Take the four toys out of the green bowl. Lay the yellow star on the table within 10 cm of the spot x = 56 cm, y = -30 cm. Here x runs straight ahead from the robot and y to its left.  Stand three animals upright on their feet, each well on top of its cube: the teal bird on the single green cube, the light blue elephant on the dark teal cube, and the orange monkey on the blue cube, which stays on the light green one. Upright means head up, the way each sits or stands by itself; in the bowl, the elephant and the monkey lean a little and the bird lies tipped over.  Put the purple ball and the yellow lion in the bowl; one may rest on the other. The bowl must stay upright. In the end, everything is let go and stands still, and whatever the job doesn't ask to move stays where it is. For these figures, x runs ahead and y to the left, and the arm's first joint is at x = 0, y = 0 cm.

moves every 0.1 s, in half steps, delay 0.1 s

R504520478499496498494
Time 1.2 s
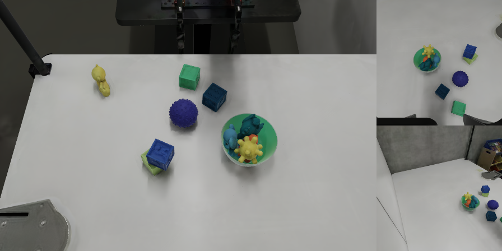C562 R521616403501569428400501499073

R510540454496494497494
R511542456499494498500
R514568450503490496500
R515582447505488497500
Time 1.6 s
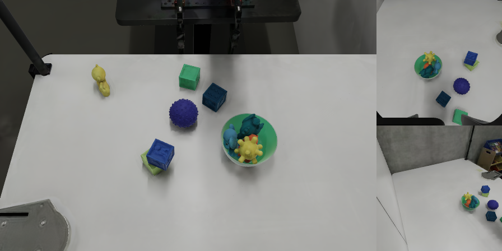C562 R521617397503565424400502498067

R516592437504486498500
R515578451504488498500
R515576451502488499500
R515574447499488498500
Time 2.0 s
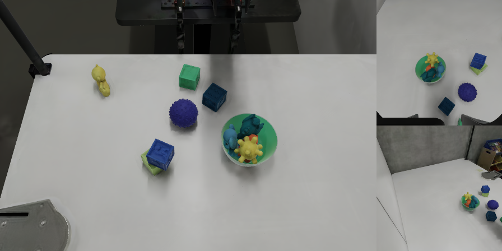C562 R523626389507565424400504494067

R518584436499486498500
R514580454504488498500
R514578454502488499500
R515572447499488498500
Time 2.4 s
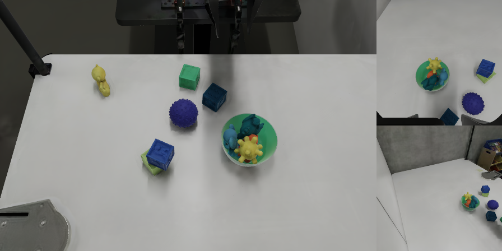C562 R525633379511563423401505490067

R516576433496486497500
R514568450500488500500
R515560447497488499500
R516550437493488499500
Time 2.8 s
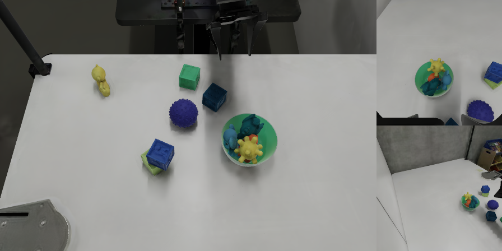C562 R527644372515563424401506486067

R516556424492486498500
R513554443495488498500
R514560450497488499500
R517562446497488499500
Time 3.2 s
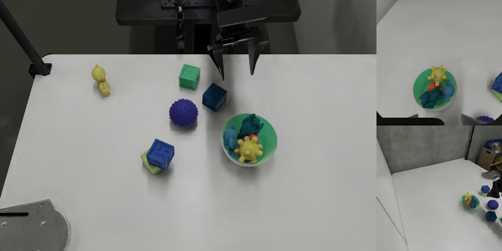C562 R528650363519560422402507482067

R517568430495486498500
R512560451497490499500
R512564459500490500500
R513560461500490500500
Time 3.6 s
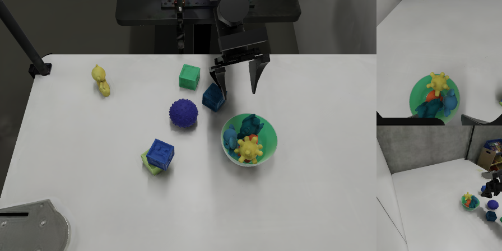C562 R530656354522558421403507479067

R513560452497488499500
R513564461500490500500
R510558481503490501500
R509552486503492501500
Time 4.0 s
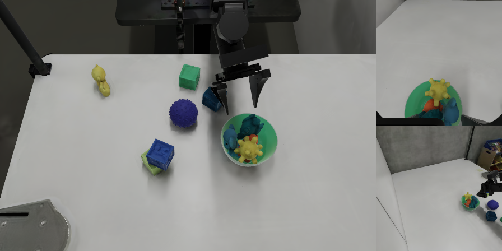C562 R531662347524556421403508476067

R509546486503492501500
R508546485502492499500
R508550489504494500500
R508552494505494502500
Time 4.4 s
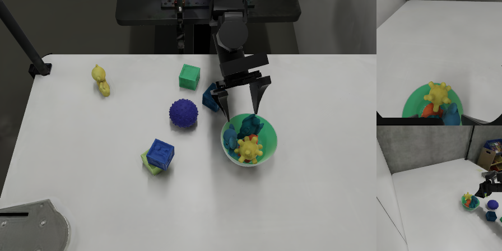C562 R532664344526554420404508474067

R506554494507494501500
R506552494505494502500
R507550496505494502500
R505546502505494502500
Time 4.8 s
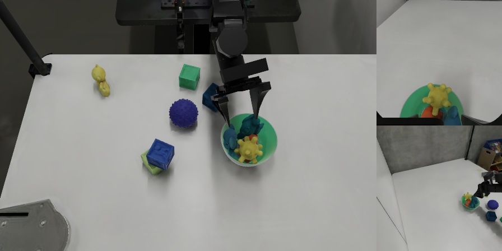C562 R532666342527554420404508473067

R506542503507494501500
R506538506507494501500
R506538506507496501500
R505542509507496501500
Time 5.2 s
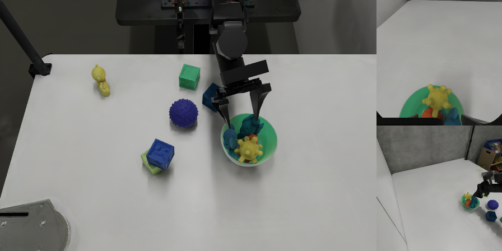C562 R532666341527553420404508473067

R503544510507496501500
R503540510507496501500
R502526508
R500510504
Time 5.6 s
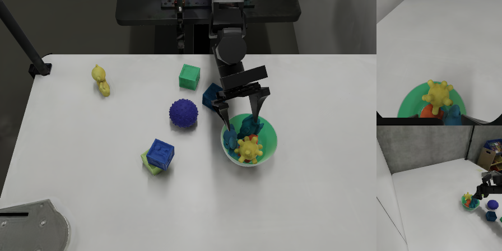C562 R533671342528556422405508471067

hold
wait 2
R504506491
R509514482
R511520474
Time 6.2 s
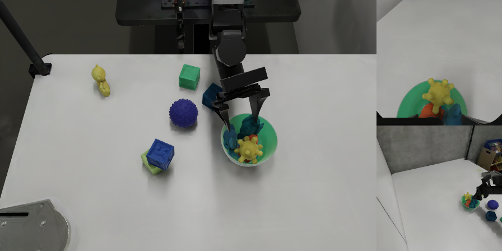C562 R533672342529556422405508471067

R514522475
R516520478504502500500
R516518478
R514518479
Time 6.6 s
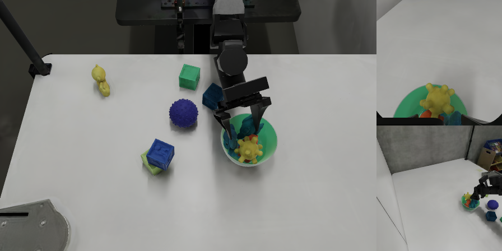C562 R535674337530555422405508470067

R512522485507504501500
R510528488509504500500
R509532491509504500500
R505526497509506500500
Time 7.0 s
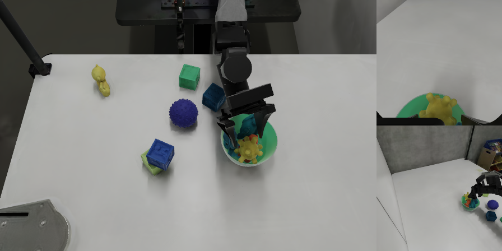C562 R536676333531554421405508468067

R505526497509506500500
R507522496509506500500
R507520492507506501500
R506522494509506500500
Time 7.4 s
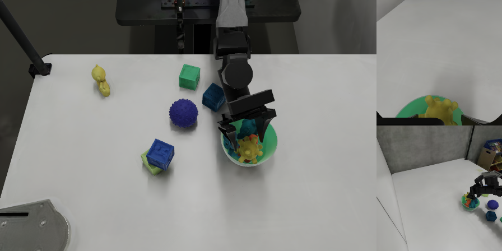C562 R537677331531554422406508468067

R506524494509506500500
R504524498509506500500
R502522504509506500500
R501518506509508500500
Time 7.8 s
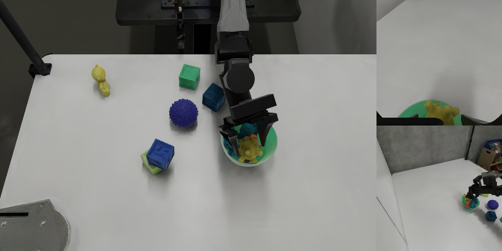C562 R538679329531554422406508468067

R501516506509508500500
R501514506509508500500
R501514506509506500495
R500514504506506499495
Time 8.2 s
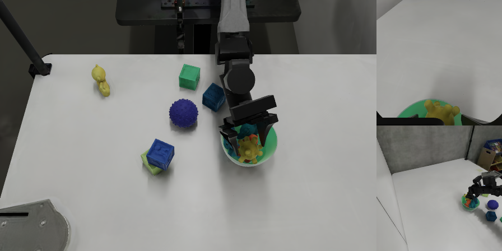C562 R538679330530555422405508469066

R500512504504504500490
R499508503504504500493
R498504501502502499490
R499498498500500500490
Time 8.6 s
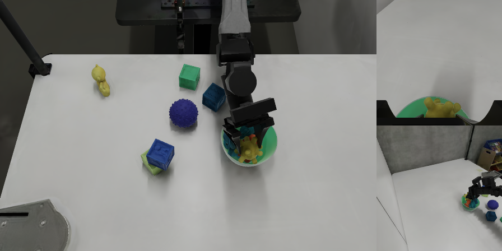C562 R538681330528557423405509471050

R501496497498500501495
R501498497498498501490
R501498497498498501490
R501498497498498501495
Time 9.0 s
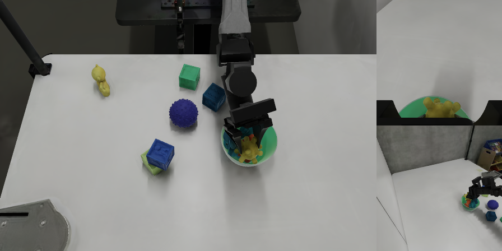C562 R538681330528557423405509471038

R501498497498498501490
R499498498498498501495
R500498500498500501495
R500498500500500500490
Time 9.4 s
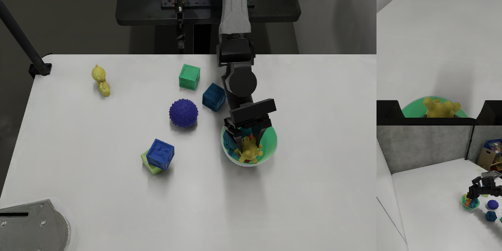C562 R538681330528557423405509471037

R500498500499500498495
R500498500500500500495
R500498500500500500495
R502450490493500499505
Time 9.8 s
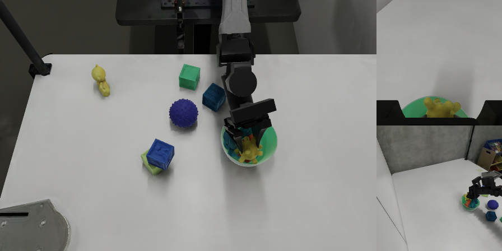C562 R538681330528557423405509471037

R505402484486498499500
R503386485486498499500
R504370486486500499500
R502342490486500499500
R502356487486500499500
R501348493488500499500
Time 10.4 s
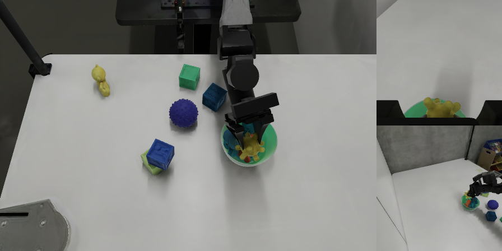C562 R538671330528557423405509471037

R497364499491500500500
R493376508
R467392522498506496500
R443404533502512495500
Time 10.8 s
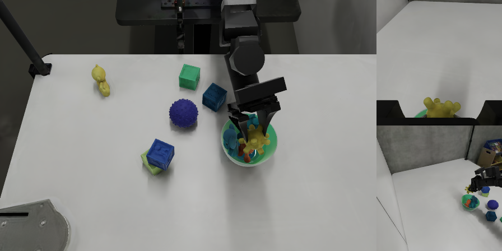C562 R538660330528556422405508471037

R448418530502510495500
R427438537503514494500
R414460543506518490500
R408476553511518487500
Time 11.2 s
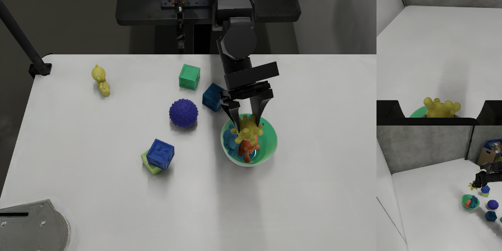C562 R529654332524556421403509477037

R430474544510514488500
R435470539507514487500
R438466542504514486500
R430468546506516486500
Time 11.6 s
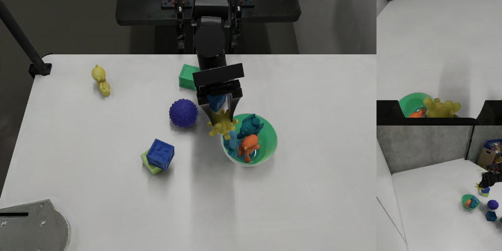C562 R517657337519561423402514487037

R439464539502514487500
R432466538502516487500
R431470541502516487500
R428474543504518486500
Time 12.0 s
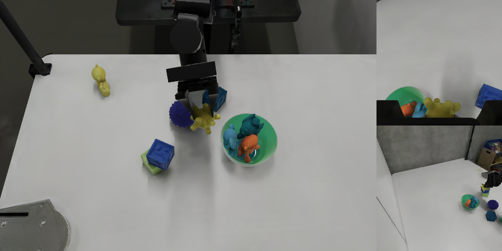C562 R506659342515564425402518496037

R443472537502514487500
R443478537504514486500
R448488539504514486500
R445498541506516486500
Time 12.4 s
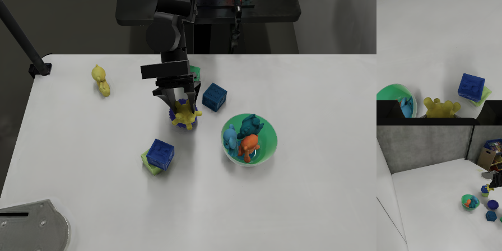C562 R495661345511566426402521505037

R440508545510518485500
R437514543509518484500
R438524542511518483500
R440538541513518482500
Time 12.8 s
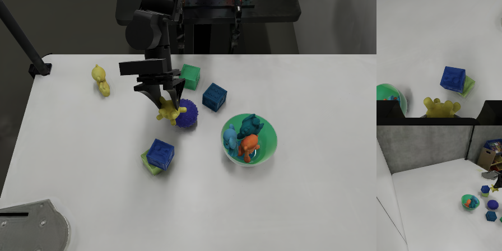C562 R485663350507568427404525515037

R442550540515518481500
R439564535515518481500
R435564527512518480500
R431554519510520481500
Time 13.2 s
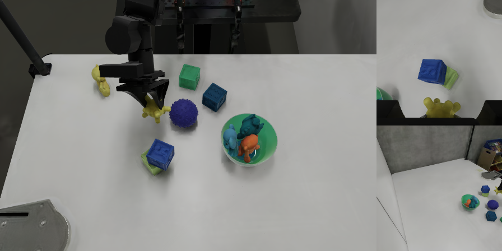C562 R475673355504573432408529525037

R449530511505516484500
R451528506503514485500
R451536501503514485500
R444548498504516482500
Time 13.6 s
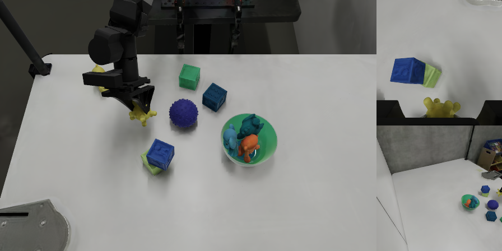C562 R466679355503575434411532533037

R456542507505514484500
R456548514507514483500
R457542509507514483500
R462532500501512486500
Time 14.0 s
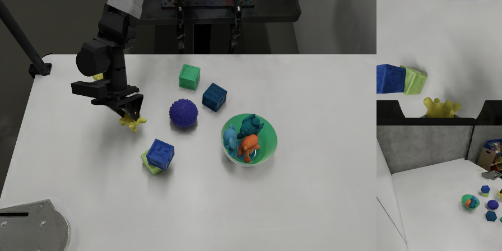C562 R458688355502577436416535540037

R466530504503512485500
R472528511503510485500
R477520508502508487500
R480518509502508487500
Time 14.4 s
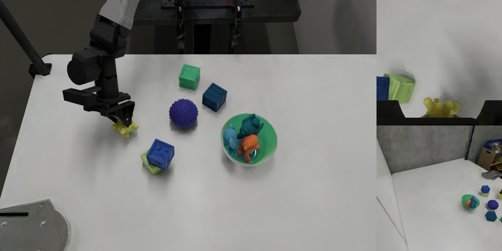C562 R452693354501578437418537544037

R482514509502508487500
R485512506501506488500
R487512509502506490500
R485512510502506490500
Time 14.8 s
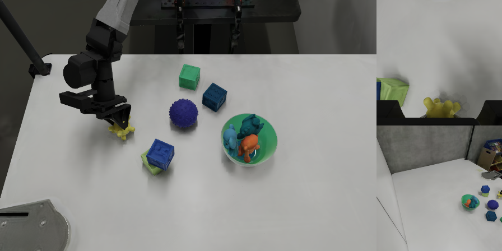C562 R450695354501578437420538546037

R487510509502506490500
R484510508502506490500
R485510510502506490500
R488508511502506490500
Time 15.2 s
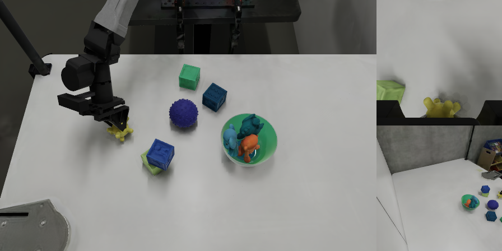C562 R449697354501578438421539547037

R490506512502506490500
R495502512502504490500
R496502509500504491500
R496500509500504491500
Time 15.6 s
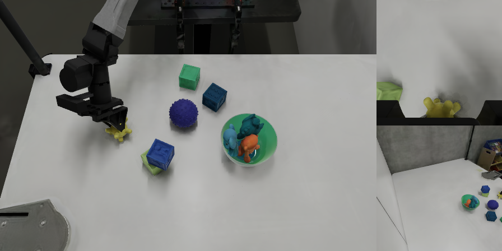C562 R448698354501579438422539548037

R494502510501504493500
R496502509501502493500
R497502506
hold
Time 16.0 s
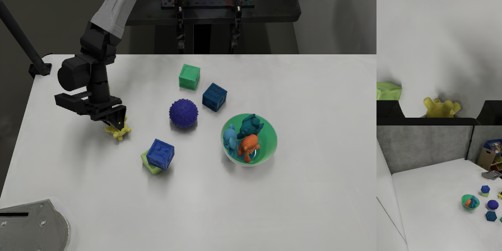C562 R447698355503579438424542550037

hold
hold
hold
hold
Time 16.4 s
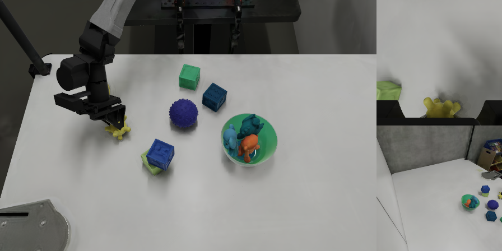C562 R447698355503579439424542550037

hold
R501500497499500503532
R501498497499500503532
R501500497499500503522
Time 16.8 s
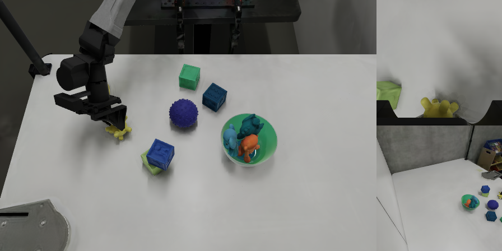C562 R447698355503579439424542550068

hold
hold
hold
hold
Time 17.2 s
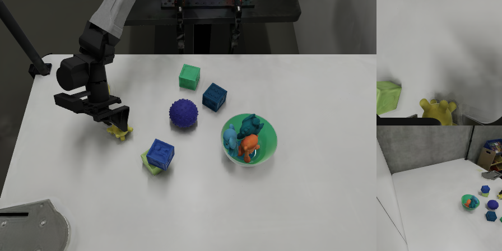C562 R447698355503579439424542550070

R491460496496500505500
R482418491490500507500
R482408496489500508500
R483400498489500508500
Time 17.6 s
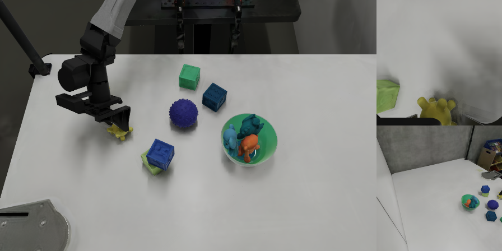C562 R448698357504580440425542550070

R479396500489500508500
R477402503489500508500
R478410514490500507500
R480412522492500506500
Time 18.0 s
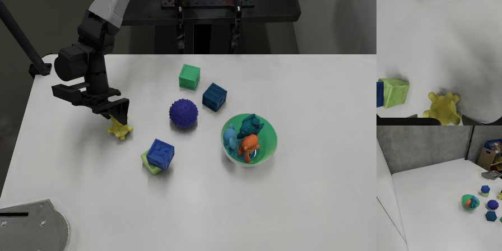C562 R448690358503579438424542550070

R488414520492498506500
R495410512493498508500
R521406505494496510500
R546406501497494511500
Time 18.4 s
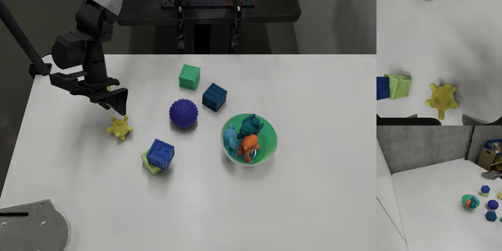C562 R449684362502579439425542552070

R564414498501492511500
R578420486502492512500
R588428483504492512500
R563442491505496509500
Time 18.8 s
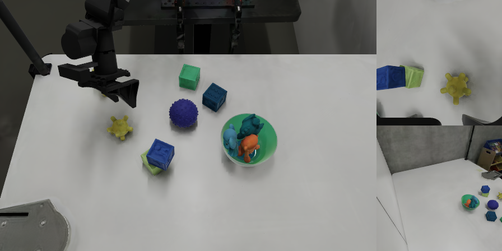C562 R460676362503581441422539548070

R556446495505498509500
R558448499506498508500
R568448505509500509500
R554448503506500508500
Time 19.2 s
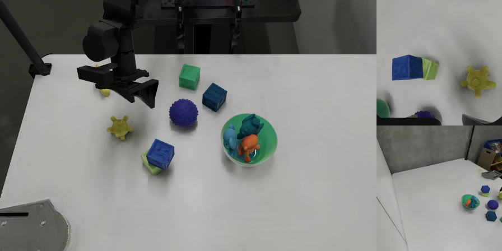C562 R470674361503583444419535547070

R568446500506498508500
R572446500508496507500
R580448505511496508500
R563452507508498507500
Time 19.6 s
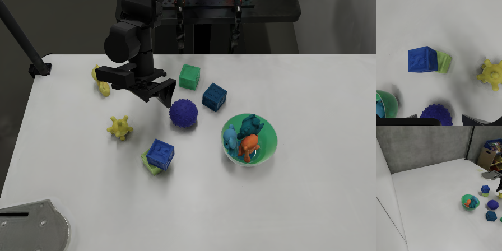C562 R482671359503584446416531545070

R565452507509498509500
R565450507507498510500
R574450506510496510500
R559452505506498508500
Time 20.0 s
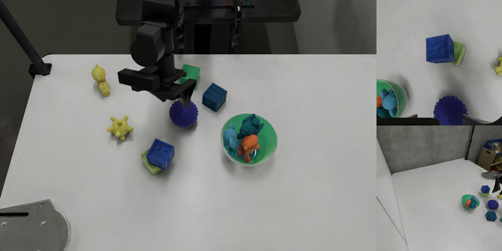C562 R494670358503587451414527543070

R558464503506496508500
R553472501506498508500
R556482500509498509500
R561494499512496510500
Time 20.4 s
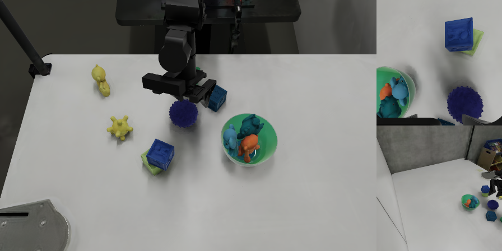C562 R503671359503589455412523541070

R574496495510494510500
R582506497513492511500
R584518505515494512500
R558518508515496510500
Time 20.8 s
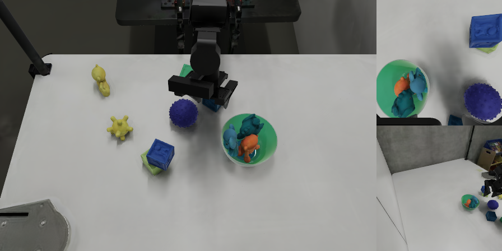C562 R516669357502590457409519536070

R555514509513498511500
R556508504510498510500
R561506499510498510500
R555506501510496510500
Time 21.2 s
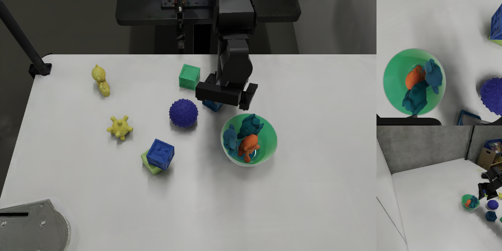C562 R528671356499592460406513533070

R553506506510496510500
R540508511510498510500
R528508510509500509500
R520506508509500509500
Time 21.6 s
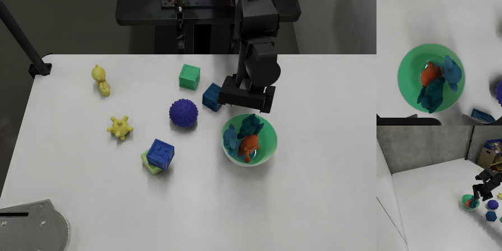C562 R537672356498592462405510529070

R517506507508500507500
R517504507506500508500
R516504509506500508500
R518504509506500508500
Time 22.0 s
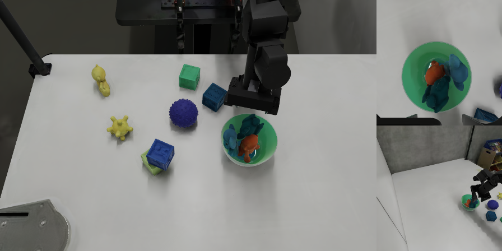C562 R540672356497593463405508529070

R517504507506500506500
R513504507506500506500
R506504508506500503500
R501504506506500503500
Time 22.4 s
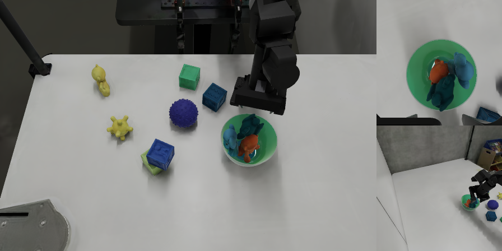C562 R543672356496593463404507528070

R498502505505500504500
R499502507505500504500
R499502507505500504500
R500502504
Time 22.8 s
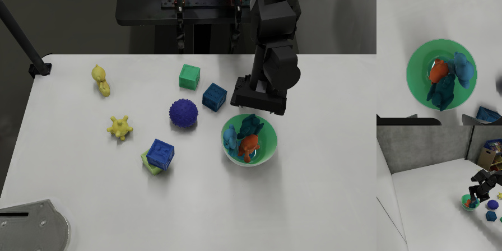C562 R543672356495593464404506528070

R502502504
R502502504
hold
hold
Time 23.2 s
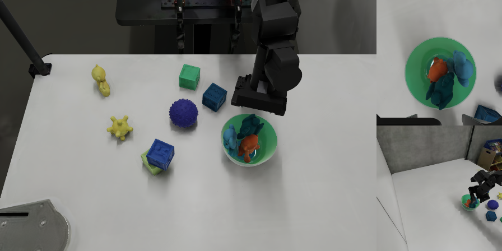C562 R543673357494594466404504528070

hold
hold
R497518490500496496500
R495536482500492491500
R495548478498488488500
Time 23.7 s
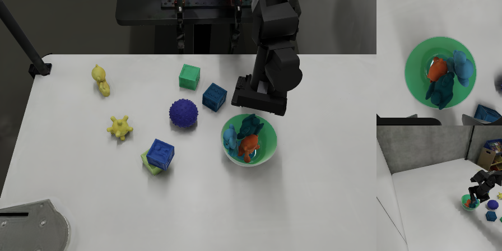C562 R543674356494594466404504528070

R497550477497484486500
R494540472495488487500
R493530470493490490500
R496518471493492490500
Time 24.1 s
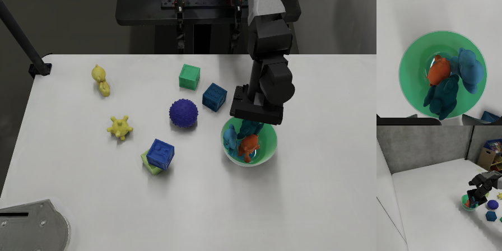C562 R543683356498595469403506525070

R498512471492492493500
R500510470489494492500
R498518474492494493500
R498520479494494494500
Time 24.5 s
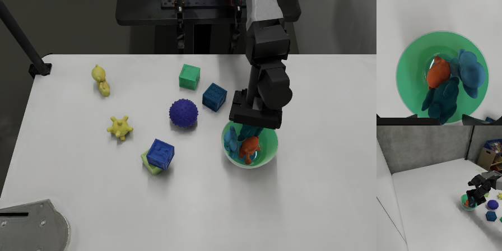C562 R543683354499595467403507524070

R498526479494494494500
R498530479494494494500
R497530481496494493500
R497522481494494494500
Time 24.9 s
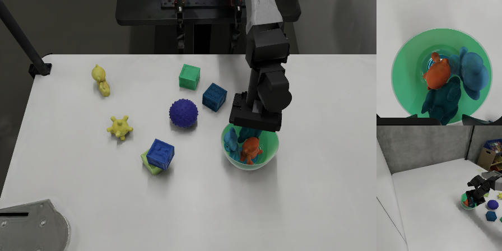C562 R544686354500595468403508523070

R494512480493496495500
R491502480494496497500
R490502481494496497500
R491502482494496497500
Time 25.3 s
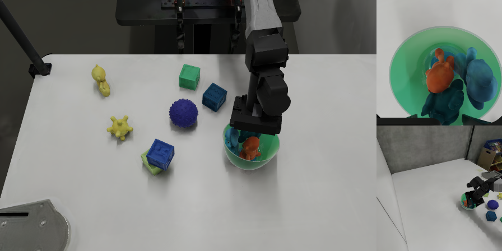C562 R544688352502594467403510523070

R490504490496496497500
R488504490496498497495
R490504494497498499495
R494506497498500501490
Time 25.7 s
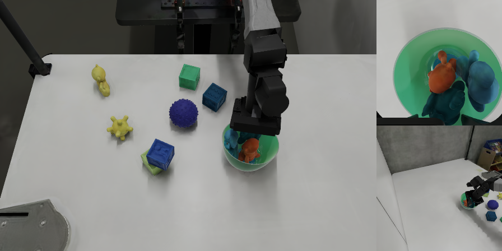C562 R543687351503594465403511521062

R496506502500500500490
R504508507503498501495
R506506511504498500490
R505504509503500501495
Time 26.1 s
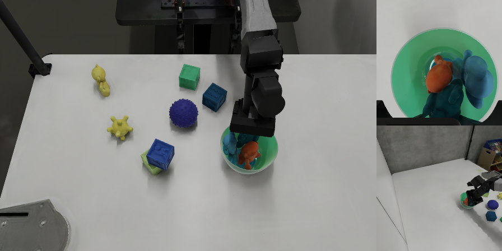C562 R542688350503593464403512521052

R505502509503500501490
R505502509503500501490
R503498505503500501495
R501496502502500499490
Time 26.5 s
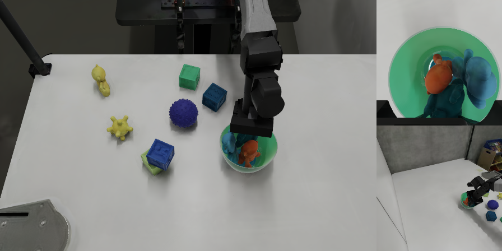C562 R542689351503594465403511521047

R501496502502500499495
R501496502500500500495
R501496502500500500495
R501496502500500500505
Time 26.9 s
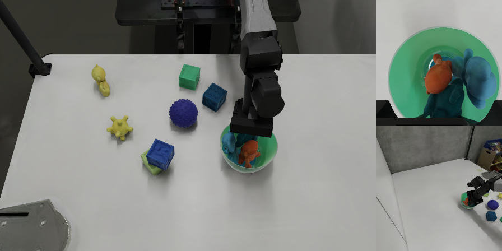C562 R542689351503594465403511521047

R501496502
R501496502
R498496501
R501496502
R501496502
R501496502
R500496500
R500494500
R499494498
R499494498
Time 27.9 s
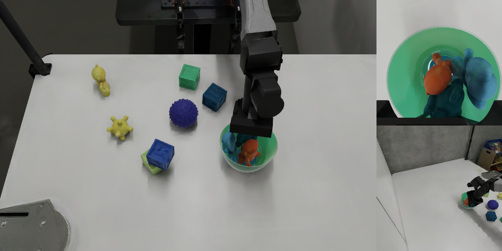C562 R542689351503594465403511521047

R501492497
R501492497
R501492497
R501494497
R501494497
R501494497
R501494497
R501494497
R501494497
R501494497
R501494497
R501494497
R501494497
R501466493496500500500
R502438487490500498500
R503424485490500498500
R504418482487500498500
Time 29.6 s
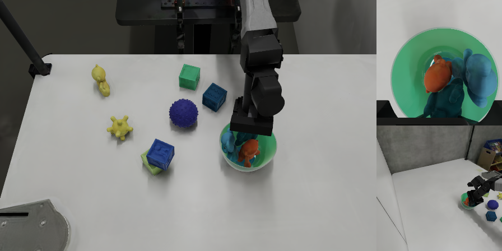C562 R542685351503593465403511521047

R504432486490500498500
R504448491493500499500
R504468495497500499500
R504480498500500500500
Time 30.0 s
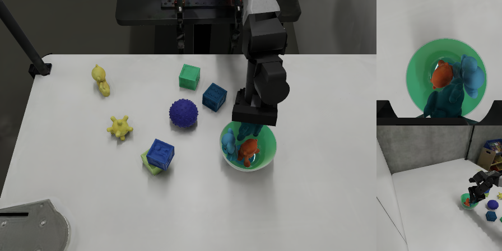C562 R542678351503593463403512521047

R504488495
R505496493500500500500
R506502494500500500500
R505506493500500500500
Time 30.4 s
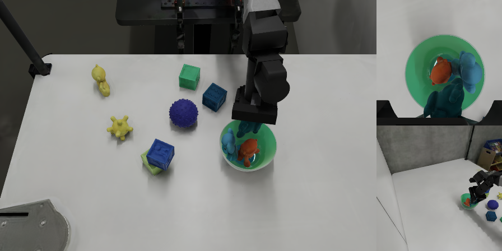C562 R542676352503594465403511521047

R506514494
R505514493
R505512493
R505514493
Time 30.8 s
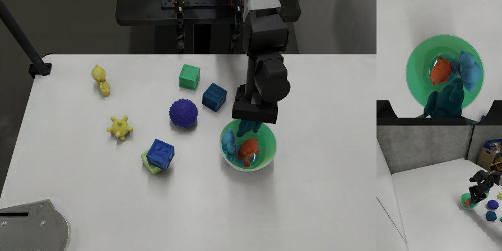C562 R542676353503594466403511521047

R505514493
R505514493
R504512491
R504512491
R505514493
R502520499
R502524504
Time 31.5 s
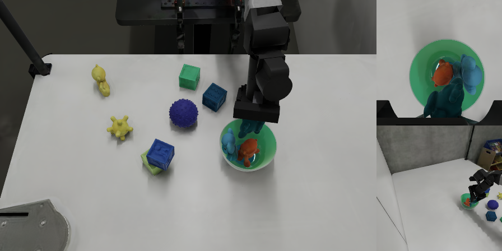C562 R543676351503593464403511521047

R499516503
R499504498
R501496497
R500494496
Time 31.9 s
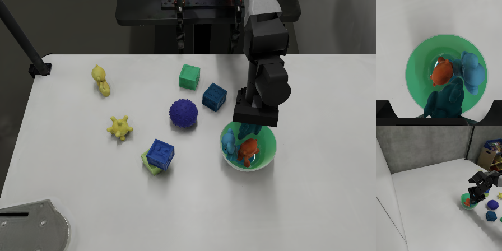C562 R543678352503594466403511521047

R500496496
R498496496
R498496496
R498496496
R499496498
R501496497
R499496498
R499496498
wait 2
R498480501
R499462503497500499500
R499428503493500499500
R498396505490500498500
R500376504488500499500
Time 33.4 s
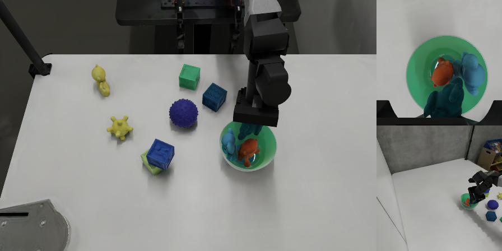C562 R543676352503593465403511521047

R499366503488500499500
R493392513489502501500
R486422525489502506500
R478452543492504511500
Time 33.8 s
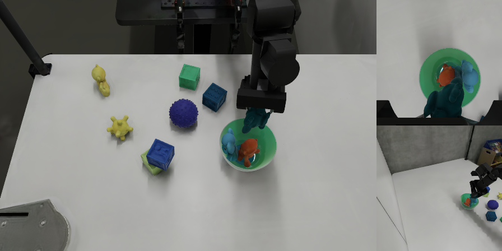C562 R542662352503591459403513521047

R474470536485506515500
R473478526478508518500
R470480520473508521500
R466478518467510524500
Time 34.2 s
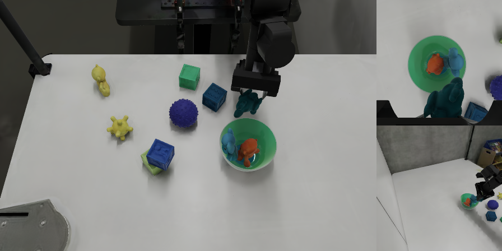C562 R538664361495591459403505523047

R462476518462512527500
R453478523460516530500
R448480525459520533500
R443482530458524536505
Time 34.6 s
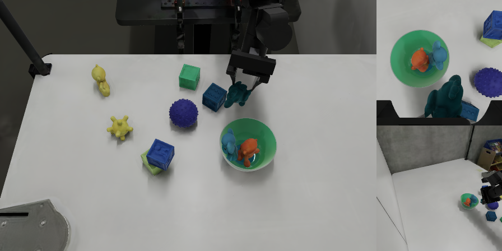C562 R532667370479584450404494528044

R440484532457528539500
R456478514465522528500
R454478515465524528500
R449478523464528530500
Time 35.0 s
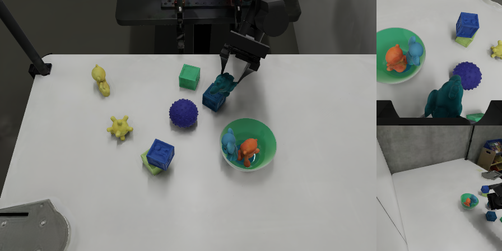C562 R525670377461573443410482539044

R459478524472522524500
R457484534473526526500
R452486537470530529500
R442492553472536533500
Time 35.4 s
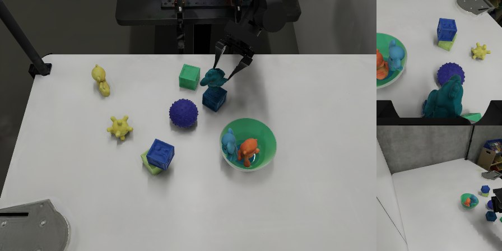C562 R518671384446560442418475551044

R440498561473540535500
R440498554474542532500
R445502550475540529500
R454510545482536525500
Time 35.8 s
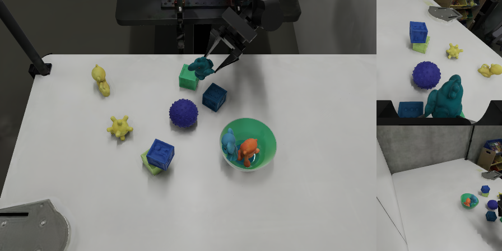C562 R511672392427545448433469567044

R461520546489530522500
R467522545493524517500
R472522542497520515500
R476520540500516513500
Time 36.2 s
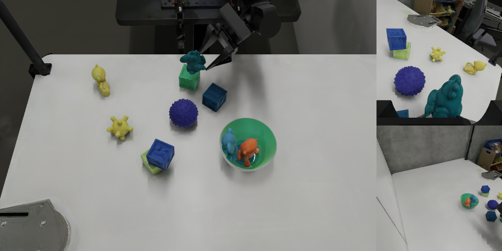C562 R506674396418535455444470578044

R478520536502514512500
R481518537507512512500
R481518537508510511500
R481518537508510511500
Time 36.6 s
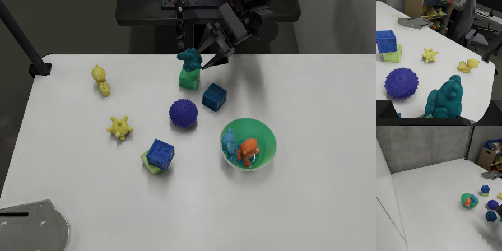C562 R504676398415532459450471582044

R483516532508508511500
R485512528509506509500
R490510524509504509500
R491506521510502506500
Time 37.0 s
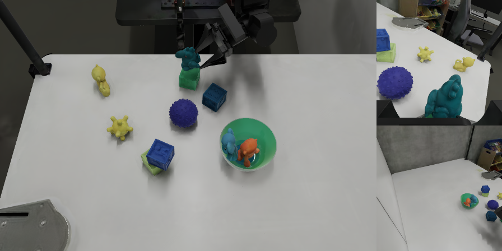C562 R503677400413530461453471583044

R492506520511502508500
R492508520510502506500
R493506517510502506500
R497504511506500503500
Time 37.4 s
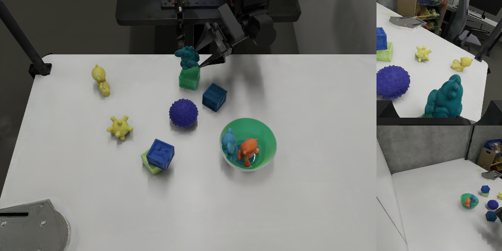C562 R502678402412529463454468583044

R498500505
hold
hold
R501506502499502503500
R501512502
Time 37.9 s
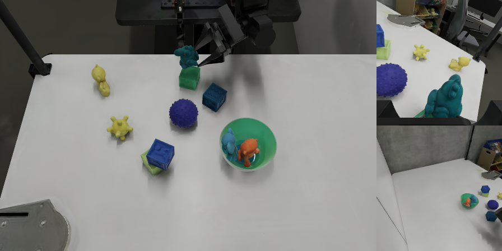C562 R502678402412529463455466583044

R502518499497504504500
R502518495495506503500
R503516489490506503500
R505512488488506502500
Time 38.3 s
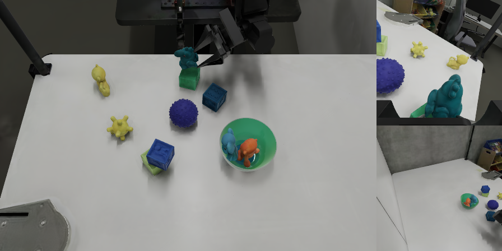C562 R502682404410527465457464583044

R504512491489506501500
R504512491489506501500
R503512489489506501500
R504512491490506503500
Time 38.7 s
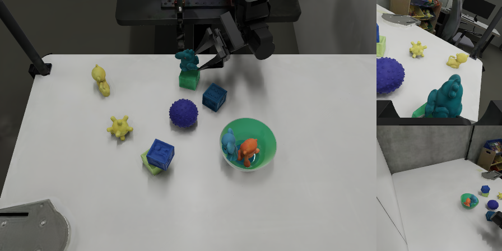C562 R502684403409524467460466585044

R502516492492504502500
R503516494494504501500
R502516495495502498500
R502514492495502498500
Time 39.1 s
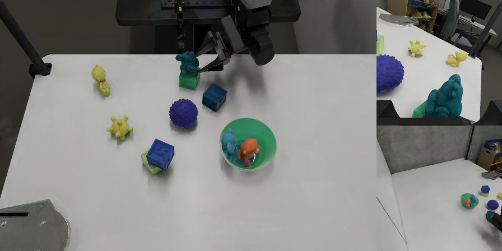C562 R502687404408523468462466586044

R503514489495500498500
R505518488492500498500
R506516486492500498500
R506510486492500498500
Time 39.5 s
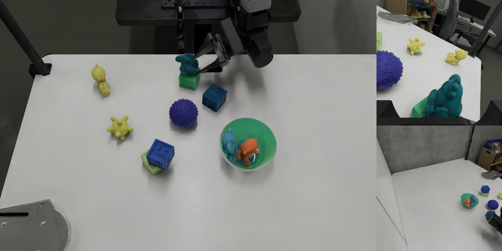C562 R502689404408521468463465586044

R506508486493500495500
R506508486493502495500
R506508486492502493500
R504508486494500494500
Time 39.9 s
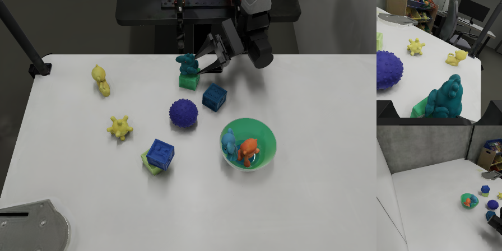C562 R502689403407520468463466587044

R504506491496500493500
R503508494496500493500
R502506495499500494500
R503506496
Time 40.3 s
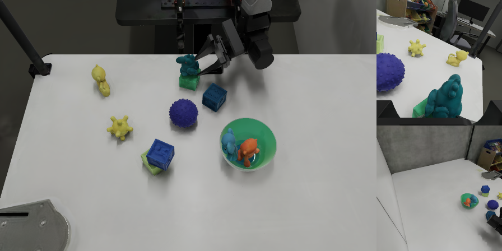C562 R503689403407520468463468587044

R503506496
R504506498
R504506498
R504506500
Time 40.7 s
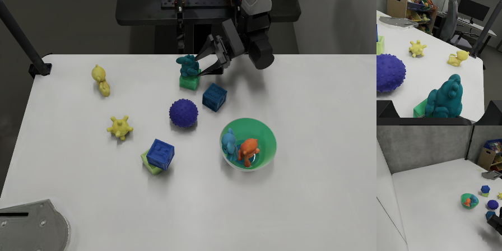C562 R503689402407520468463469587043

R504506500
R505478488493500495500
R508452477486500494500
R509456482490500494500
R506460490493500499500
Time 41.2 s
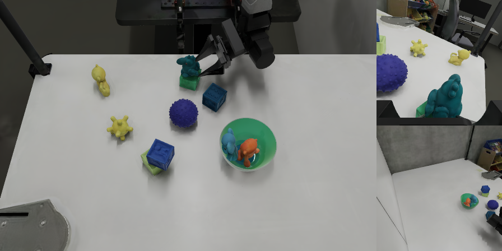C562 R504688401409525467461473588043

R498470501498502508500
R495478507502502512500
R494480510504502516500
R495484512505502518500
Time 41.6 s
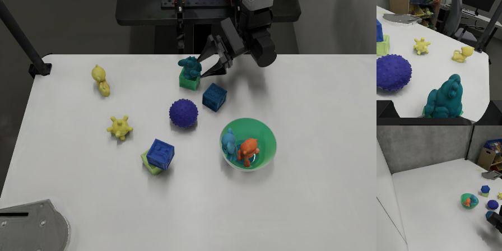C562 R505688400410527467460474588043

R493486513505502518500
R491486516505502518500
R488482515505502518500
R489480513502502517500
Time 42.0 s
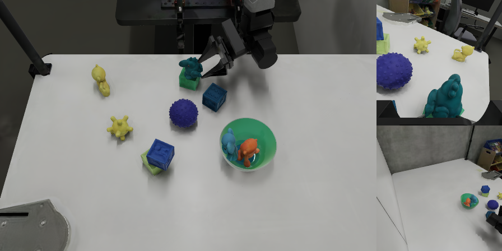C562 R506689401409527468460473588043

R490480510502502517500
R490480510502500517500
R489480508502500517500
R490482507501500515500
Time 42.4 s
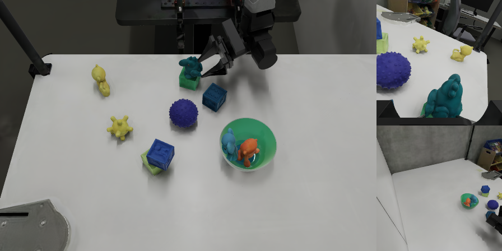C562 R505689401409526468461471588043

R489484506500500513500
R493490504500500509500
R496494500
hold
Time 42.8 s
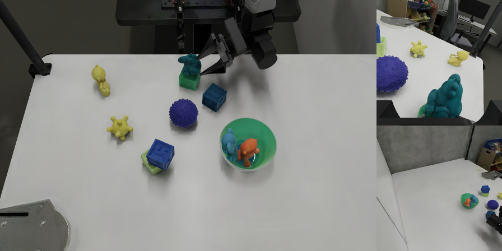C562 R504687402408521468463469587043

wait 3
R501506502
R501510502
R501512502
R501514502
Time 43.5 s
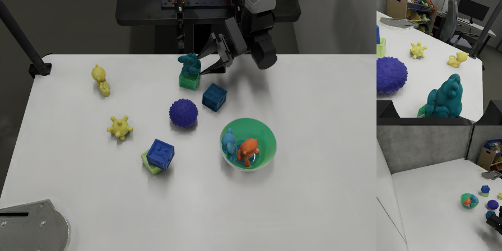C562 R504687402407520468463468587043

R503514501
R504514498
R505512497
R504508495
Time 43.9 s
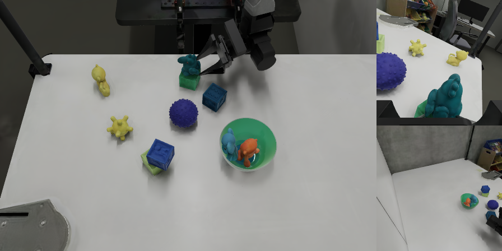C562 R504689403407520469463466587043

R505504493
R505502493495500498500
R504502491494500497500
R504502491494500497500
R504500491494500497500
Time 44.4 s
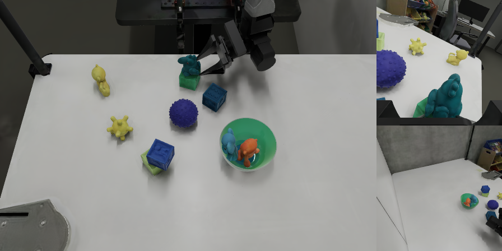C562 R504690403407520468463466587043

R503500494
R503500496
hold
hold
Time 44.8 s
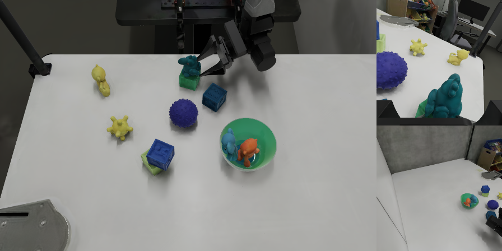C562 R504690402407520468463468587043

hold
hold
R502500499500500500530
R502500499500500500530
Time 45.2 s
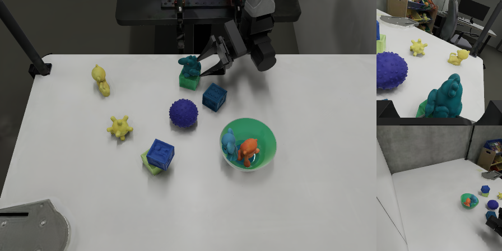C562 R504690402408520468463469587053

R502500499500500500521
hold
hold
hold
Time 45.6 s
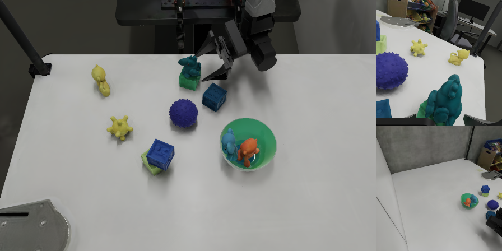C562 R505690402408520468463470588074

hold
R501498506
R502498508
R506496508
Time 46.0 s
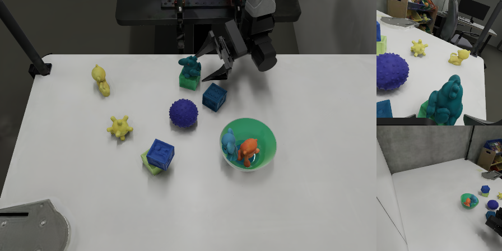C562 R505689402408520468463469588074

R509496509
R509496509
R508496511
R507496514
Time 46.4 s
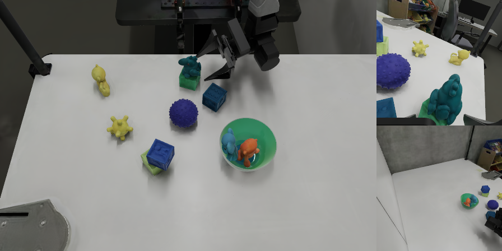C562 R507688402408520467462471588074

R509498513
R510498515
R512498519505502502500
R518484513503500501500
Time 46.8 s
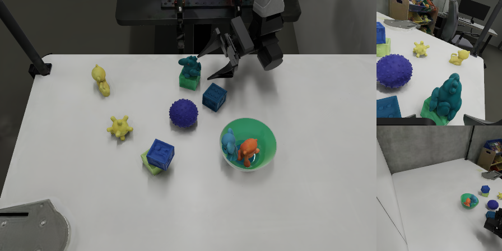C562 R509687402408520467462471588074

R523470508499498498500
R527462504497492495500
R529454498496488493500
R529450491495484491500
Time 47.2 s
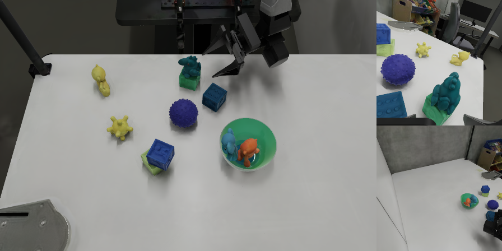C562 R513684404409519463459470586074

R532456483498482492500
R531468477500480491500
R530474475502478492500
R531474472502476492495
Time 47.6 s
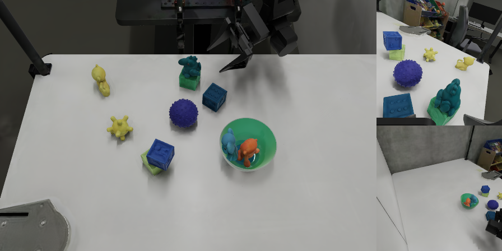C562 R517679402413521455451471582074

R533468464502472492495
R537466455502468490493
R539462450502466490493
R536462436502460490495
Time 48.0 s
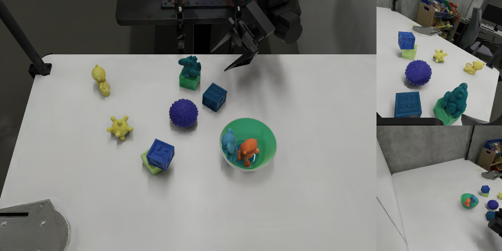C562 R520676399420524446440469574058

R533460426502454490495
R523464415502448492494
R516466406503444494495
R505476402504442495505
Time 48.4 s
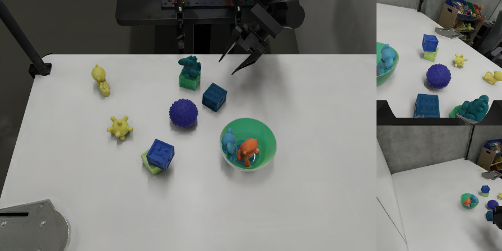C562 R525675389434531431425469558055

R504488405506440499500
R506496409507436501500
R510502411508434502500
R510500408505434504500
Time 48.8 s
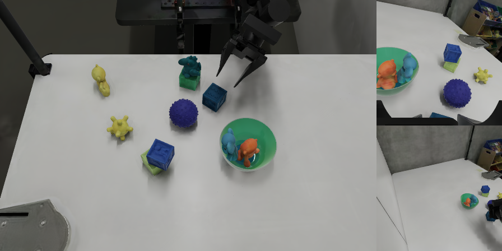C562 R524675377454536419412470536055

R514488402499434503500
R515482426496448502500
R515482435495452503500
R513488443496456505500
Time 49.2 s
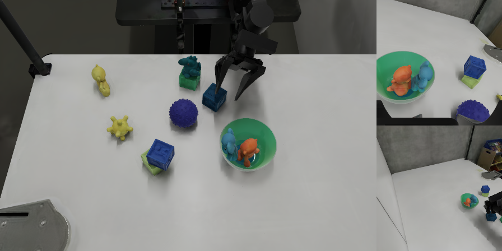C562 R524675366475537411406471515055

R509492443496460505500
R502492456496468505500
R501494463496472505500
R501496468496476505500
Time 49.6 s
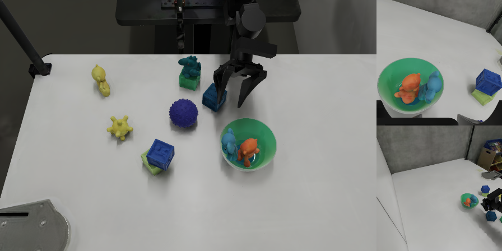C562 R526675359488537408404471500055

R499496469494478506500
R497498472494482506500
R493496474494482506500
R494494472494484506500
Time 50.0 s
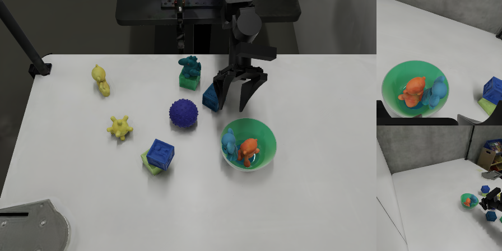C562 R527676356496537407405471493055

R492492472493484504500
R491490478493488504500
R491494487496490505500
R491496491496494505500
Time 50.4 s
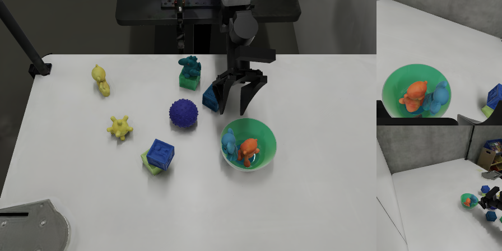C562 R527675353501536407405471488055

R489496492496496505500
R489496492496496505500
R489494492496496505500
R489494492496498505500
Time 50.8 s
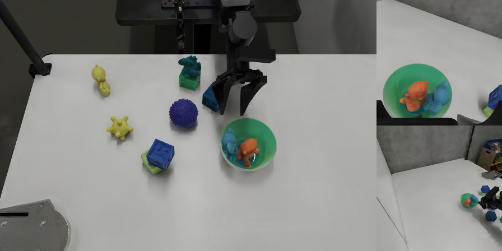C562 R527676353502536407405471487055

R492492493
R497494495
R501496497
hold
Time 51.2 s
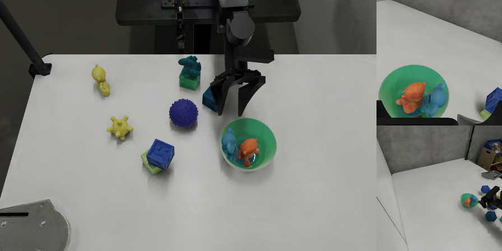C562 R526674352502534406406469487055

hold
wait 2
R500508487503498501500
R500516470504498503500
R501522463506496503500
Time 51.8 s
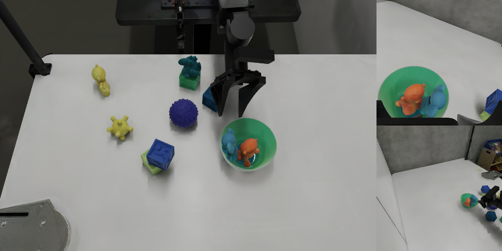C562 R526674351502533406406469487055

R499530469510496506500
R497536481514498506500
R495540487514498506500
R495542491514498504500
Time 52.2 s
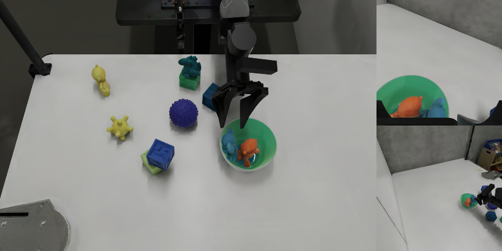C562 R527675342503531405407467486055

R495542491513500502500
R496536497513500502500
R497532499512500501500
R497528499510500502500
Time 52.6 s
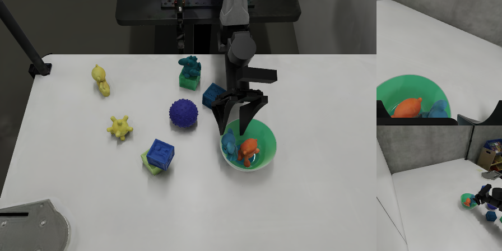C562 R527678340503533406407466485055

R498528496510500502500
R496528502510500502500
R496528502512500501500
R496530500512500501500
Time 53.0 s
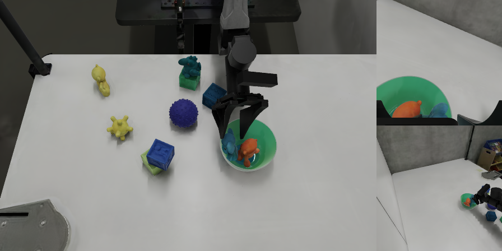C562 R527679338503533406407466485055

R497528499510500502500
R496526505510500502500
R497526511512500501500
R497524511510500502500
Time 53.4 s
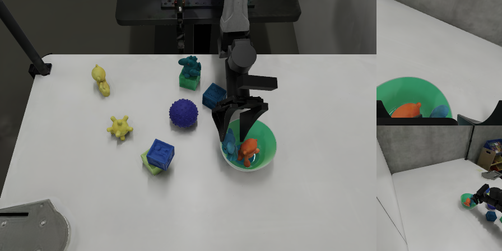C562 R527680337503533406407466485055

R496522509509500500500
R496520509509500500495
R498518508509500500495
R498512505507500501490
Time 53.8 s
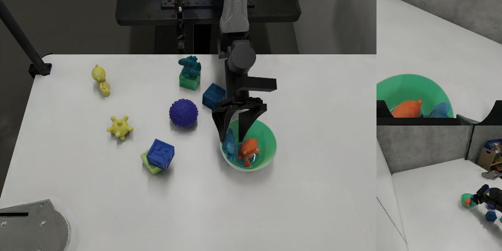C562 R526682337503535407407466484048

R501508502504500500491
R500502500500500500490
R500500500500500500490
R500500500500500500490
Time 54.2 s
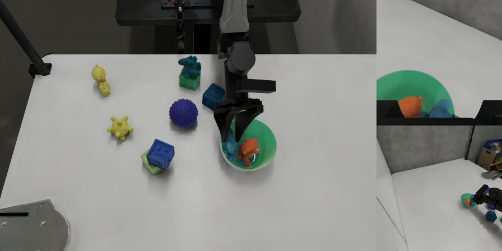C562 R526683338503537407407466483033

R500500500500500500490
R502498499500500500490
R502498499500500500495
R502498499498500501490
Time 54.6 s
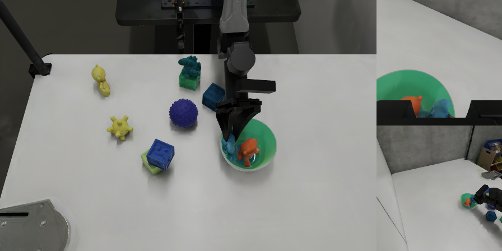C562 R526683338503537407407466483022

R500498500498500501495
R500498500500500500495
R502498499500500500495
R502498499498500501505
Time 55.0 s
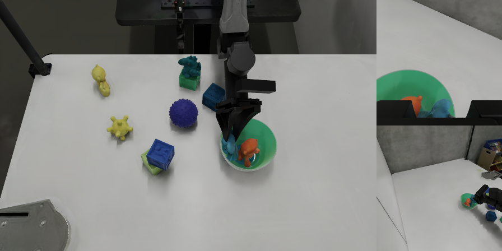C562 R526683338503537407407466483022

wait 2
R498454492493502499500
R499410485486502499500
R498402488488502499500
R496392488488500499500
R495390491488502499500
R493400495490502498500
R489414501493502499500
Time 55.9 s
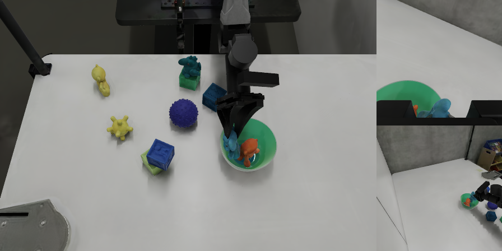C562 R526673336503534406407466484022

R489422506
R490422507
R489420508
R491404509
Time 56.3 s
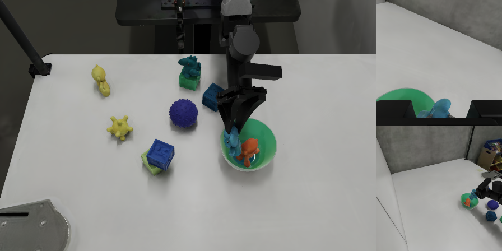C562 R526667336503534406407466484022

R494392510
R498380510
R502374508496500500500
R499384516
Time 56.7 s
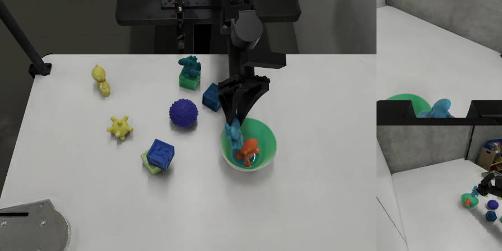C562 R526657337503535406407466484022

R498396526495500503500
R494416553497500506500
R488438579500500509500
R487460586503502510500
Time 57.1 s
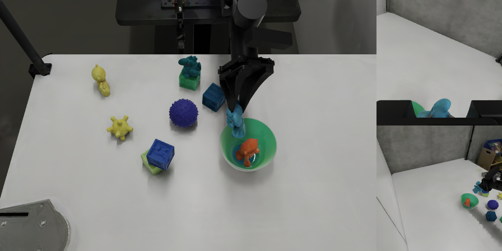C562 R525646342503534406408464484022

R484478590504502512500
R482486589502504512500
R478492595500504513500
R480496583499504514500
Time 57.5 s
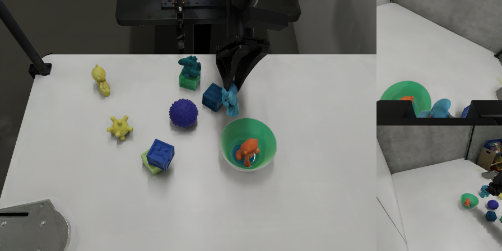C562 R523648355502540408410461481022

R484496567496504514500
R484498556493504513500
R486500555492506511500
R488500554492504511500
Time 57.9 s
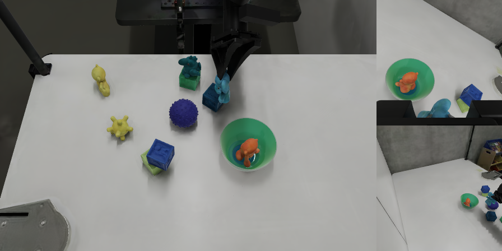C562 R520657368499547412412457478022

R492494545490504510500
R494486532487502509500
R498472517485502506500
R498468513484502504500
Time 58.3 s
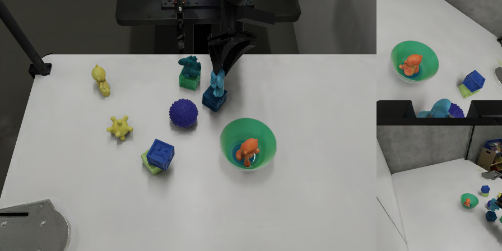C562 R519663376497550413414454477022

R498466510484502504500
R498470513487502505500
R500474513487502505500
R499472512488502504500
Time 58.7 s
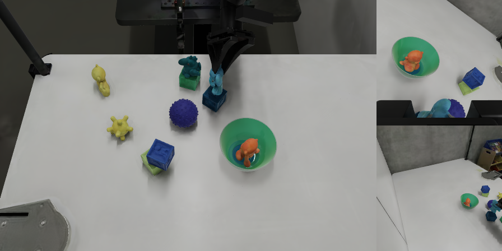C562 R518664378496550413415453477022

R499474512488502504500
R499472512488502504500
R499472512488502504500
R501470506488502502500
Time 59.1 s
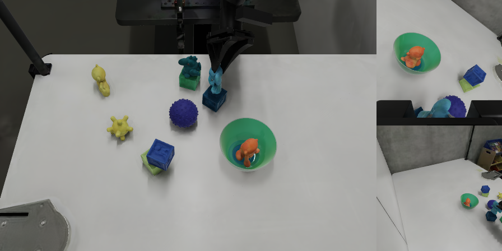C562 R518666380495551414415452476022

R501464502486502503500
R502462499485502501500
R502464499485502501500
R502464499487502500500
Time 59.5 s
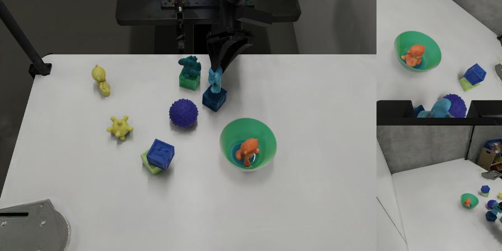C562 R518666381495551414416452476022

R502464499487502500500
R501468497489502501500
R501478497491502500500
R498492501
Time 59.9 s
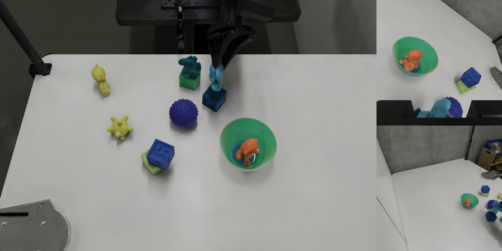C562 R519661380495545411416450480022

R497504504
R499506503
hold
hold
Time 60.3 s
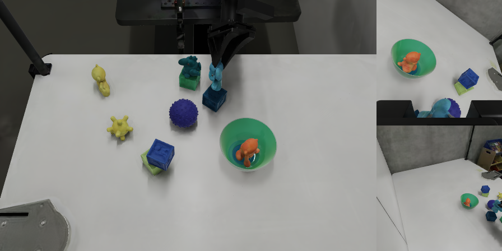C562 R518661380494545411416450480022

R501512502
R501522502503498501500
R503532501
R504542503504496503500
R503552505505494502500
R504554507505494502500
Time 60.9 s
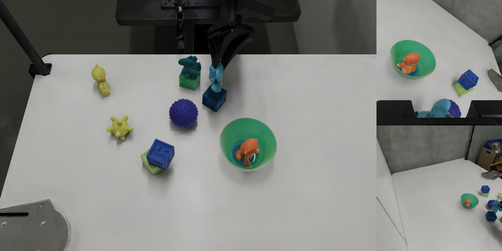C562 R518663380494544410416449481022

R505540504505494502500
R504534500
R506530499
R506534499
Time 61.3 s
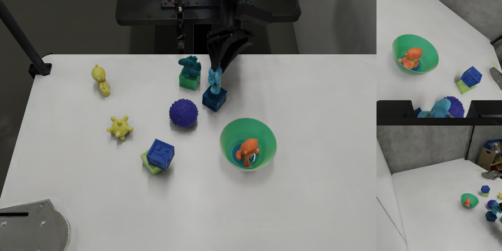C562 R518666380494544410417449480022

R505540502506496499500
R505542504506496499500
R505540504504496500500
R505534504504496498500
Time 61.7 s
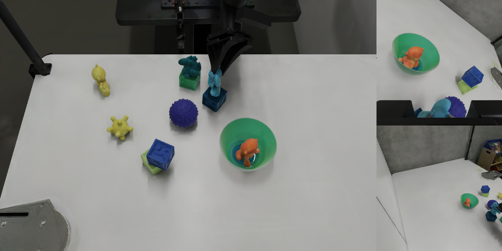C562 R518669380494544410417449480022

R505528504504496498500
R505524502504496498500
R506524503506496499500
R505526504506496499500
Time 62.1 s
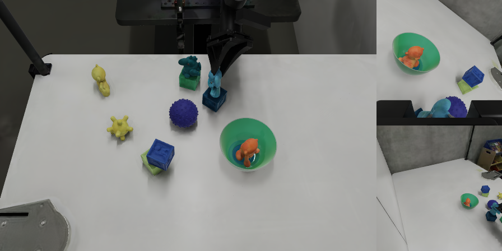C562 R518670380494543410417448481022

R505522504506496499500
R504514503
R503504501
hold
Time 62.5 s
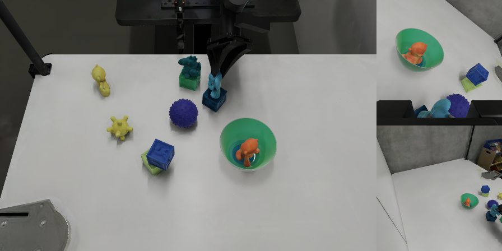C562 R519672381496545411417449478022

hold
hold
hold
hold
R500500500500500500540
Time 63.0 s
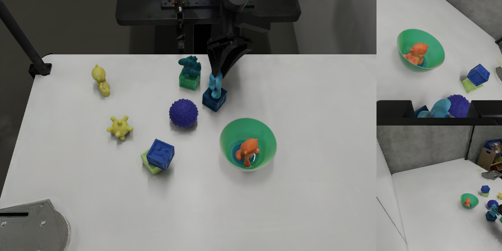C562 R519672381496546411417449478022

R500500500500500500540
R500500500500500500531
R500500500500500500510
hold
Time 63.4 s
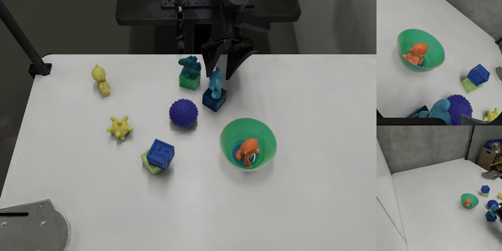C562 R519672381496546411417449478065

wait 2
R500472496493500499500
R501442493487502498500
R501436497488502499500
R500436500488502499500
R497454506
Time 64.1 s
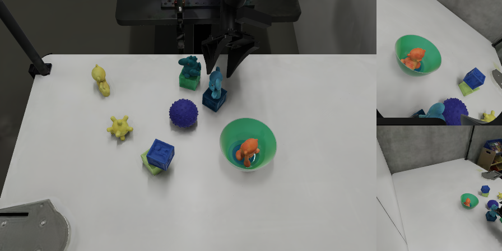C562 R519665379496539408416449481065

R498476517
R498480522507502501500
R498476522
R499466523
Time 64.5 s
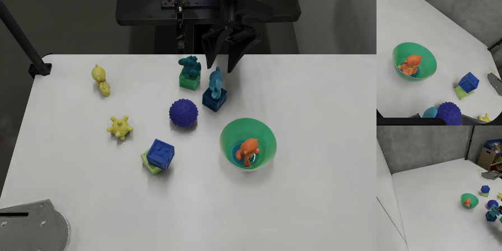C562 R519662380497539408416449481065

R498462526
R506456506503500494500
R511452483502498490500
R519486458512496485500
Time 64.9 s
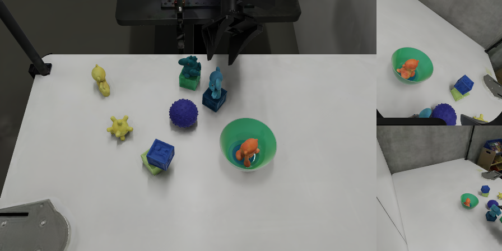C562 R519656381497539408416449481065

R523512440517494477500
R525532448520494478500
R523552454527496474500
R521552450529496469500
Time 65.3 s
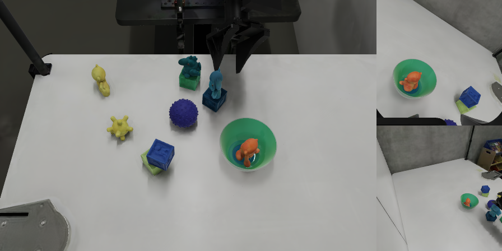C562 R524656371504542410414456475065

R520530449523498470500
R523530445519498467500
R527540449522498465500
R526546459523498470500
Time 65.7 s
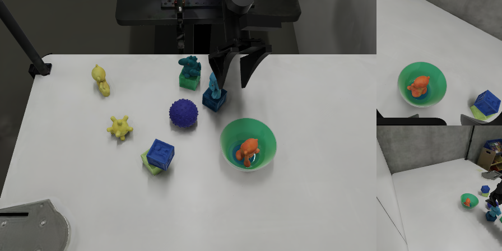C562 R527659362512547412410467470065

R525554462526500468500
R523552463526502468500
R520540465521502471500
R516540475522504473500
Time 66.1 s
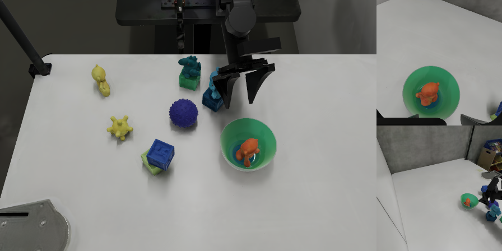C562 R532667352521552417408483466065

R512540485521504475500
R511538483520504478500
R508532489519504481500
R504528495518504483500
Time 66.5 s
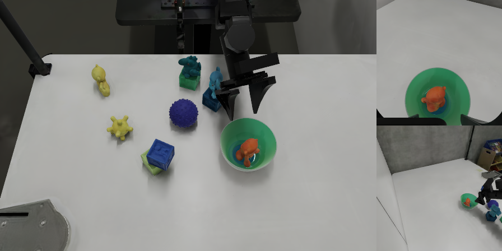C562 R535673349526556421407493464065

R501524497518504486500
R501522497516506487500
R499524498514506488500
R499526498515506490500
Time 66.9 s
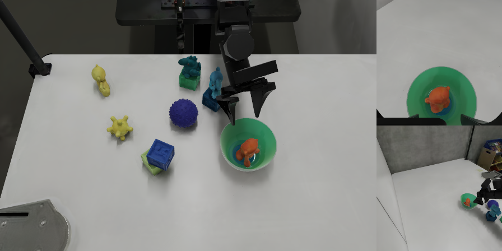C562 R536675348528557423407498464065

R500526496515506490500
R498518496513506491500
R496512500511506492500
R495506503510506493500
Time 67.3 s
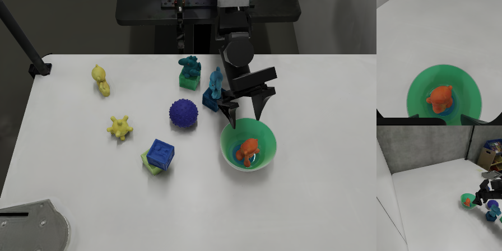C562 R537678348530559425407501464065

R494506501508506494500
R493504499508506494500
R493504499508506494500
R493504499507504496500
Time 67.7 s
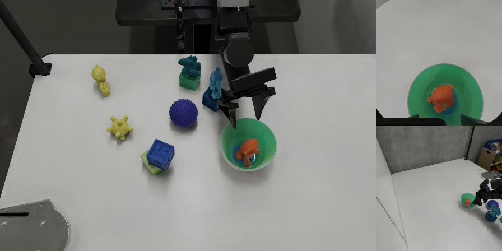C562 R536678347530560426406503465065

R495506503505504497500
R498508505
R502506504
R501504502
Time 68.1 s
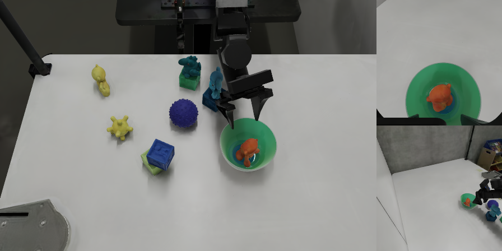C562 R536678348529561427406506467065

hold
hold
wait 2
R506510486
R512522476498502501500
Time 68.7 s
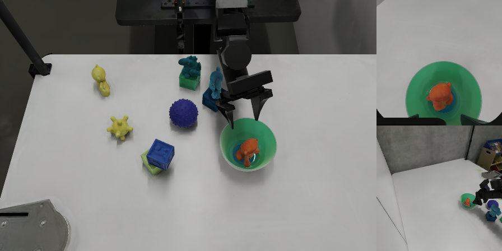C562 R536679348529562427406506467065

R514528467
R516528467497504504500
R514518467497504504500
R517510468495504503500
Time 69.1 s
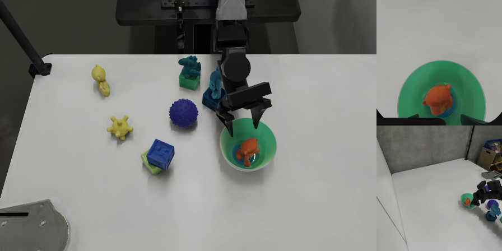C562 R536685344529562427405506468065

R517508473
R514512475
R510508481
R510508481
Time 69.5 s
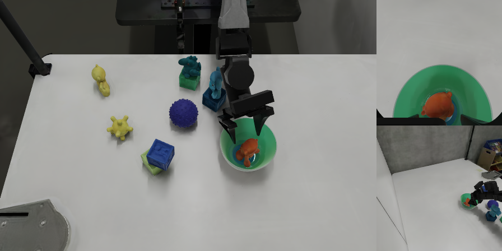C562 R538688340529562427405506468065

R511504483
R512504480
R513506482
R513508482
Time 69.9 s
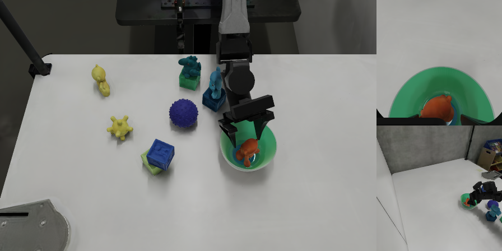C562 R538689338529561426405506468065

R510508485
R509504491
R509502495
R509500495
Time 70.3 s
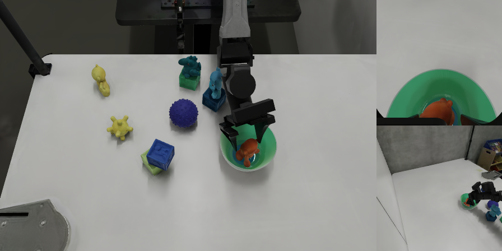C562 R539690337529561426405506468065

R509500495
R509500495499502503495
R508500498499500503495
R504500498501500502490
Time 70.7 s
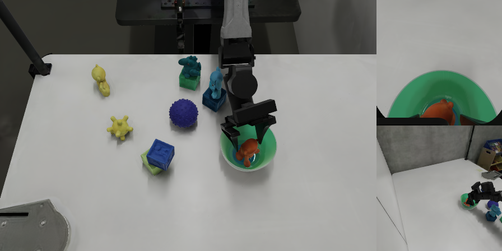C562 R540690336528561426405505469057

R499500498501500502492
R497500499501500502495
R496502502500500500490
R496502502500500500490
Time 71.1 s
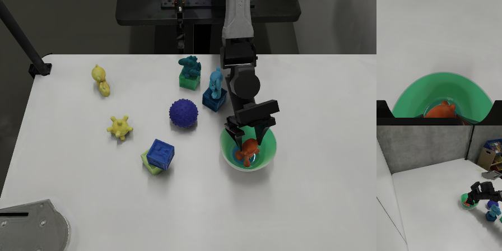C562 R540690336527561426405505469045

R498502501500500500490
R498502501500500500490
R498502501500500500490
R498502501500500500490
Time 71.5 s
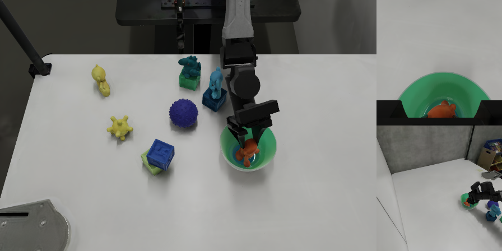C562 R540690336527561426405505469033

R498502501500500500495
R498502501500500500495
R499502503500500500495
R501502502500500500505
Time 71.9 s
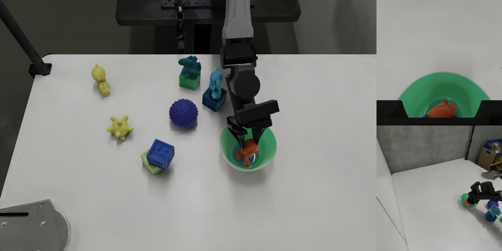C562 R540690336527561426405505469033

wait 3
R499454494493500499500
R501406484488500499500
R500390487488500499500
R501372488488500499500
R500348487486500499500
R501336488486500499500
R502328495488500499500
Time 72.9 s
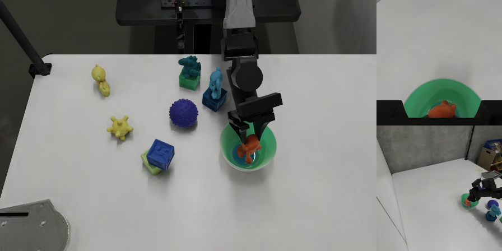C562 R540679336527560425405504469033

R502324499491500500500
R500354496491500500500
R496366493490500498500
R493380495491500500500
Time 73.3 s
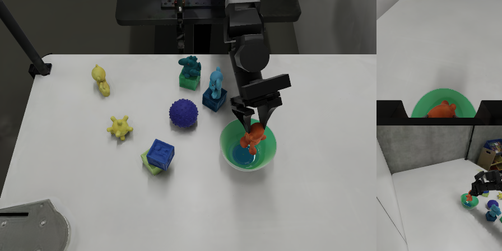C562 R540664336527560424405504469033

R470390495492504502500
R447388490491506505500
R422406485492510506500
R403424479493512508500
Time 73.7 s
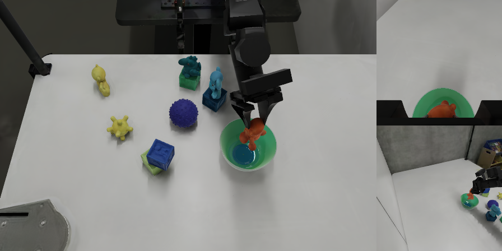C562 R536661336526563426404505471033

R398446482494512510500
R423460487496508509500
R425466487498506510500
R425468486498506510500
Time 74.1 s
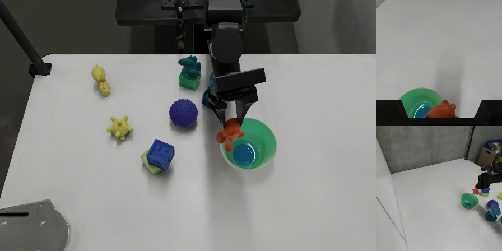C562 R522658334518563425402502478033

R412470483499508512500
R399474485499510512500
R392480489502510512500
R395480490502510512500
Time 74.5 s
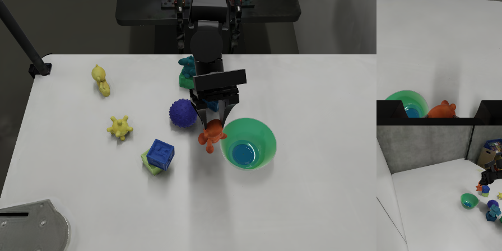C562 R509655331512563423401499483033

R428482493501506511500
R431484494501504511500
R433488493502504508500
R429490490502504508500
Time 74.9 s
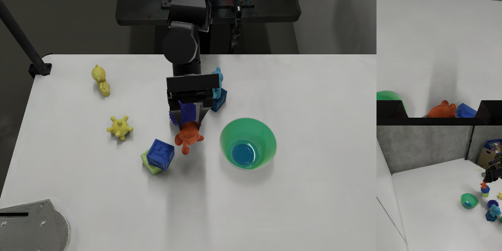C562 R498654330507564424401495488033

R427490495502506508500
R435494501502504508500
R448494500502502508500
R460492496501500506500
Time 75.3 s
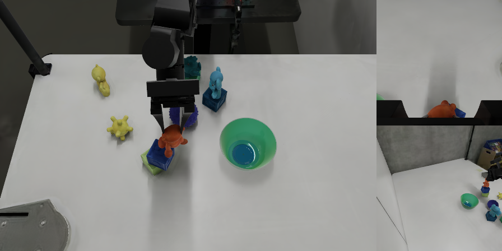C562 R488656329502565424401494491033

R466492495499500507500
R469490496
R468488499
R467486497498502505500
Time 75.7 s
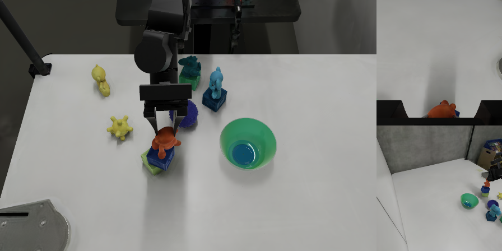C562 R485657328501566425401493492033

R467486497
R469486496
R476486497
R481484499
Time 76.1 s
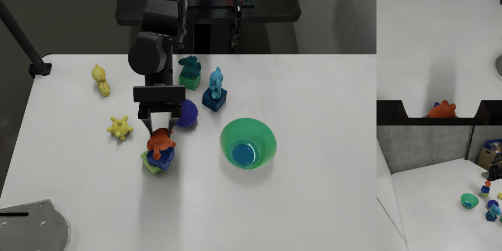C562 R483658328500566425401492493033

R487482500
R487480498
R487480498
R487480498
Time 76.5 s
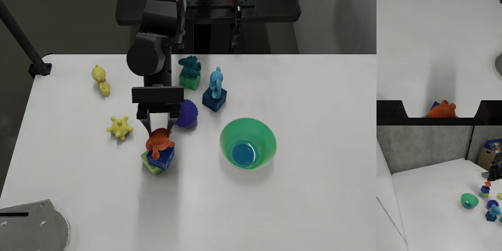C562 R482658328500566425401492493033

R487482498
R491488500
R494492501
hold
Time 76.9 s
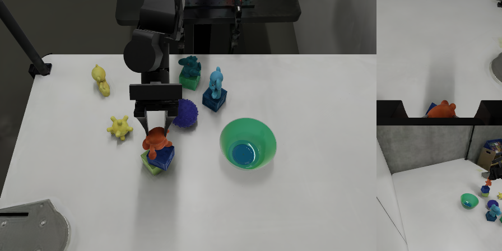C562 R481656328499565424401491493033

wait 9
R502506499
R500514500500502500500
R501522502
R501528502500504500500
R499518498
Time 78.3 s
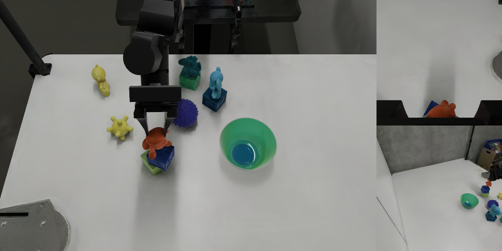C562 R481660329500568427401492492033

R497502490493504504500
R496496484490504503500
R497498486490504503500
R498500488492504502500
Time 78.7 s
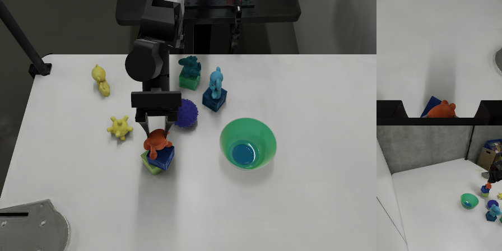C562 R480663330499568427401491493033

R499504489492504502500
R498502488492502502500
R500498487492502502500
R501492488492502502500
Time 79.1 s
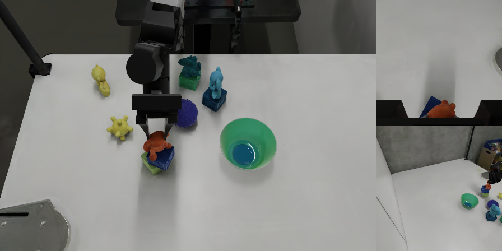C562 R480665330498568427401491494033

R501494488494502501500
R500494491494502501500
R500492491494502501500
R502494490494502501500
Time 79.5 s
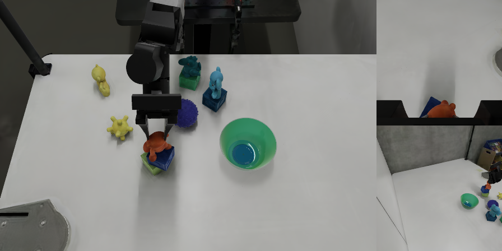C562 R480665329498567426401490494033

R501492493
R499492494
R498492496
R499490498
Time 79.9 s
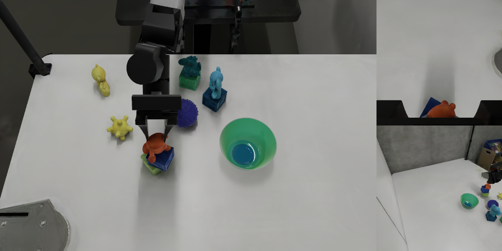C562 R480665329498566425401490494033

R500492500
R498492501
R499492503
R501492502
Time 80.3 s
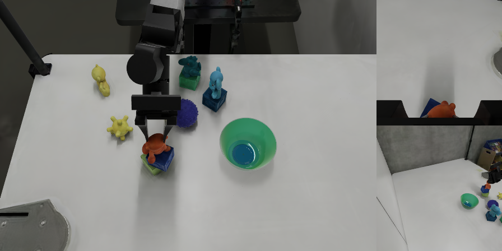C562 R480665328497566425401490495033

R501492502
R500492500
R500492500
R500494500
R502494499
R502494499
R502494499
R500494500
R500496500
R500496500
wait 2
R502496499500500500540
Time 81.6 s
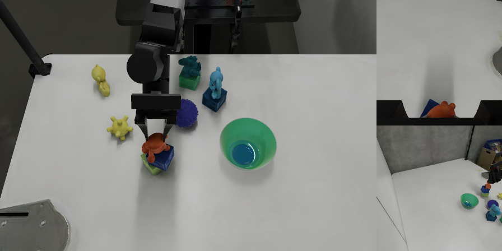C562 R479665329497566425401489495033

R500496500500500500540
R500496500500500500530
R500498500502500499508
hold
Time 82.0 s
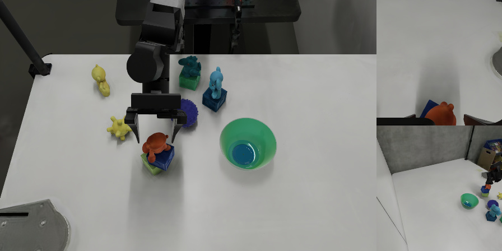C562 R479664329497566425401489495075

hold
R501510502
R502516504
R502516504
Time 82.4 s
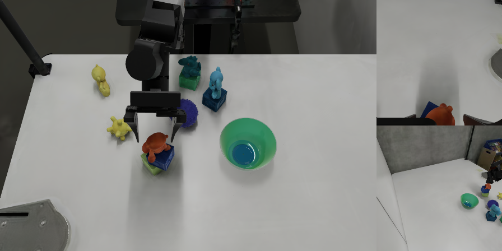C562 R479662328497565424401489495074

R501488506498500501500
R498462508494500501500
R498458513494500501500
R498454513492500502500
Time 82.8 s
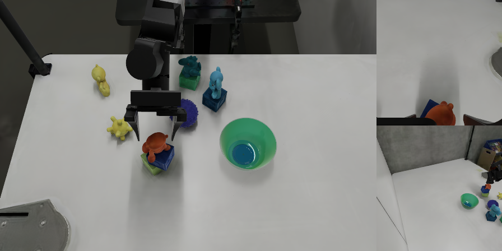C562 R480661330497566425401489495074

R502460512492500502500
R501470515
R500472521
R499468523
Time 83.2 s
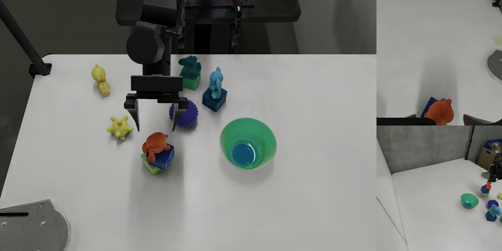C562 R481655333497565424401489495074

R487468532497502499500
R477468537499502498500
R457484552504506495495
R443504568510510490495
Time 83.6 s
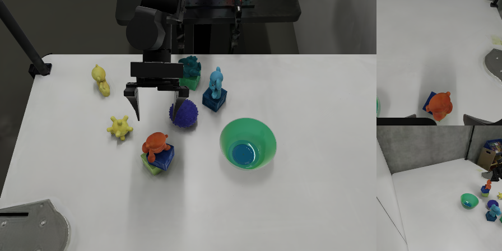C562 R479650337495565424401489497071

R444522575516510487493
R449536579520510483500
R456540580521508480500
R462540581523508479500
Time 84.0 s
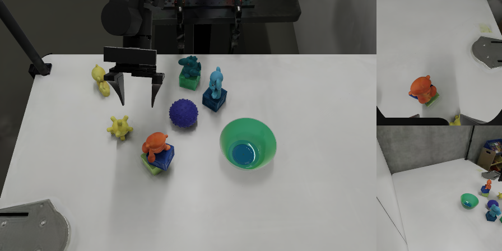C562 R468652347492570429400494504063

R478528561516504483500
R478530561516506483500
R476536562517508480500
R469546573517510477500
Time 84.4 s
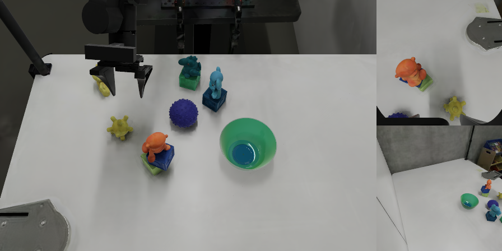C562 R462655356494576435400500509063

R471542565517508480500
R463544567517510480500
R460542566516512478500
R458544565516512475500
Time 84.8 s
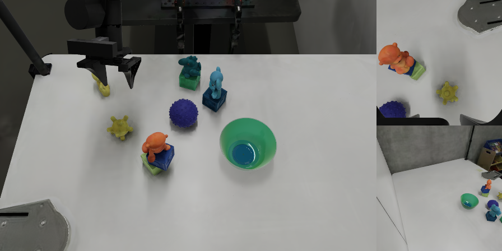C562 R454658365494580441402506517063

R453546570516514475500
R452552571517516473500
R456566575518516470500
R478570557517510473500
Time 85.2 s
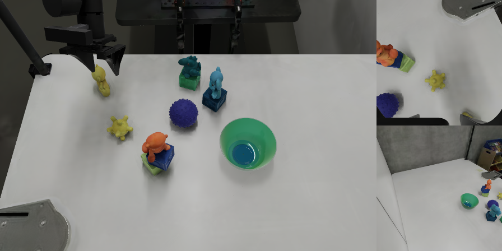C562 R445657374494583444404511526063

R482574559517510473500
R479570559516512471500
R468566564515516469500
R472560553512512476500
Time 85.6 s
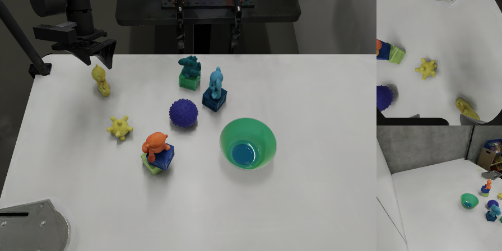C562 R439662383498587450407517534063

R474566561513514473500
R481572562514514470500
R483576557514514470500
R487574552512512471500
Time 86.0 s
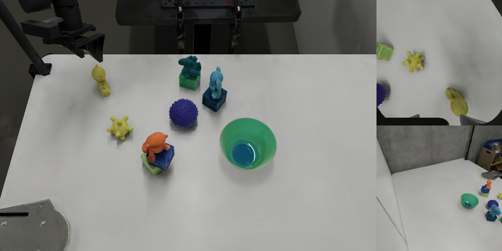C562 R431666393501589455413523544063

R492570549511510474500
R498562539509508475500
R501558531507508478500
R501556527505506479500
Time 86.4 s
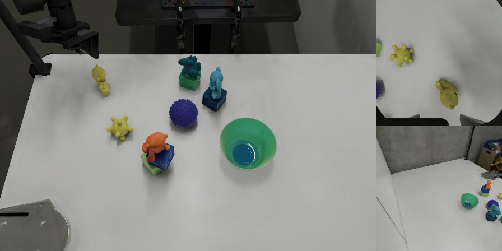C562 R428671399505591459418527550063

R504554525506506481500
R503554523504506482500
R504552520505504484500
R504552520505504484500
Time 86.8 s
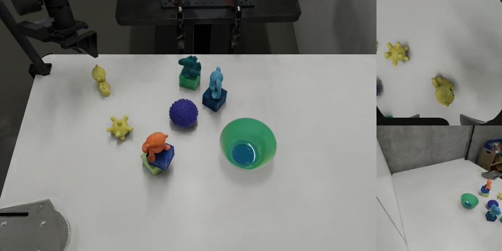C562 R427672402508591460420529552063

R501552520505504484500
R503550519503504485500
R506548515501504486500
R508544511501502486500
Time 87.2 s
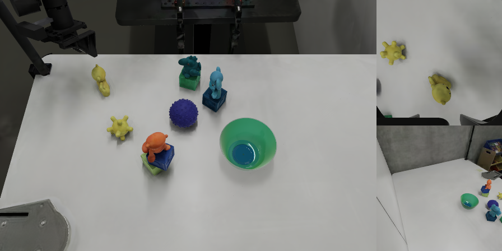C562 R426674404509592461421530554063

R511544508501502488500
R510544506501500488500
R510544506501500488500
R508542507502500490500
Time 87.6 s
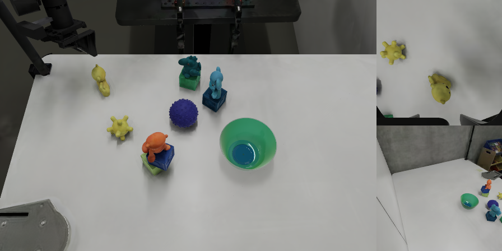C562 R426675404511591461422532554063

R506532506501500493500
R501512502
hold
hold
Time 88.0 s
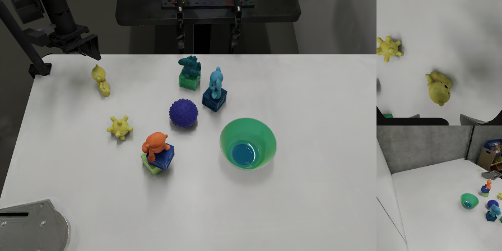C562 R427679405514591461424535555063

hold
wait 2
R501516493501502502500
R503530485503504501500
R508542480504504500500
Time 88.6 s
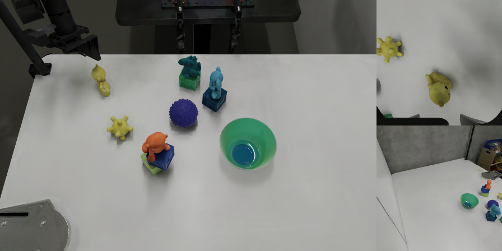C562 R427680405514591461424535555063

R507548478504506500500
R508552477504506500500
R510548476
R510538481
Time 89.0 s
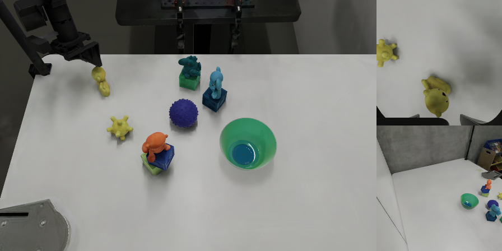C562 R427685403514591461426536557063

R508534485
R507530487
R508530489
R509528491506500499500
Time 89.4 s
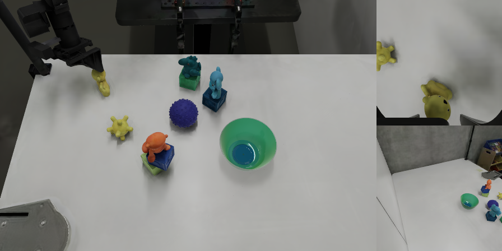C562 R428689401513591460426536557063

R510528490506500499500
R510528488
R505516488
R500506487
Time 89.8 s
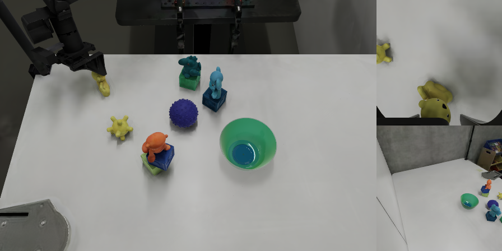C562 R429693401515591462427536557063

R497500486
R497500486501500506500
R497500486501500506495
R497502486503500505495
R499502489503500505495
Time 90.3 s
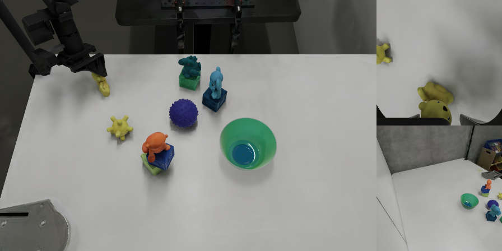C562 R430693400515591462426536557055

R497502495502502504494
R498502501503502501490
R497502506502502499490
R498502505502502499490
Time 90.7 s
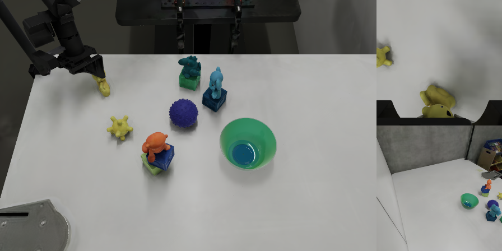C562 R429693399513592462426534558046

R498502505502500499490
R499500503502500499490
R500500504500500500490
R502500504502500499490
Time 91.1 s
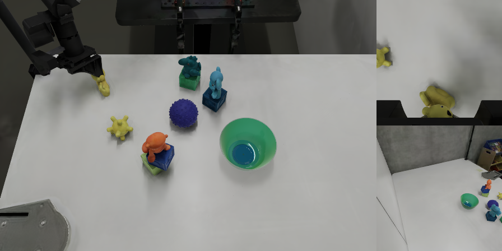C562 R429694399513592462426534558033

R505500504502500499490
R504500503502500499495
R505500504502500499495
R504500503501500497495
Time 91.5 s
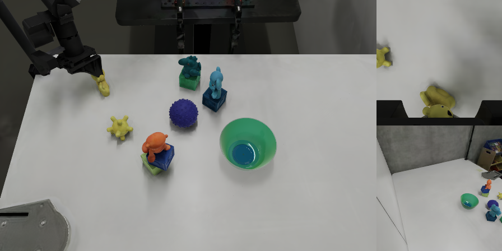C562 R429694399513592462426534558033

R504500503501500497505
R504500503
R504500503
R504500503
R504500503
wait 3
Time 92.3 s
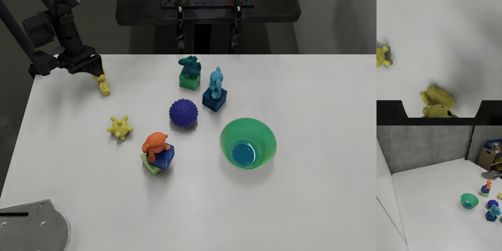C562 R429694399513592463426534558033

hold
hold
hold
hold
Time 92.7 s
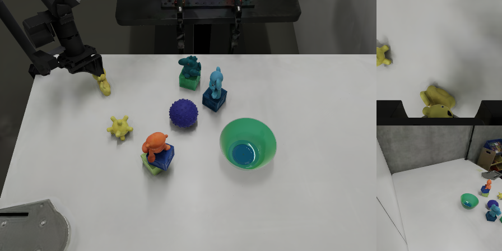C562 R430693399514592463426534558033

hold
R492476493496500505500
R487450489493500508500
R483426484490500512500
R476402481488500515500
R477378483488500515500
R477358483488500515500
R497356477491500516500
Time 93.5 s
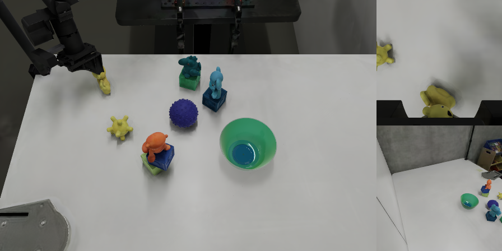C562 R430688399514592463426534558033

R520368474494498514500
R547390468499500514500
R571412458500498513500
R580428451501498515500
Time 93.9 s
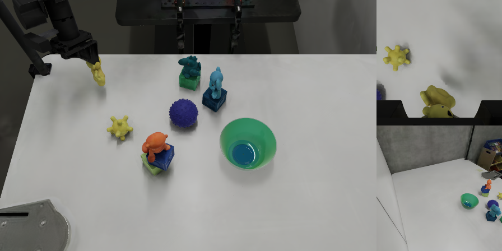C562 R435675397511593464424531557033

R546442455496500518500
R534440453492502523500
R531436452490504524500
R539430450489504526500
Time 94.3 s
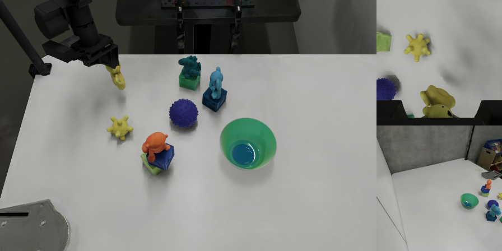C562 R447673391510594468422527556033

R528432454487504523500
R539430445485502524500
R544432443485502524500
R552434445487504523500
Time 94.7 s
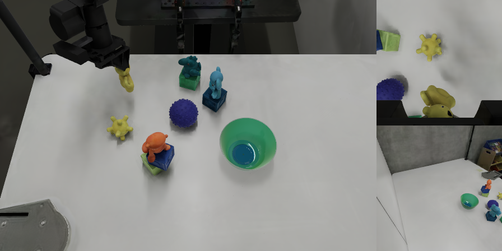C562 R456669386505595469419522555033

R538438453486504521500
R542436451483504520500
R544434452483506520500
R553432447483506520500
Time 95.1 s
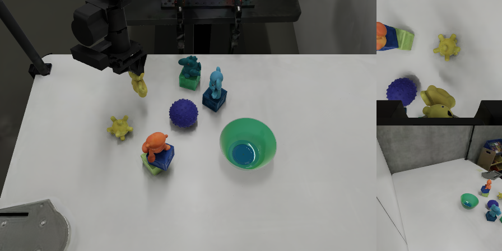C562 R466667380500595469417518554033

R539436454483504518500
R546434451483504518500
R550436453483504518500
R557434449481506519500
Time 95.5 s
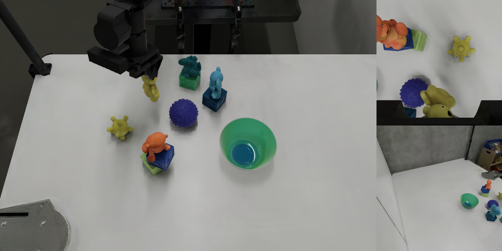C562 R475664374496595469416514553033

R545436456480504517500
R549432451477504517500
R547430448476506515500
R555428441474506516500
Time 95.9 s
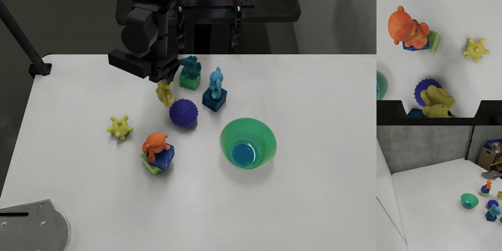C562 R485662369491594467415510551033

R544428447475506513500
R547440443475506513500
R543452445477506512500
R546468446480508513500
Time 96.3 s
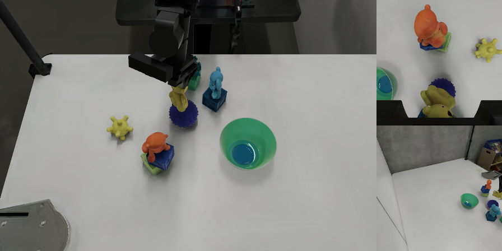C562 R495660365487593465414508551033

R552482445483506511500
R563484439481506512500
R571488437481506510500
R573490441481506510500
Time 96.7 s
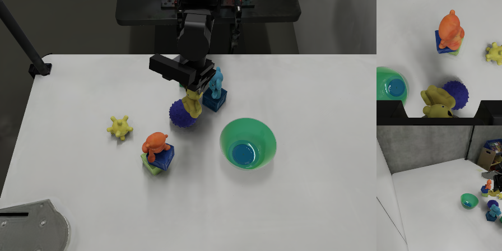C562 R505660359483591462414505550033

R552486450481506508500
R552482448480508509500
R554482444480510509500
R565484439477510508500
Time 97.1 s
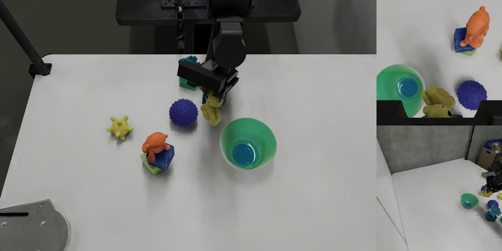C562 R516660354480589458414504550033

R552488452480508506500
R560500459482508505500
R558506456480510506500
R560510446479512507500
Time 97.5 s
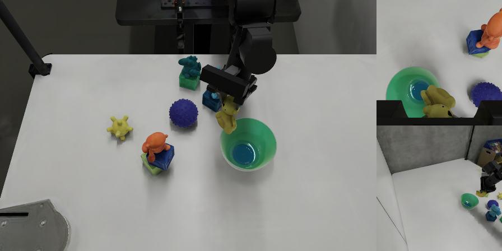C562 R525661350477586455414504551033

R552506452480510506500
R545506456481508503500
R532504463481510503500
R523502463480510501500
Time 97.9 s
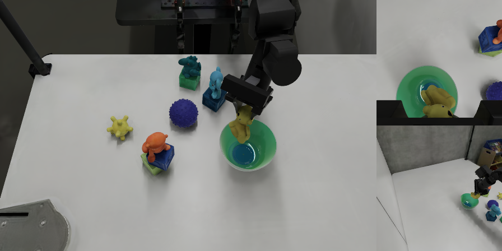C562 R534667346473584453415502553033

R522500464480510501500
R522498465482506500500
R523496467482506500500
R523492467484504499500
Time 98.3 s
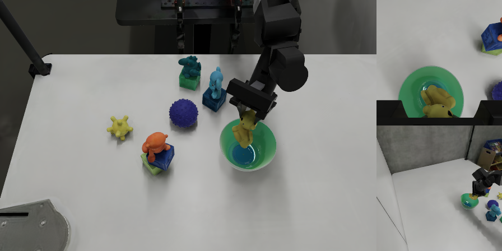C562 R536670345471583452417502555033

R522490468484504499500
R520490469484504499500
R519492472487504500500
R515490474487504500500
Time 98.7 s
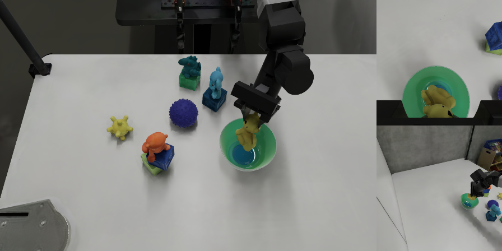C562 R538671343470582451417503556033

R513488477487504500500
R508486485488502499500
R505486484490502498500
R506486486490502498500
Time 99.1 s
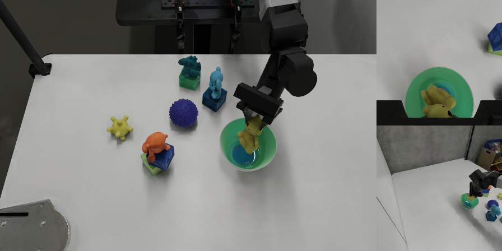C562 R539671342469581450417504556033

R506488486490502498500
R504488486491502500500
R504490491493502499500
R504492495
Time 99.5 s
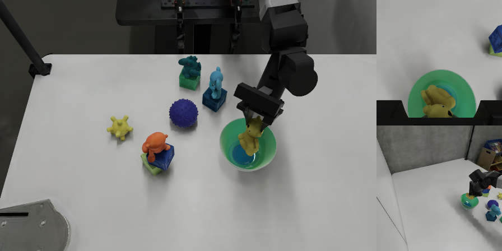C562 R539671340469579447418506557033

R503492501
R502490499
R500490500
R499486498
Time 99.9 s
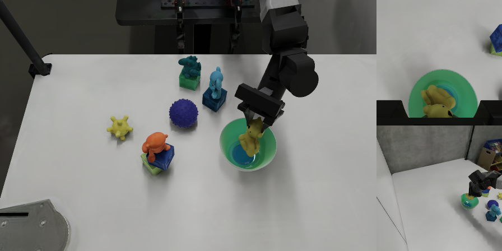C562 R540672340469579447418506557033

R499486498
R500486500
R499486498
R500486500
R500488500
R500488500
R500490500
R500494500
hold
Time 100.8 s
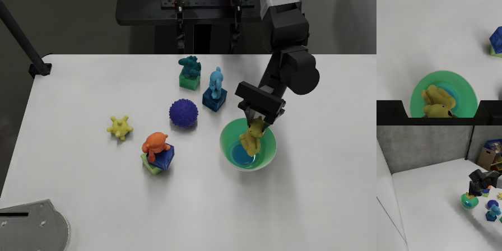C562 R540669340469578446418507557033

R499504503
R499504503
R499504503
R499528503503496501500
R499548503504494503500
R499566503504492503500
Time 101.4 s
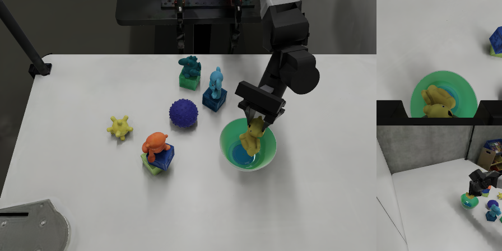C562 R540672341469579447418506557033

R500570496502492504500
R502568490499490503500
R502566487497490504500
R502566492499490503500
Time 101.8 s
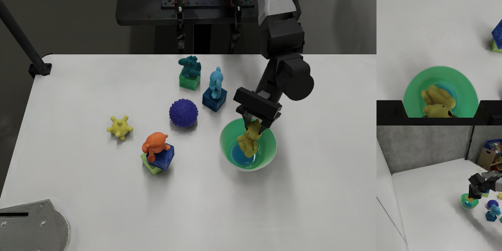C562 R540677341469579446417506556033

R500568496504490503500
R503566496504490503500
R501568497505490504500
R501574502508492502500
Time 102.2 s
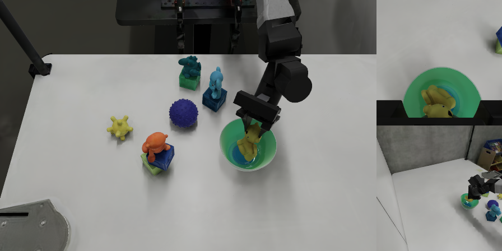C562 R540679339470577444416507554033

R499582507511492503500
R498588510511492503500
R498588510511492503500
R498582510511492503500
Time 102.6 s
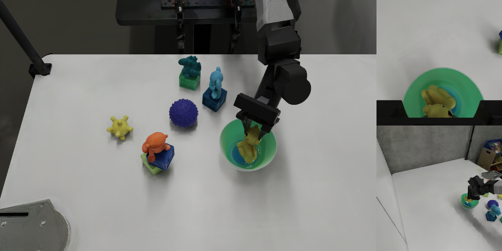C562 R540681339470577444416506554033

R499578512511492503500
R499574512511492503500
R499572512511492503500
R499570512511492503500
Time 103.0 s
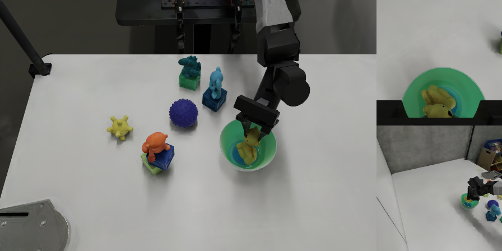C562 R540682339470577443416506553033

R500570513511494503500
R499566516513494502500
R500548513509496500500
R501520506
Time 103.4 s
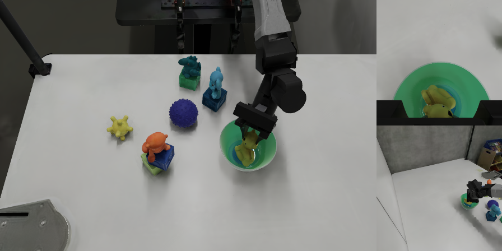C562 R539691341470579447414502551033

R503498496
R502486490
R501488493
R501488493
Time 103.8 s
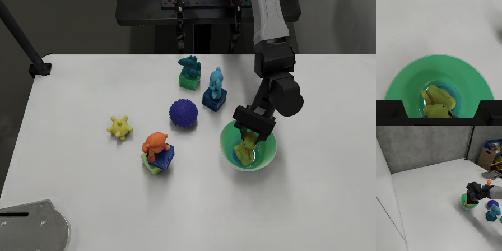C562 R540692341471580447414502551032

R500488496
R500490496
R501490497
R501490497
R501490497
R501490497
R501490497
R501490497
R500490496
R500490496
R501492497
R501492497
R501492497
R498492496500500500526
R501492497500500500526
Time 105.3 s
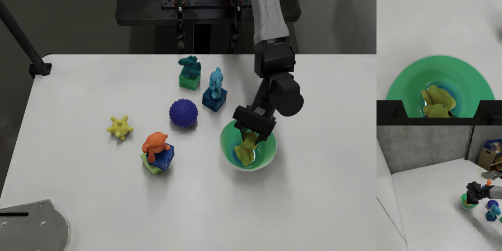C562 R540692341471579447414502550041

R501492497500500500517
hold
R498500505
R498502505
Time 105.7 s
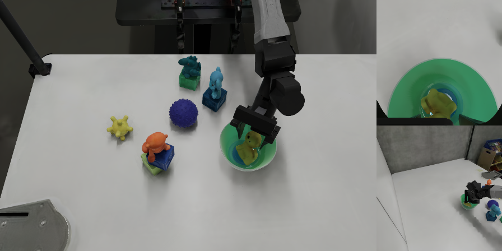C562 R540691340471579446414503550059

R498502505
R502456499496500500500
R506410494487500498500
R506396499489500497500
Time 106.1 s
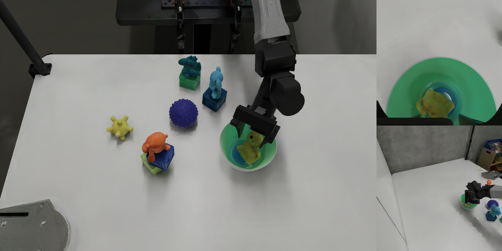C562 R540689341471579446414503550059

R506400506490500498500
R494410510497498499500
R482426521505496502500
R461454541518492504515
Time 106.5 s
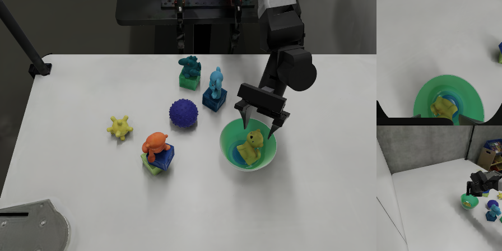C562 R541669339473575439414509550059

R446462551524490503515
R447472542520492503508
R431488545522492502500
R428506552523490501500
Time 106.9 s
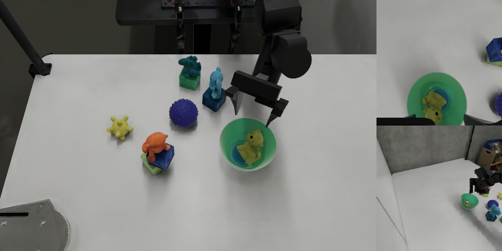C562 R534662343474579444413505548073

R429522563527488499500
R422532566529488498500
R420532563526488498500
R418530559523486497500
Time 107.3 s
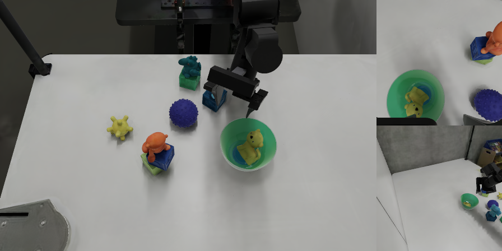C562 R522663350476584452411501546073

R445522545519488497500
R452528541516488496500
R457536539516488496500
R450546547520488494500
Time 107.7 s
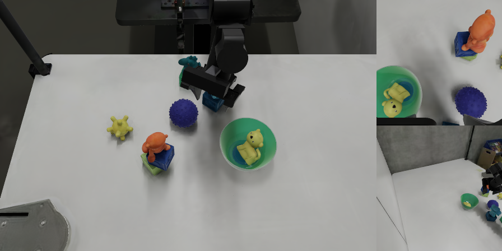C562 R513666356479588458410499543073

R441550547520490494500
R439554548519492492500
R448556548519492492500
R462554543517492493500
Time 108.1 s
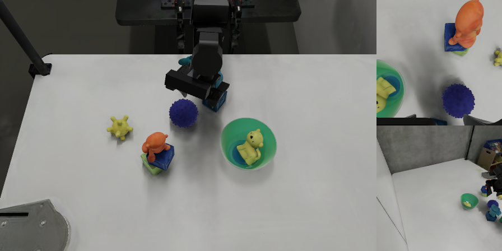C562 R503670361482591463409499542073

R480544531513492495500
R486544530513492495500
R486548530513494495500
R481552533515494494500
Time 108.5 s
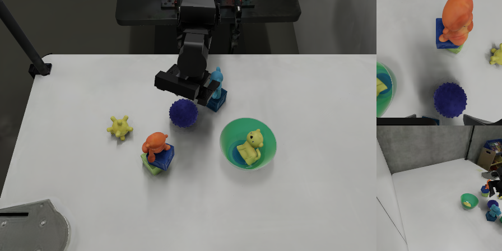C562 R500671362485592464408500540073

R478554536516496496500
R480556535516496496500
R484560538518496495500
R487562536518496495500
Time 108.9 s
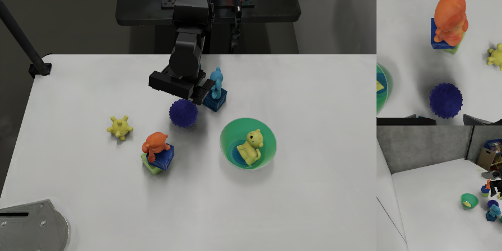C562 R497671363486592465408501540073

R488562538518496495500
R492562536519496497500
R495562534519496497500
R497560533517498498500
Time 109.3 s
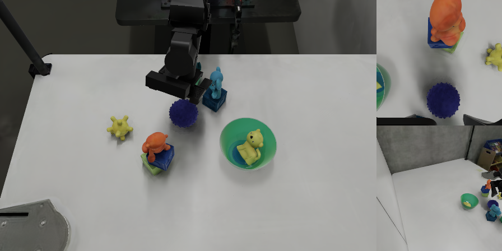C562 R496671364486593465408501539073

R498560530516498496500
R498560530516498496500
R498556526514498497500
R497542520511498499500
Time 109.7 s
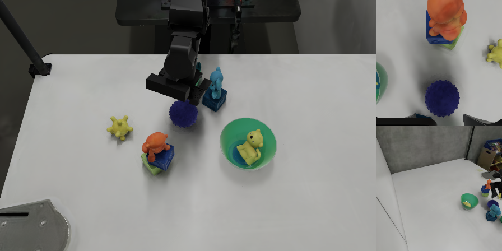C562 R496677367487595470408500539073

R498518508
R498496496
R500490491
R500490491
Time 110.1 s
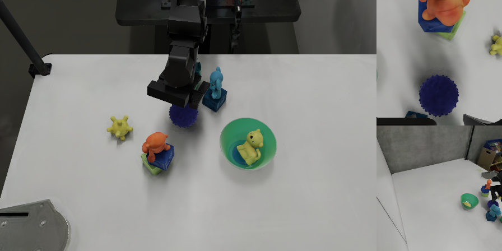C562 R496680369488596474407499538073

R500490491
R501490493
R501490493
R499490494
R499490494
R501490493
R499490494
R499490494
R499492494
R499492494
R499492494
R500492496
R500492496
R500492496
R498510492
R498526488
R496540484
R495550487
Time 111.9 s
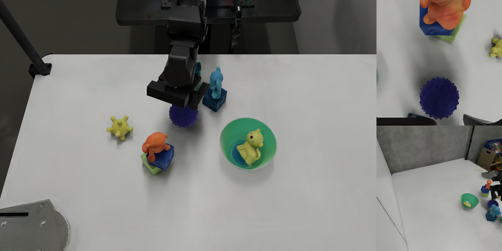C562 R495680367487595471407499538073

R496552493
R497562499505502497500
R498568505508502498500
R498568505510500497500
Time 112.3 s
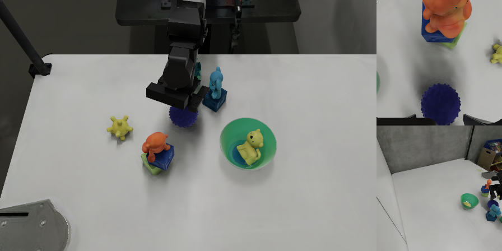C562 R495681365487594468407500538073

R498568510510500497500
R498566510510500497500
R498564510508500498500
R499562512508502498500
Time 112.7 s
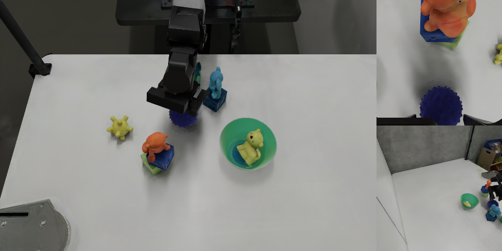C562 R495684364487594468407500538073

R500560513510502497500
R501560520512500498500
R501560522514500497500
R502558521514500497500
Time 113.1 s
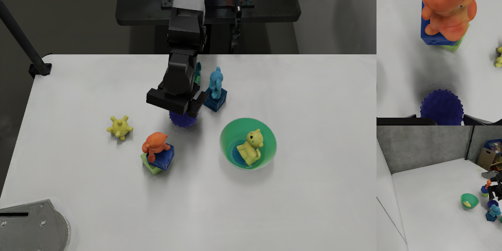C562 R495685363487593467407500538073

R501556520512500498500
R501554520512502498500
R500546518510502497500
R499528512506500499500
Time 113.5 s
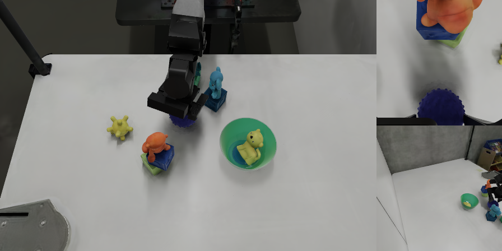C562 R494690365486595471408499539073

R506516506503500496460
R509512504503498496460
R509510504503500496460
R509508504503500496460
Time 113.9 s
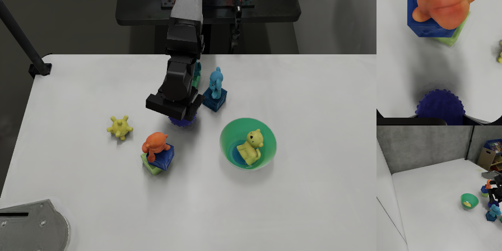C562 R494691365487595471408499539065

R506508503503500496460
R506508503
R506508503
R507508505
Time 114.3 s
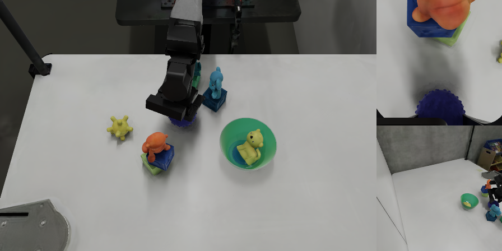C562 R494691365487595471408499539065

R506508506
R506508506
R506508506
R507508505
R507508505
R504476495497500499490
R501442486491500500490
R498412479487500500490
R495382469481500503490
R495346473481500503490
R493352474482500505490
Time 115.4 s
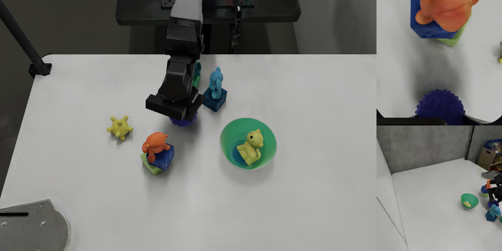C562 R494688364488595471408500538065

R491328482482502505490
R492356489485502506490
R493364499489502506490
R496368505491502505490
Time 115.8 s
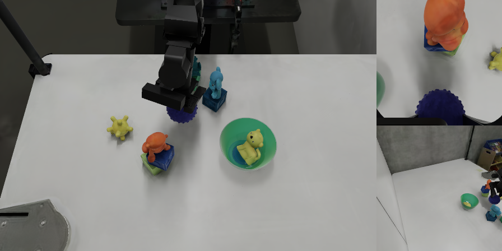C562 R494675361488593466408502538065

R510372497490502507490
R524368485487500509490
R542394473485500510490
R563422465488500511490
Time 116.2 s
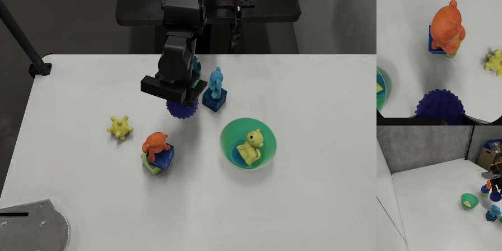C562 R495668360488593466407502537065

R564448471492504511490
R560450468490506512490
R552456470490508512490
R547456473490510515490
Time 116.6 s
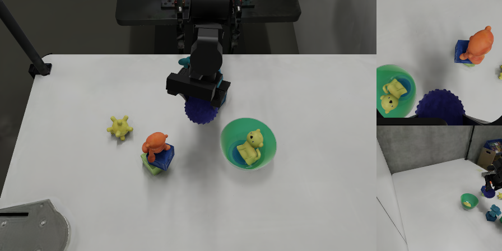C562 R509661351488590458406502533065

R549452469487512514490
R556446466484512513490
R549450469483512511490
R545470474485512510490
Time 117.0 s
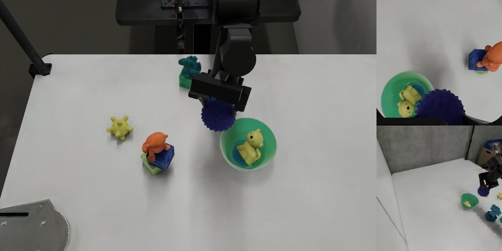C562 R520656344485586450406502533065

R540488477487514509490
R531518472487514509490
R525534471487514509490
R519536472487514509490
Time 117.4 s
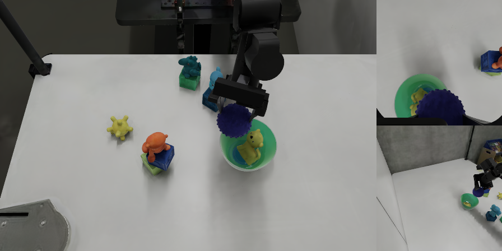C562 R528661342483584449406501534065

R511530474489514508490
R506524477489512508490
R500516479488512507490
R499502478488512507490
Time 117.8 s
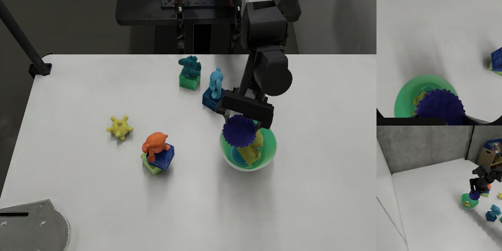C562 R531669340481584449407500536065

R499498478488510507490
R500494479488510507490
R500488479487510505490
R502482478485510506490
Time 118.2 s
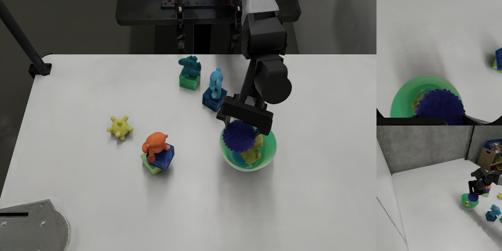C562 R532673339479583448407500537064

R500484479485508506490
R500488482489508506490
R497490490492508506490
R495486491492508506490
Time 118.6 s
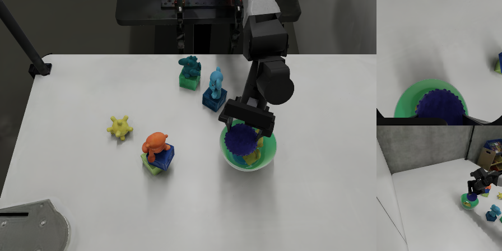C562 R532675337479582447407501538064

R495476491492508506490
R494472489491508505490
R495472491491508505490
R495472491491508505490
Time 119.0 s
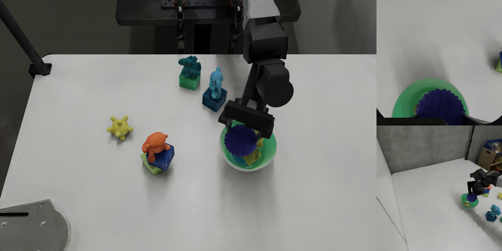C562 R532675337478582447408501538064

R497474490491506505490
R498474492493504504490
R499476494494502501490
R498478496
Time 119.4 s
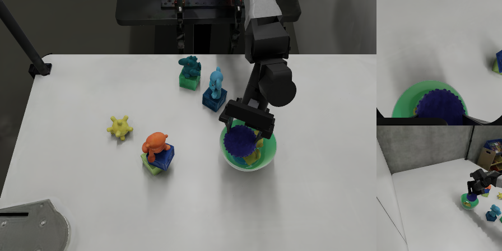C562 R532675336475580446409499540064

R498480496
R499482498
R499480498
R499478498
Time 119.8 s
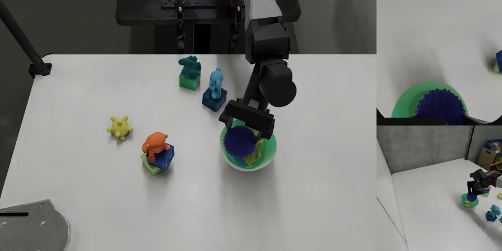C562 R532675336475580445409499541064

R499480498
R499486498
R499496498
R498506501
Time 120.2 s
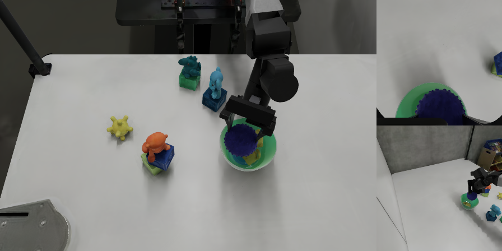C562 R532671336475579444409500541064

R499508503
R501508502
R501508502
R501508502
R501508502
R501508502
R501508502
R501522502
R500534500
R500538500
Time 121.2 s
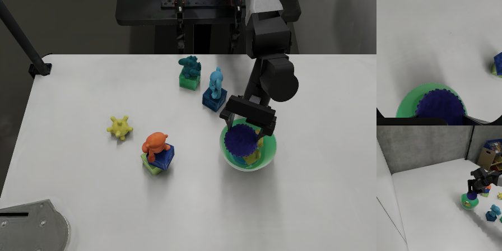C562 R532673336475579444409500541064

R500536500
R501536497
R500538500
R499536498
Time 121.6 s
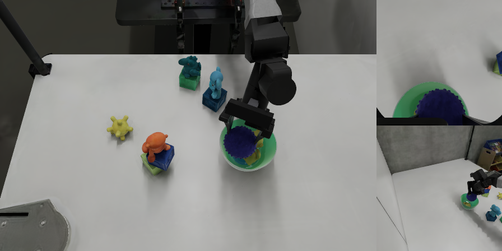C562 R532675336475579444409501541064

R500538500
R500540500
R501544502
R501540502
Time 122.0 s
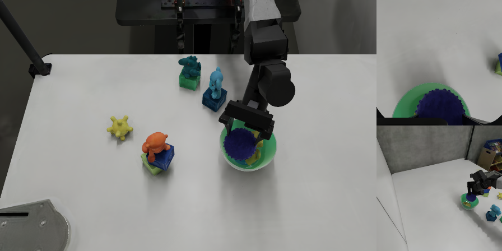C562 R532676335475578443409501541064

R502538504
R500538504505500502490
R501540506507500501490
R499540507507500501490
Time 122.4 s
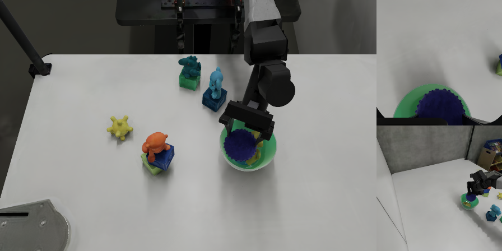C562 R532676335476578442409502541064

R498538505507500501490
R500528504
R502510499
R502490495
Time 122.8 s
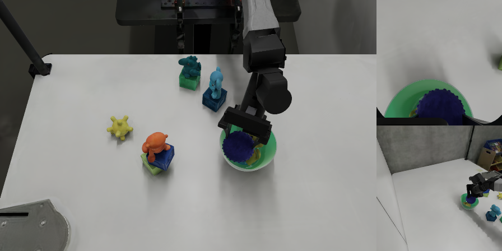C562 R532683336475580445409499541064

R502484495
R500492500
R499500507
R499502507
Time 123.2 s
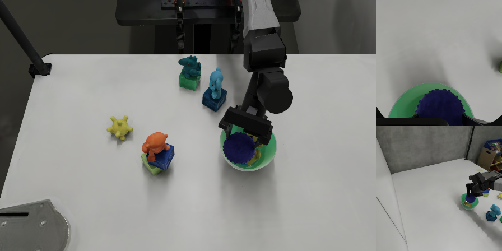C562 R532681335475579444409501541064

R499502507
R499502507
R500500504
R500500504
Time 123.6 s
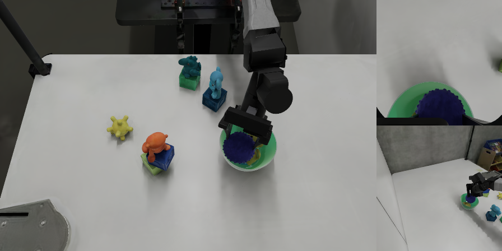C562 R532681335475579444409500541064

hold
hold
hold
R501500502500500500514
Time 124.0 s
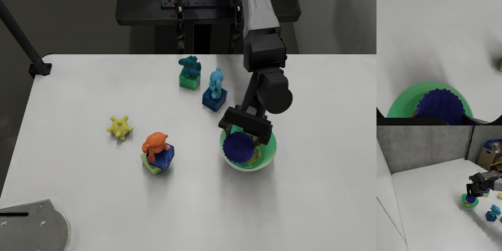C562 R532681335475579444409500541064

R499500503500500500510
R500498500500500500510
R501492497
R502490495
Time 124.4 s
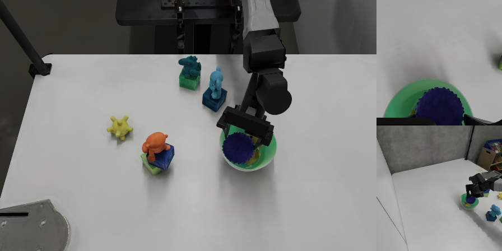C562 R532683336475580446409499541074

R500490496
R500490496
R501456488493500499500
R501422481487500498500
R502390474483500498500
R506358468478500496500
R504372482481500499500
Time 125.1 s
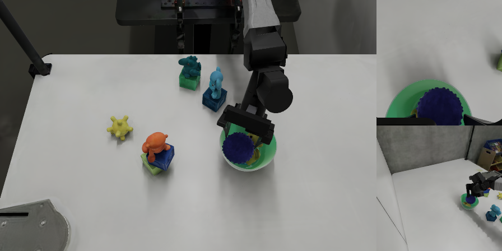C562 R532677335475579444409501541074

R505402504490500498500
R505430527
R506456545
R509468563510502502500
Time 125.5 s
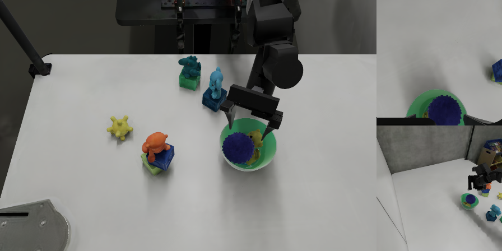C562 R532662335476576439409504541074

R516466564507502501500
R519462553
R518458543501502502500
R515462533
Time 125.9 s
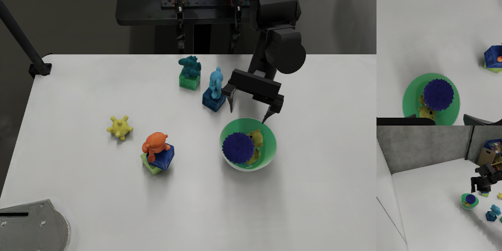C562 R535659345477579443408502540074

R507470530
R503478532502504504500
R502480526
R501480522
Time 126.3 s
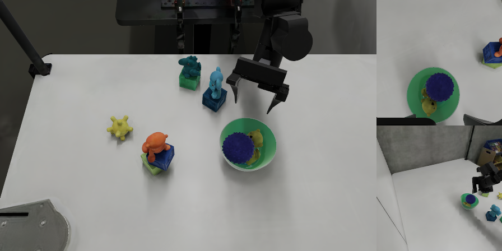C562 R536656348477579443408502540074

R501480524502504504500
R501478522
R501478522
R500480518
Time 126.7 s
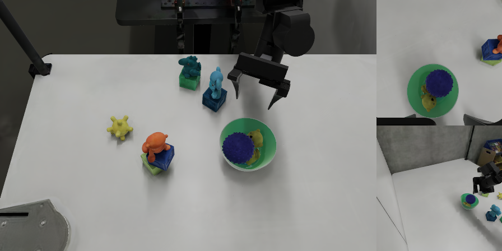C562 R537655351477580444408502540074

R499482514500504504500
R498486508498504505500
R496488509500504504500
R497488506
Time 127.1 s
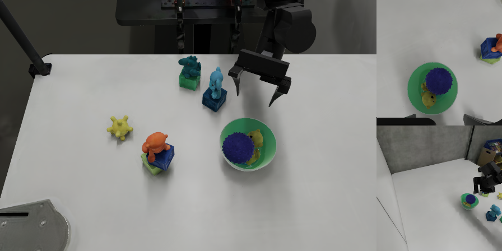C562 R537655352477580445408502540074

R497488506
R497486504
R499486503
R500490500
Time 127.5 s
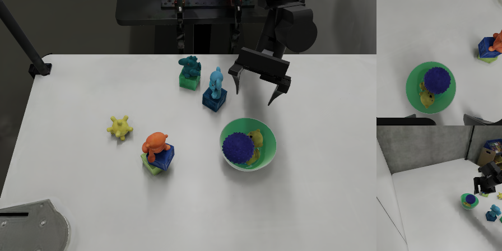C562 R537654353475580445409500541074

R499494498
hold
hold
hold
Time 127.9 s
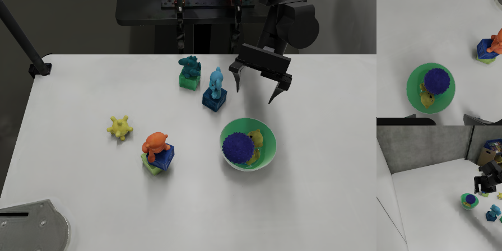C562 R537653353475579445409500542074

hold
hold
hold
hold
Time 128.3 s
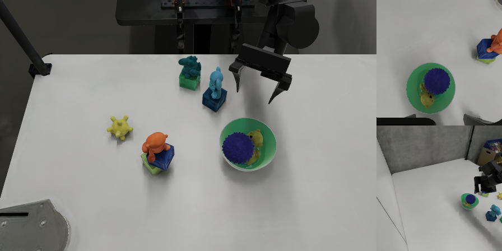C562 R537653353475579445409500542074

hold
hold
hold
hold
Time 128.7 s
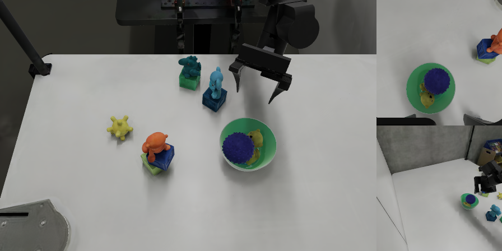C562 R537653353475579445409500542074

hold
hold
hold
hold
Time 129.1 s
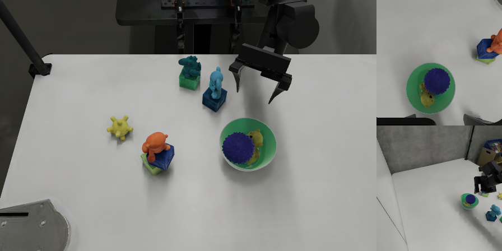C562 R537653353475579445409500542074

done
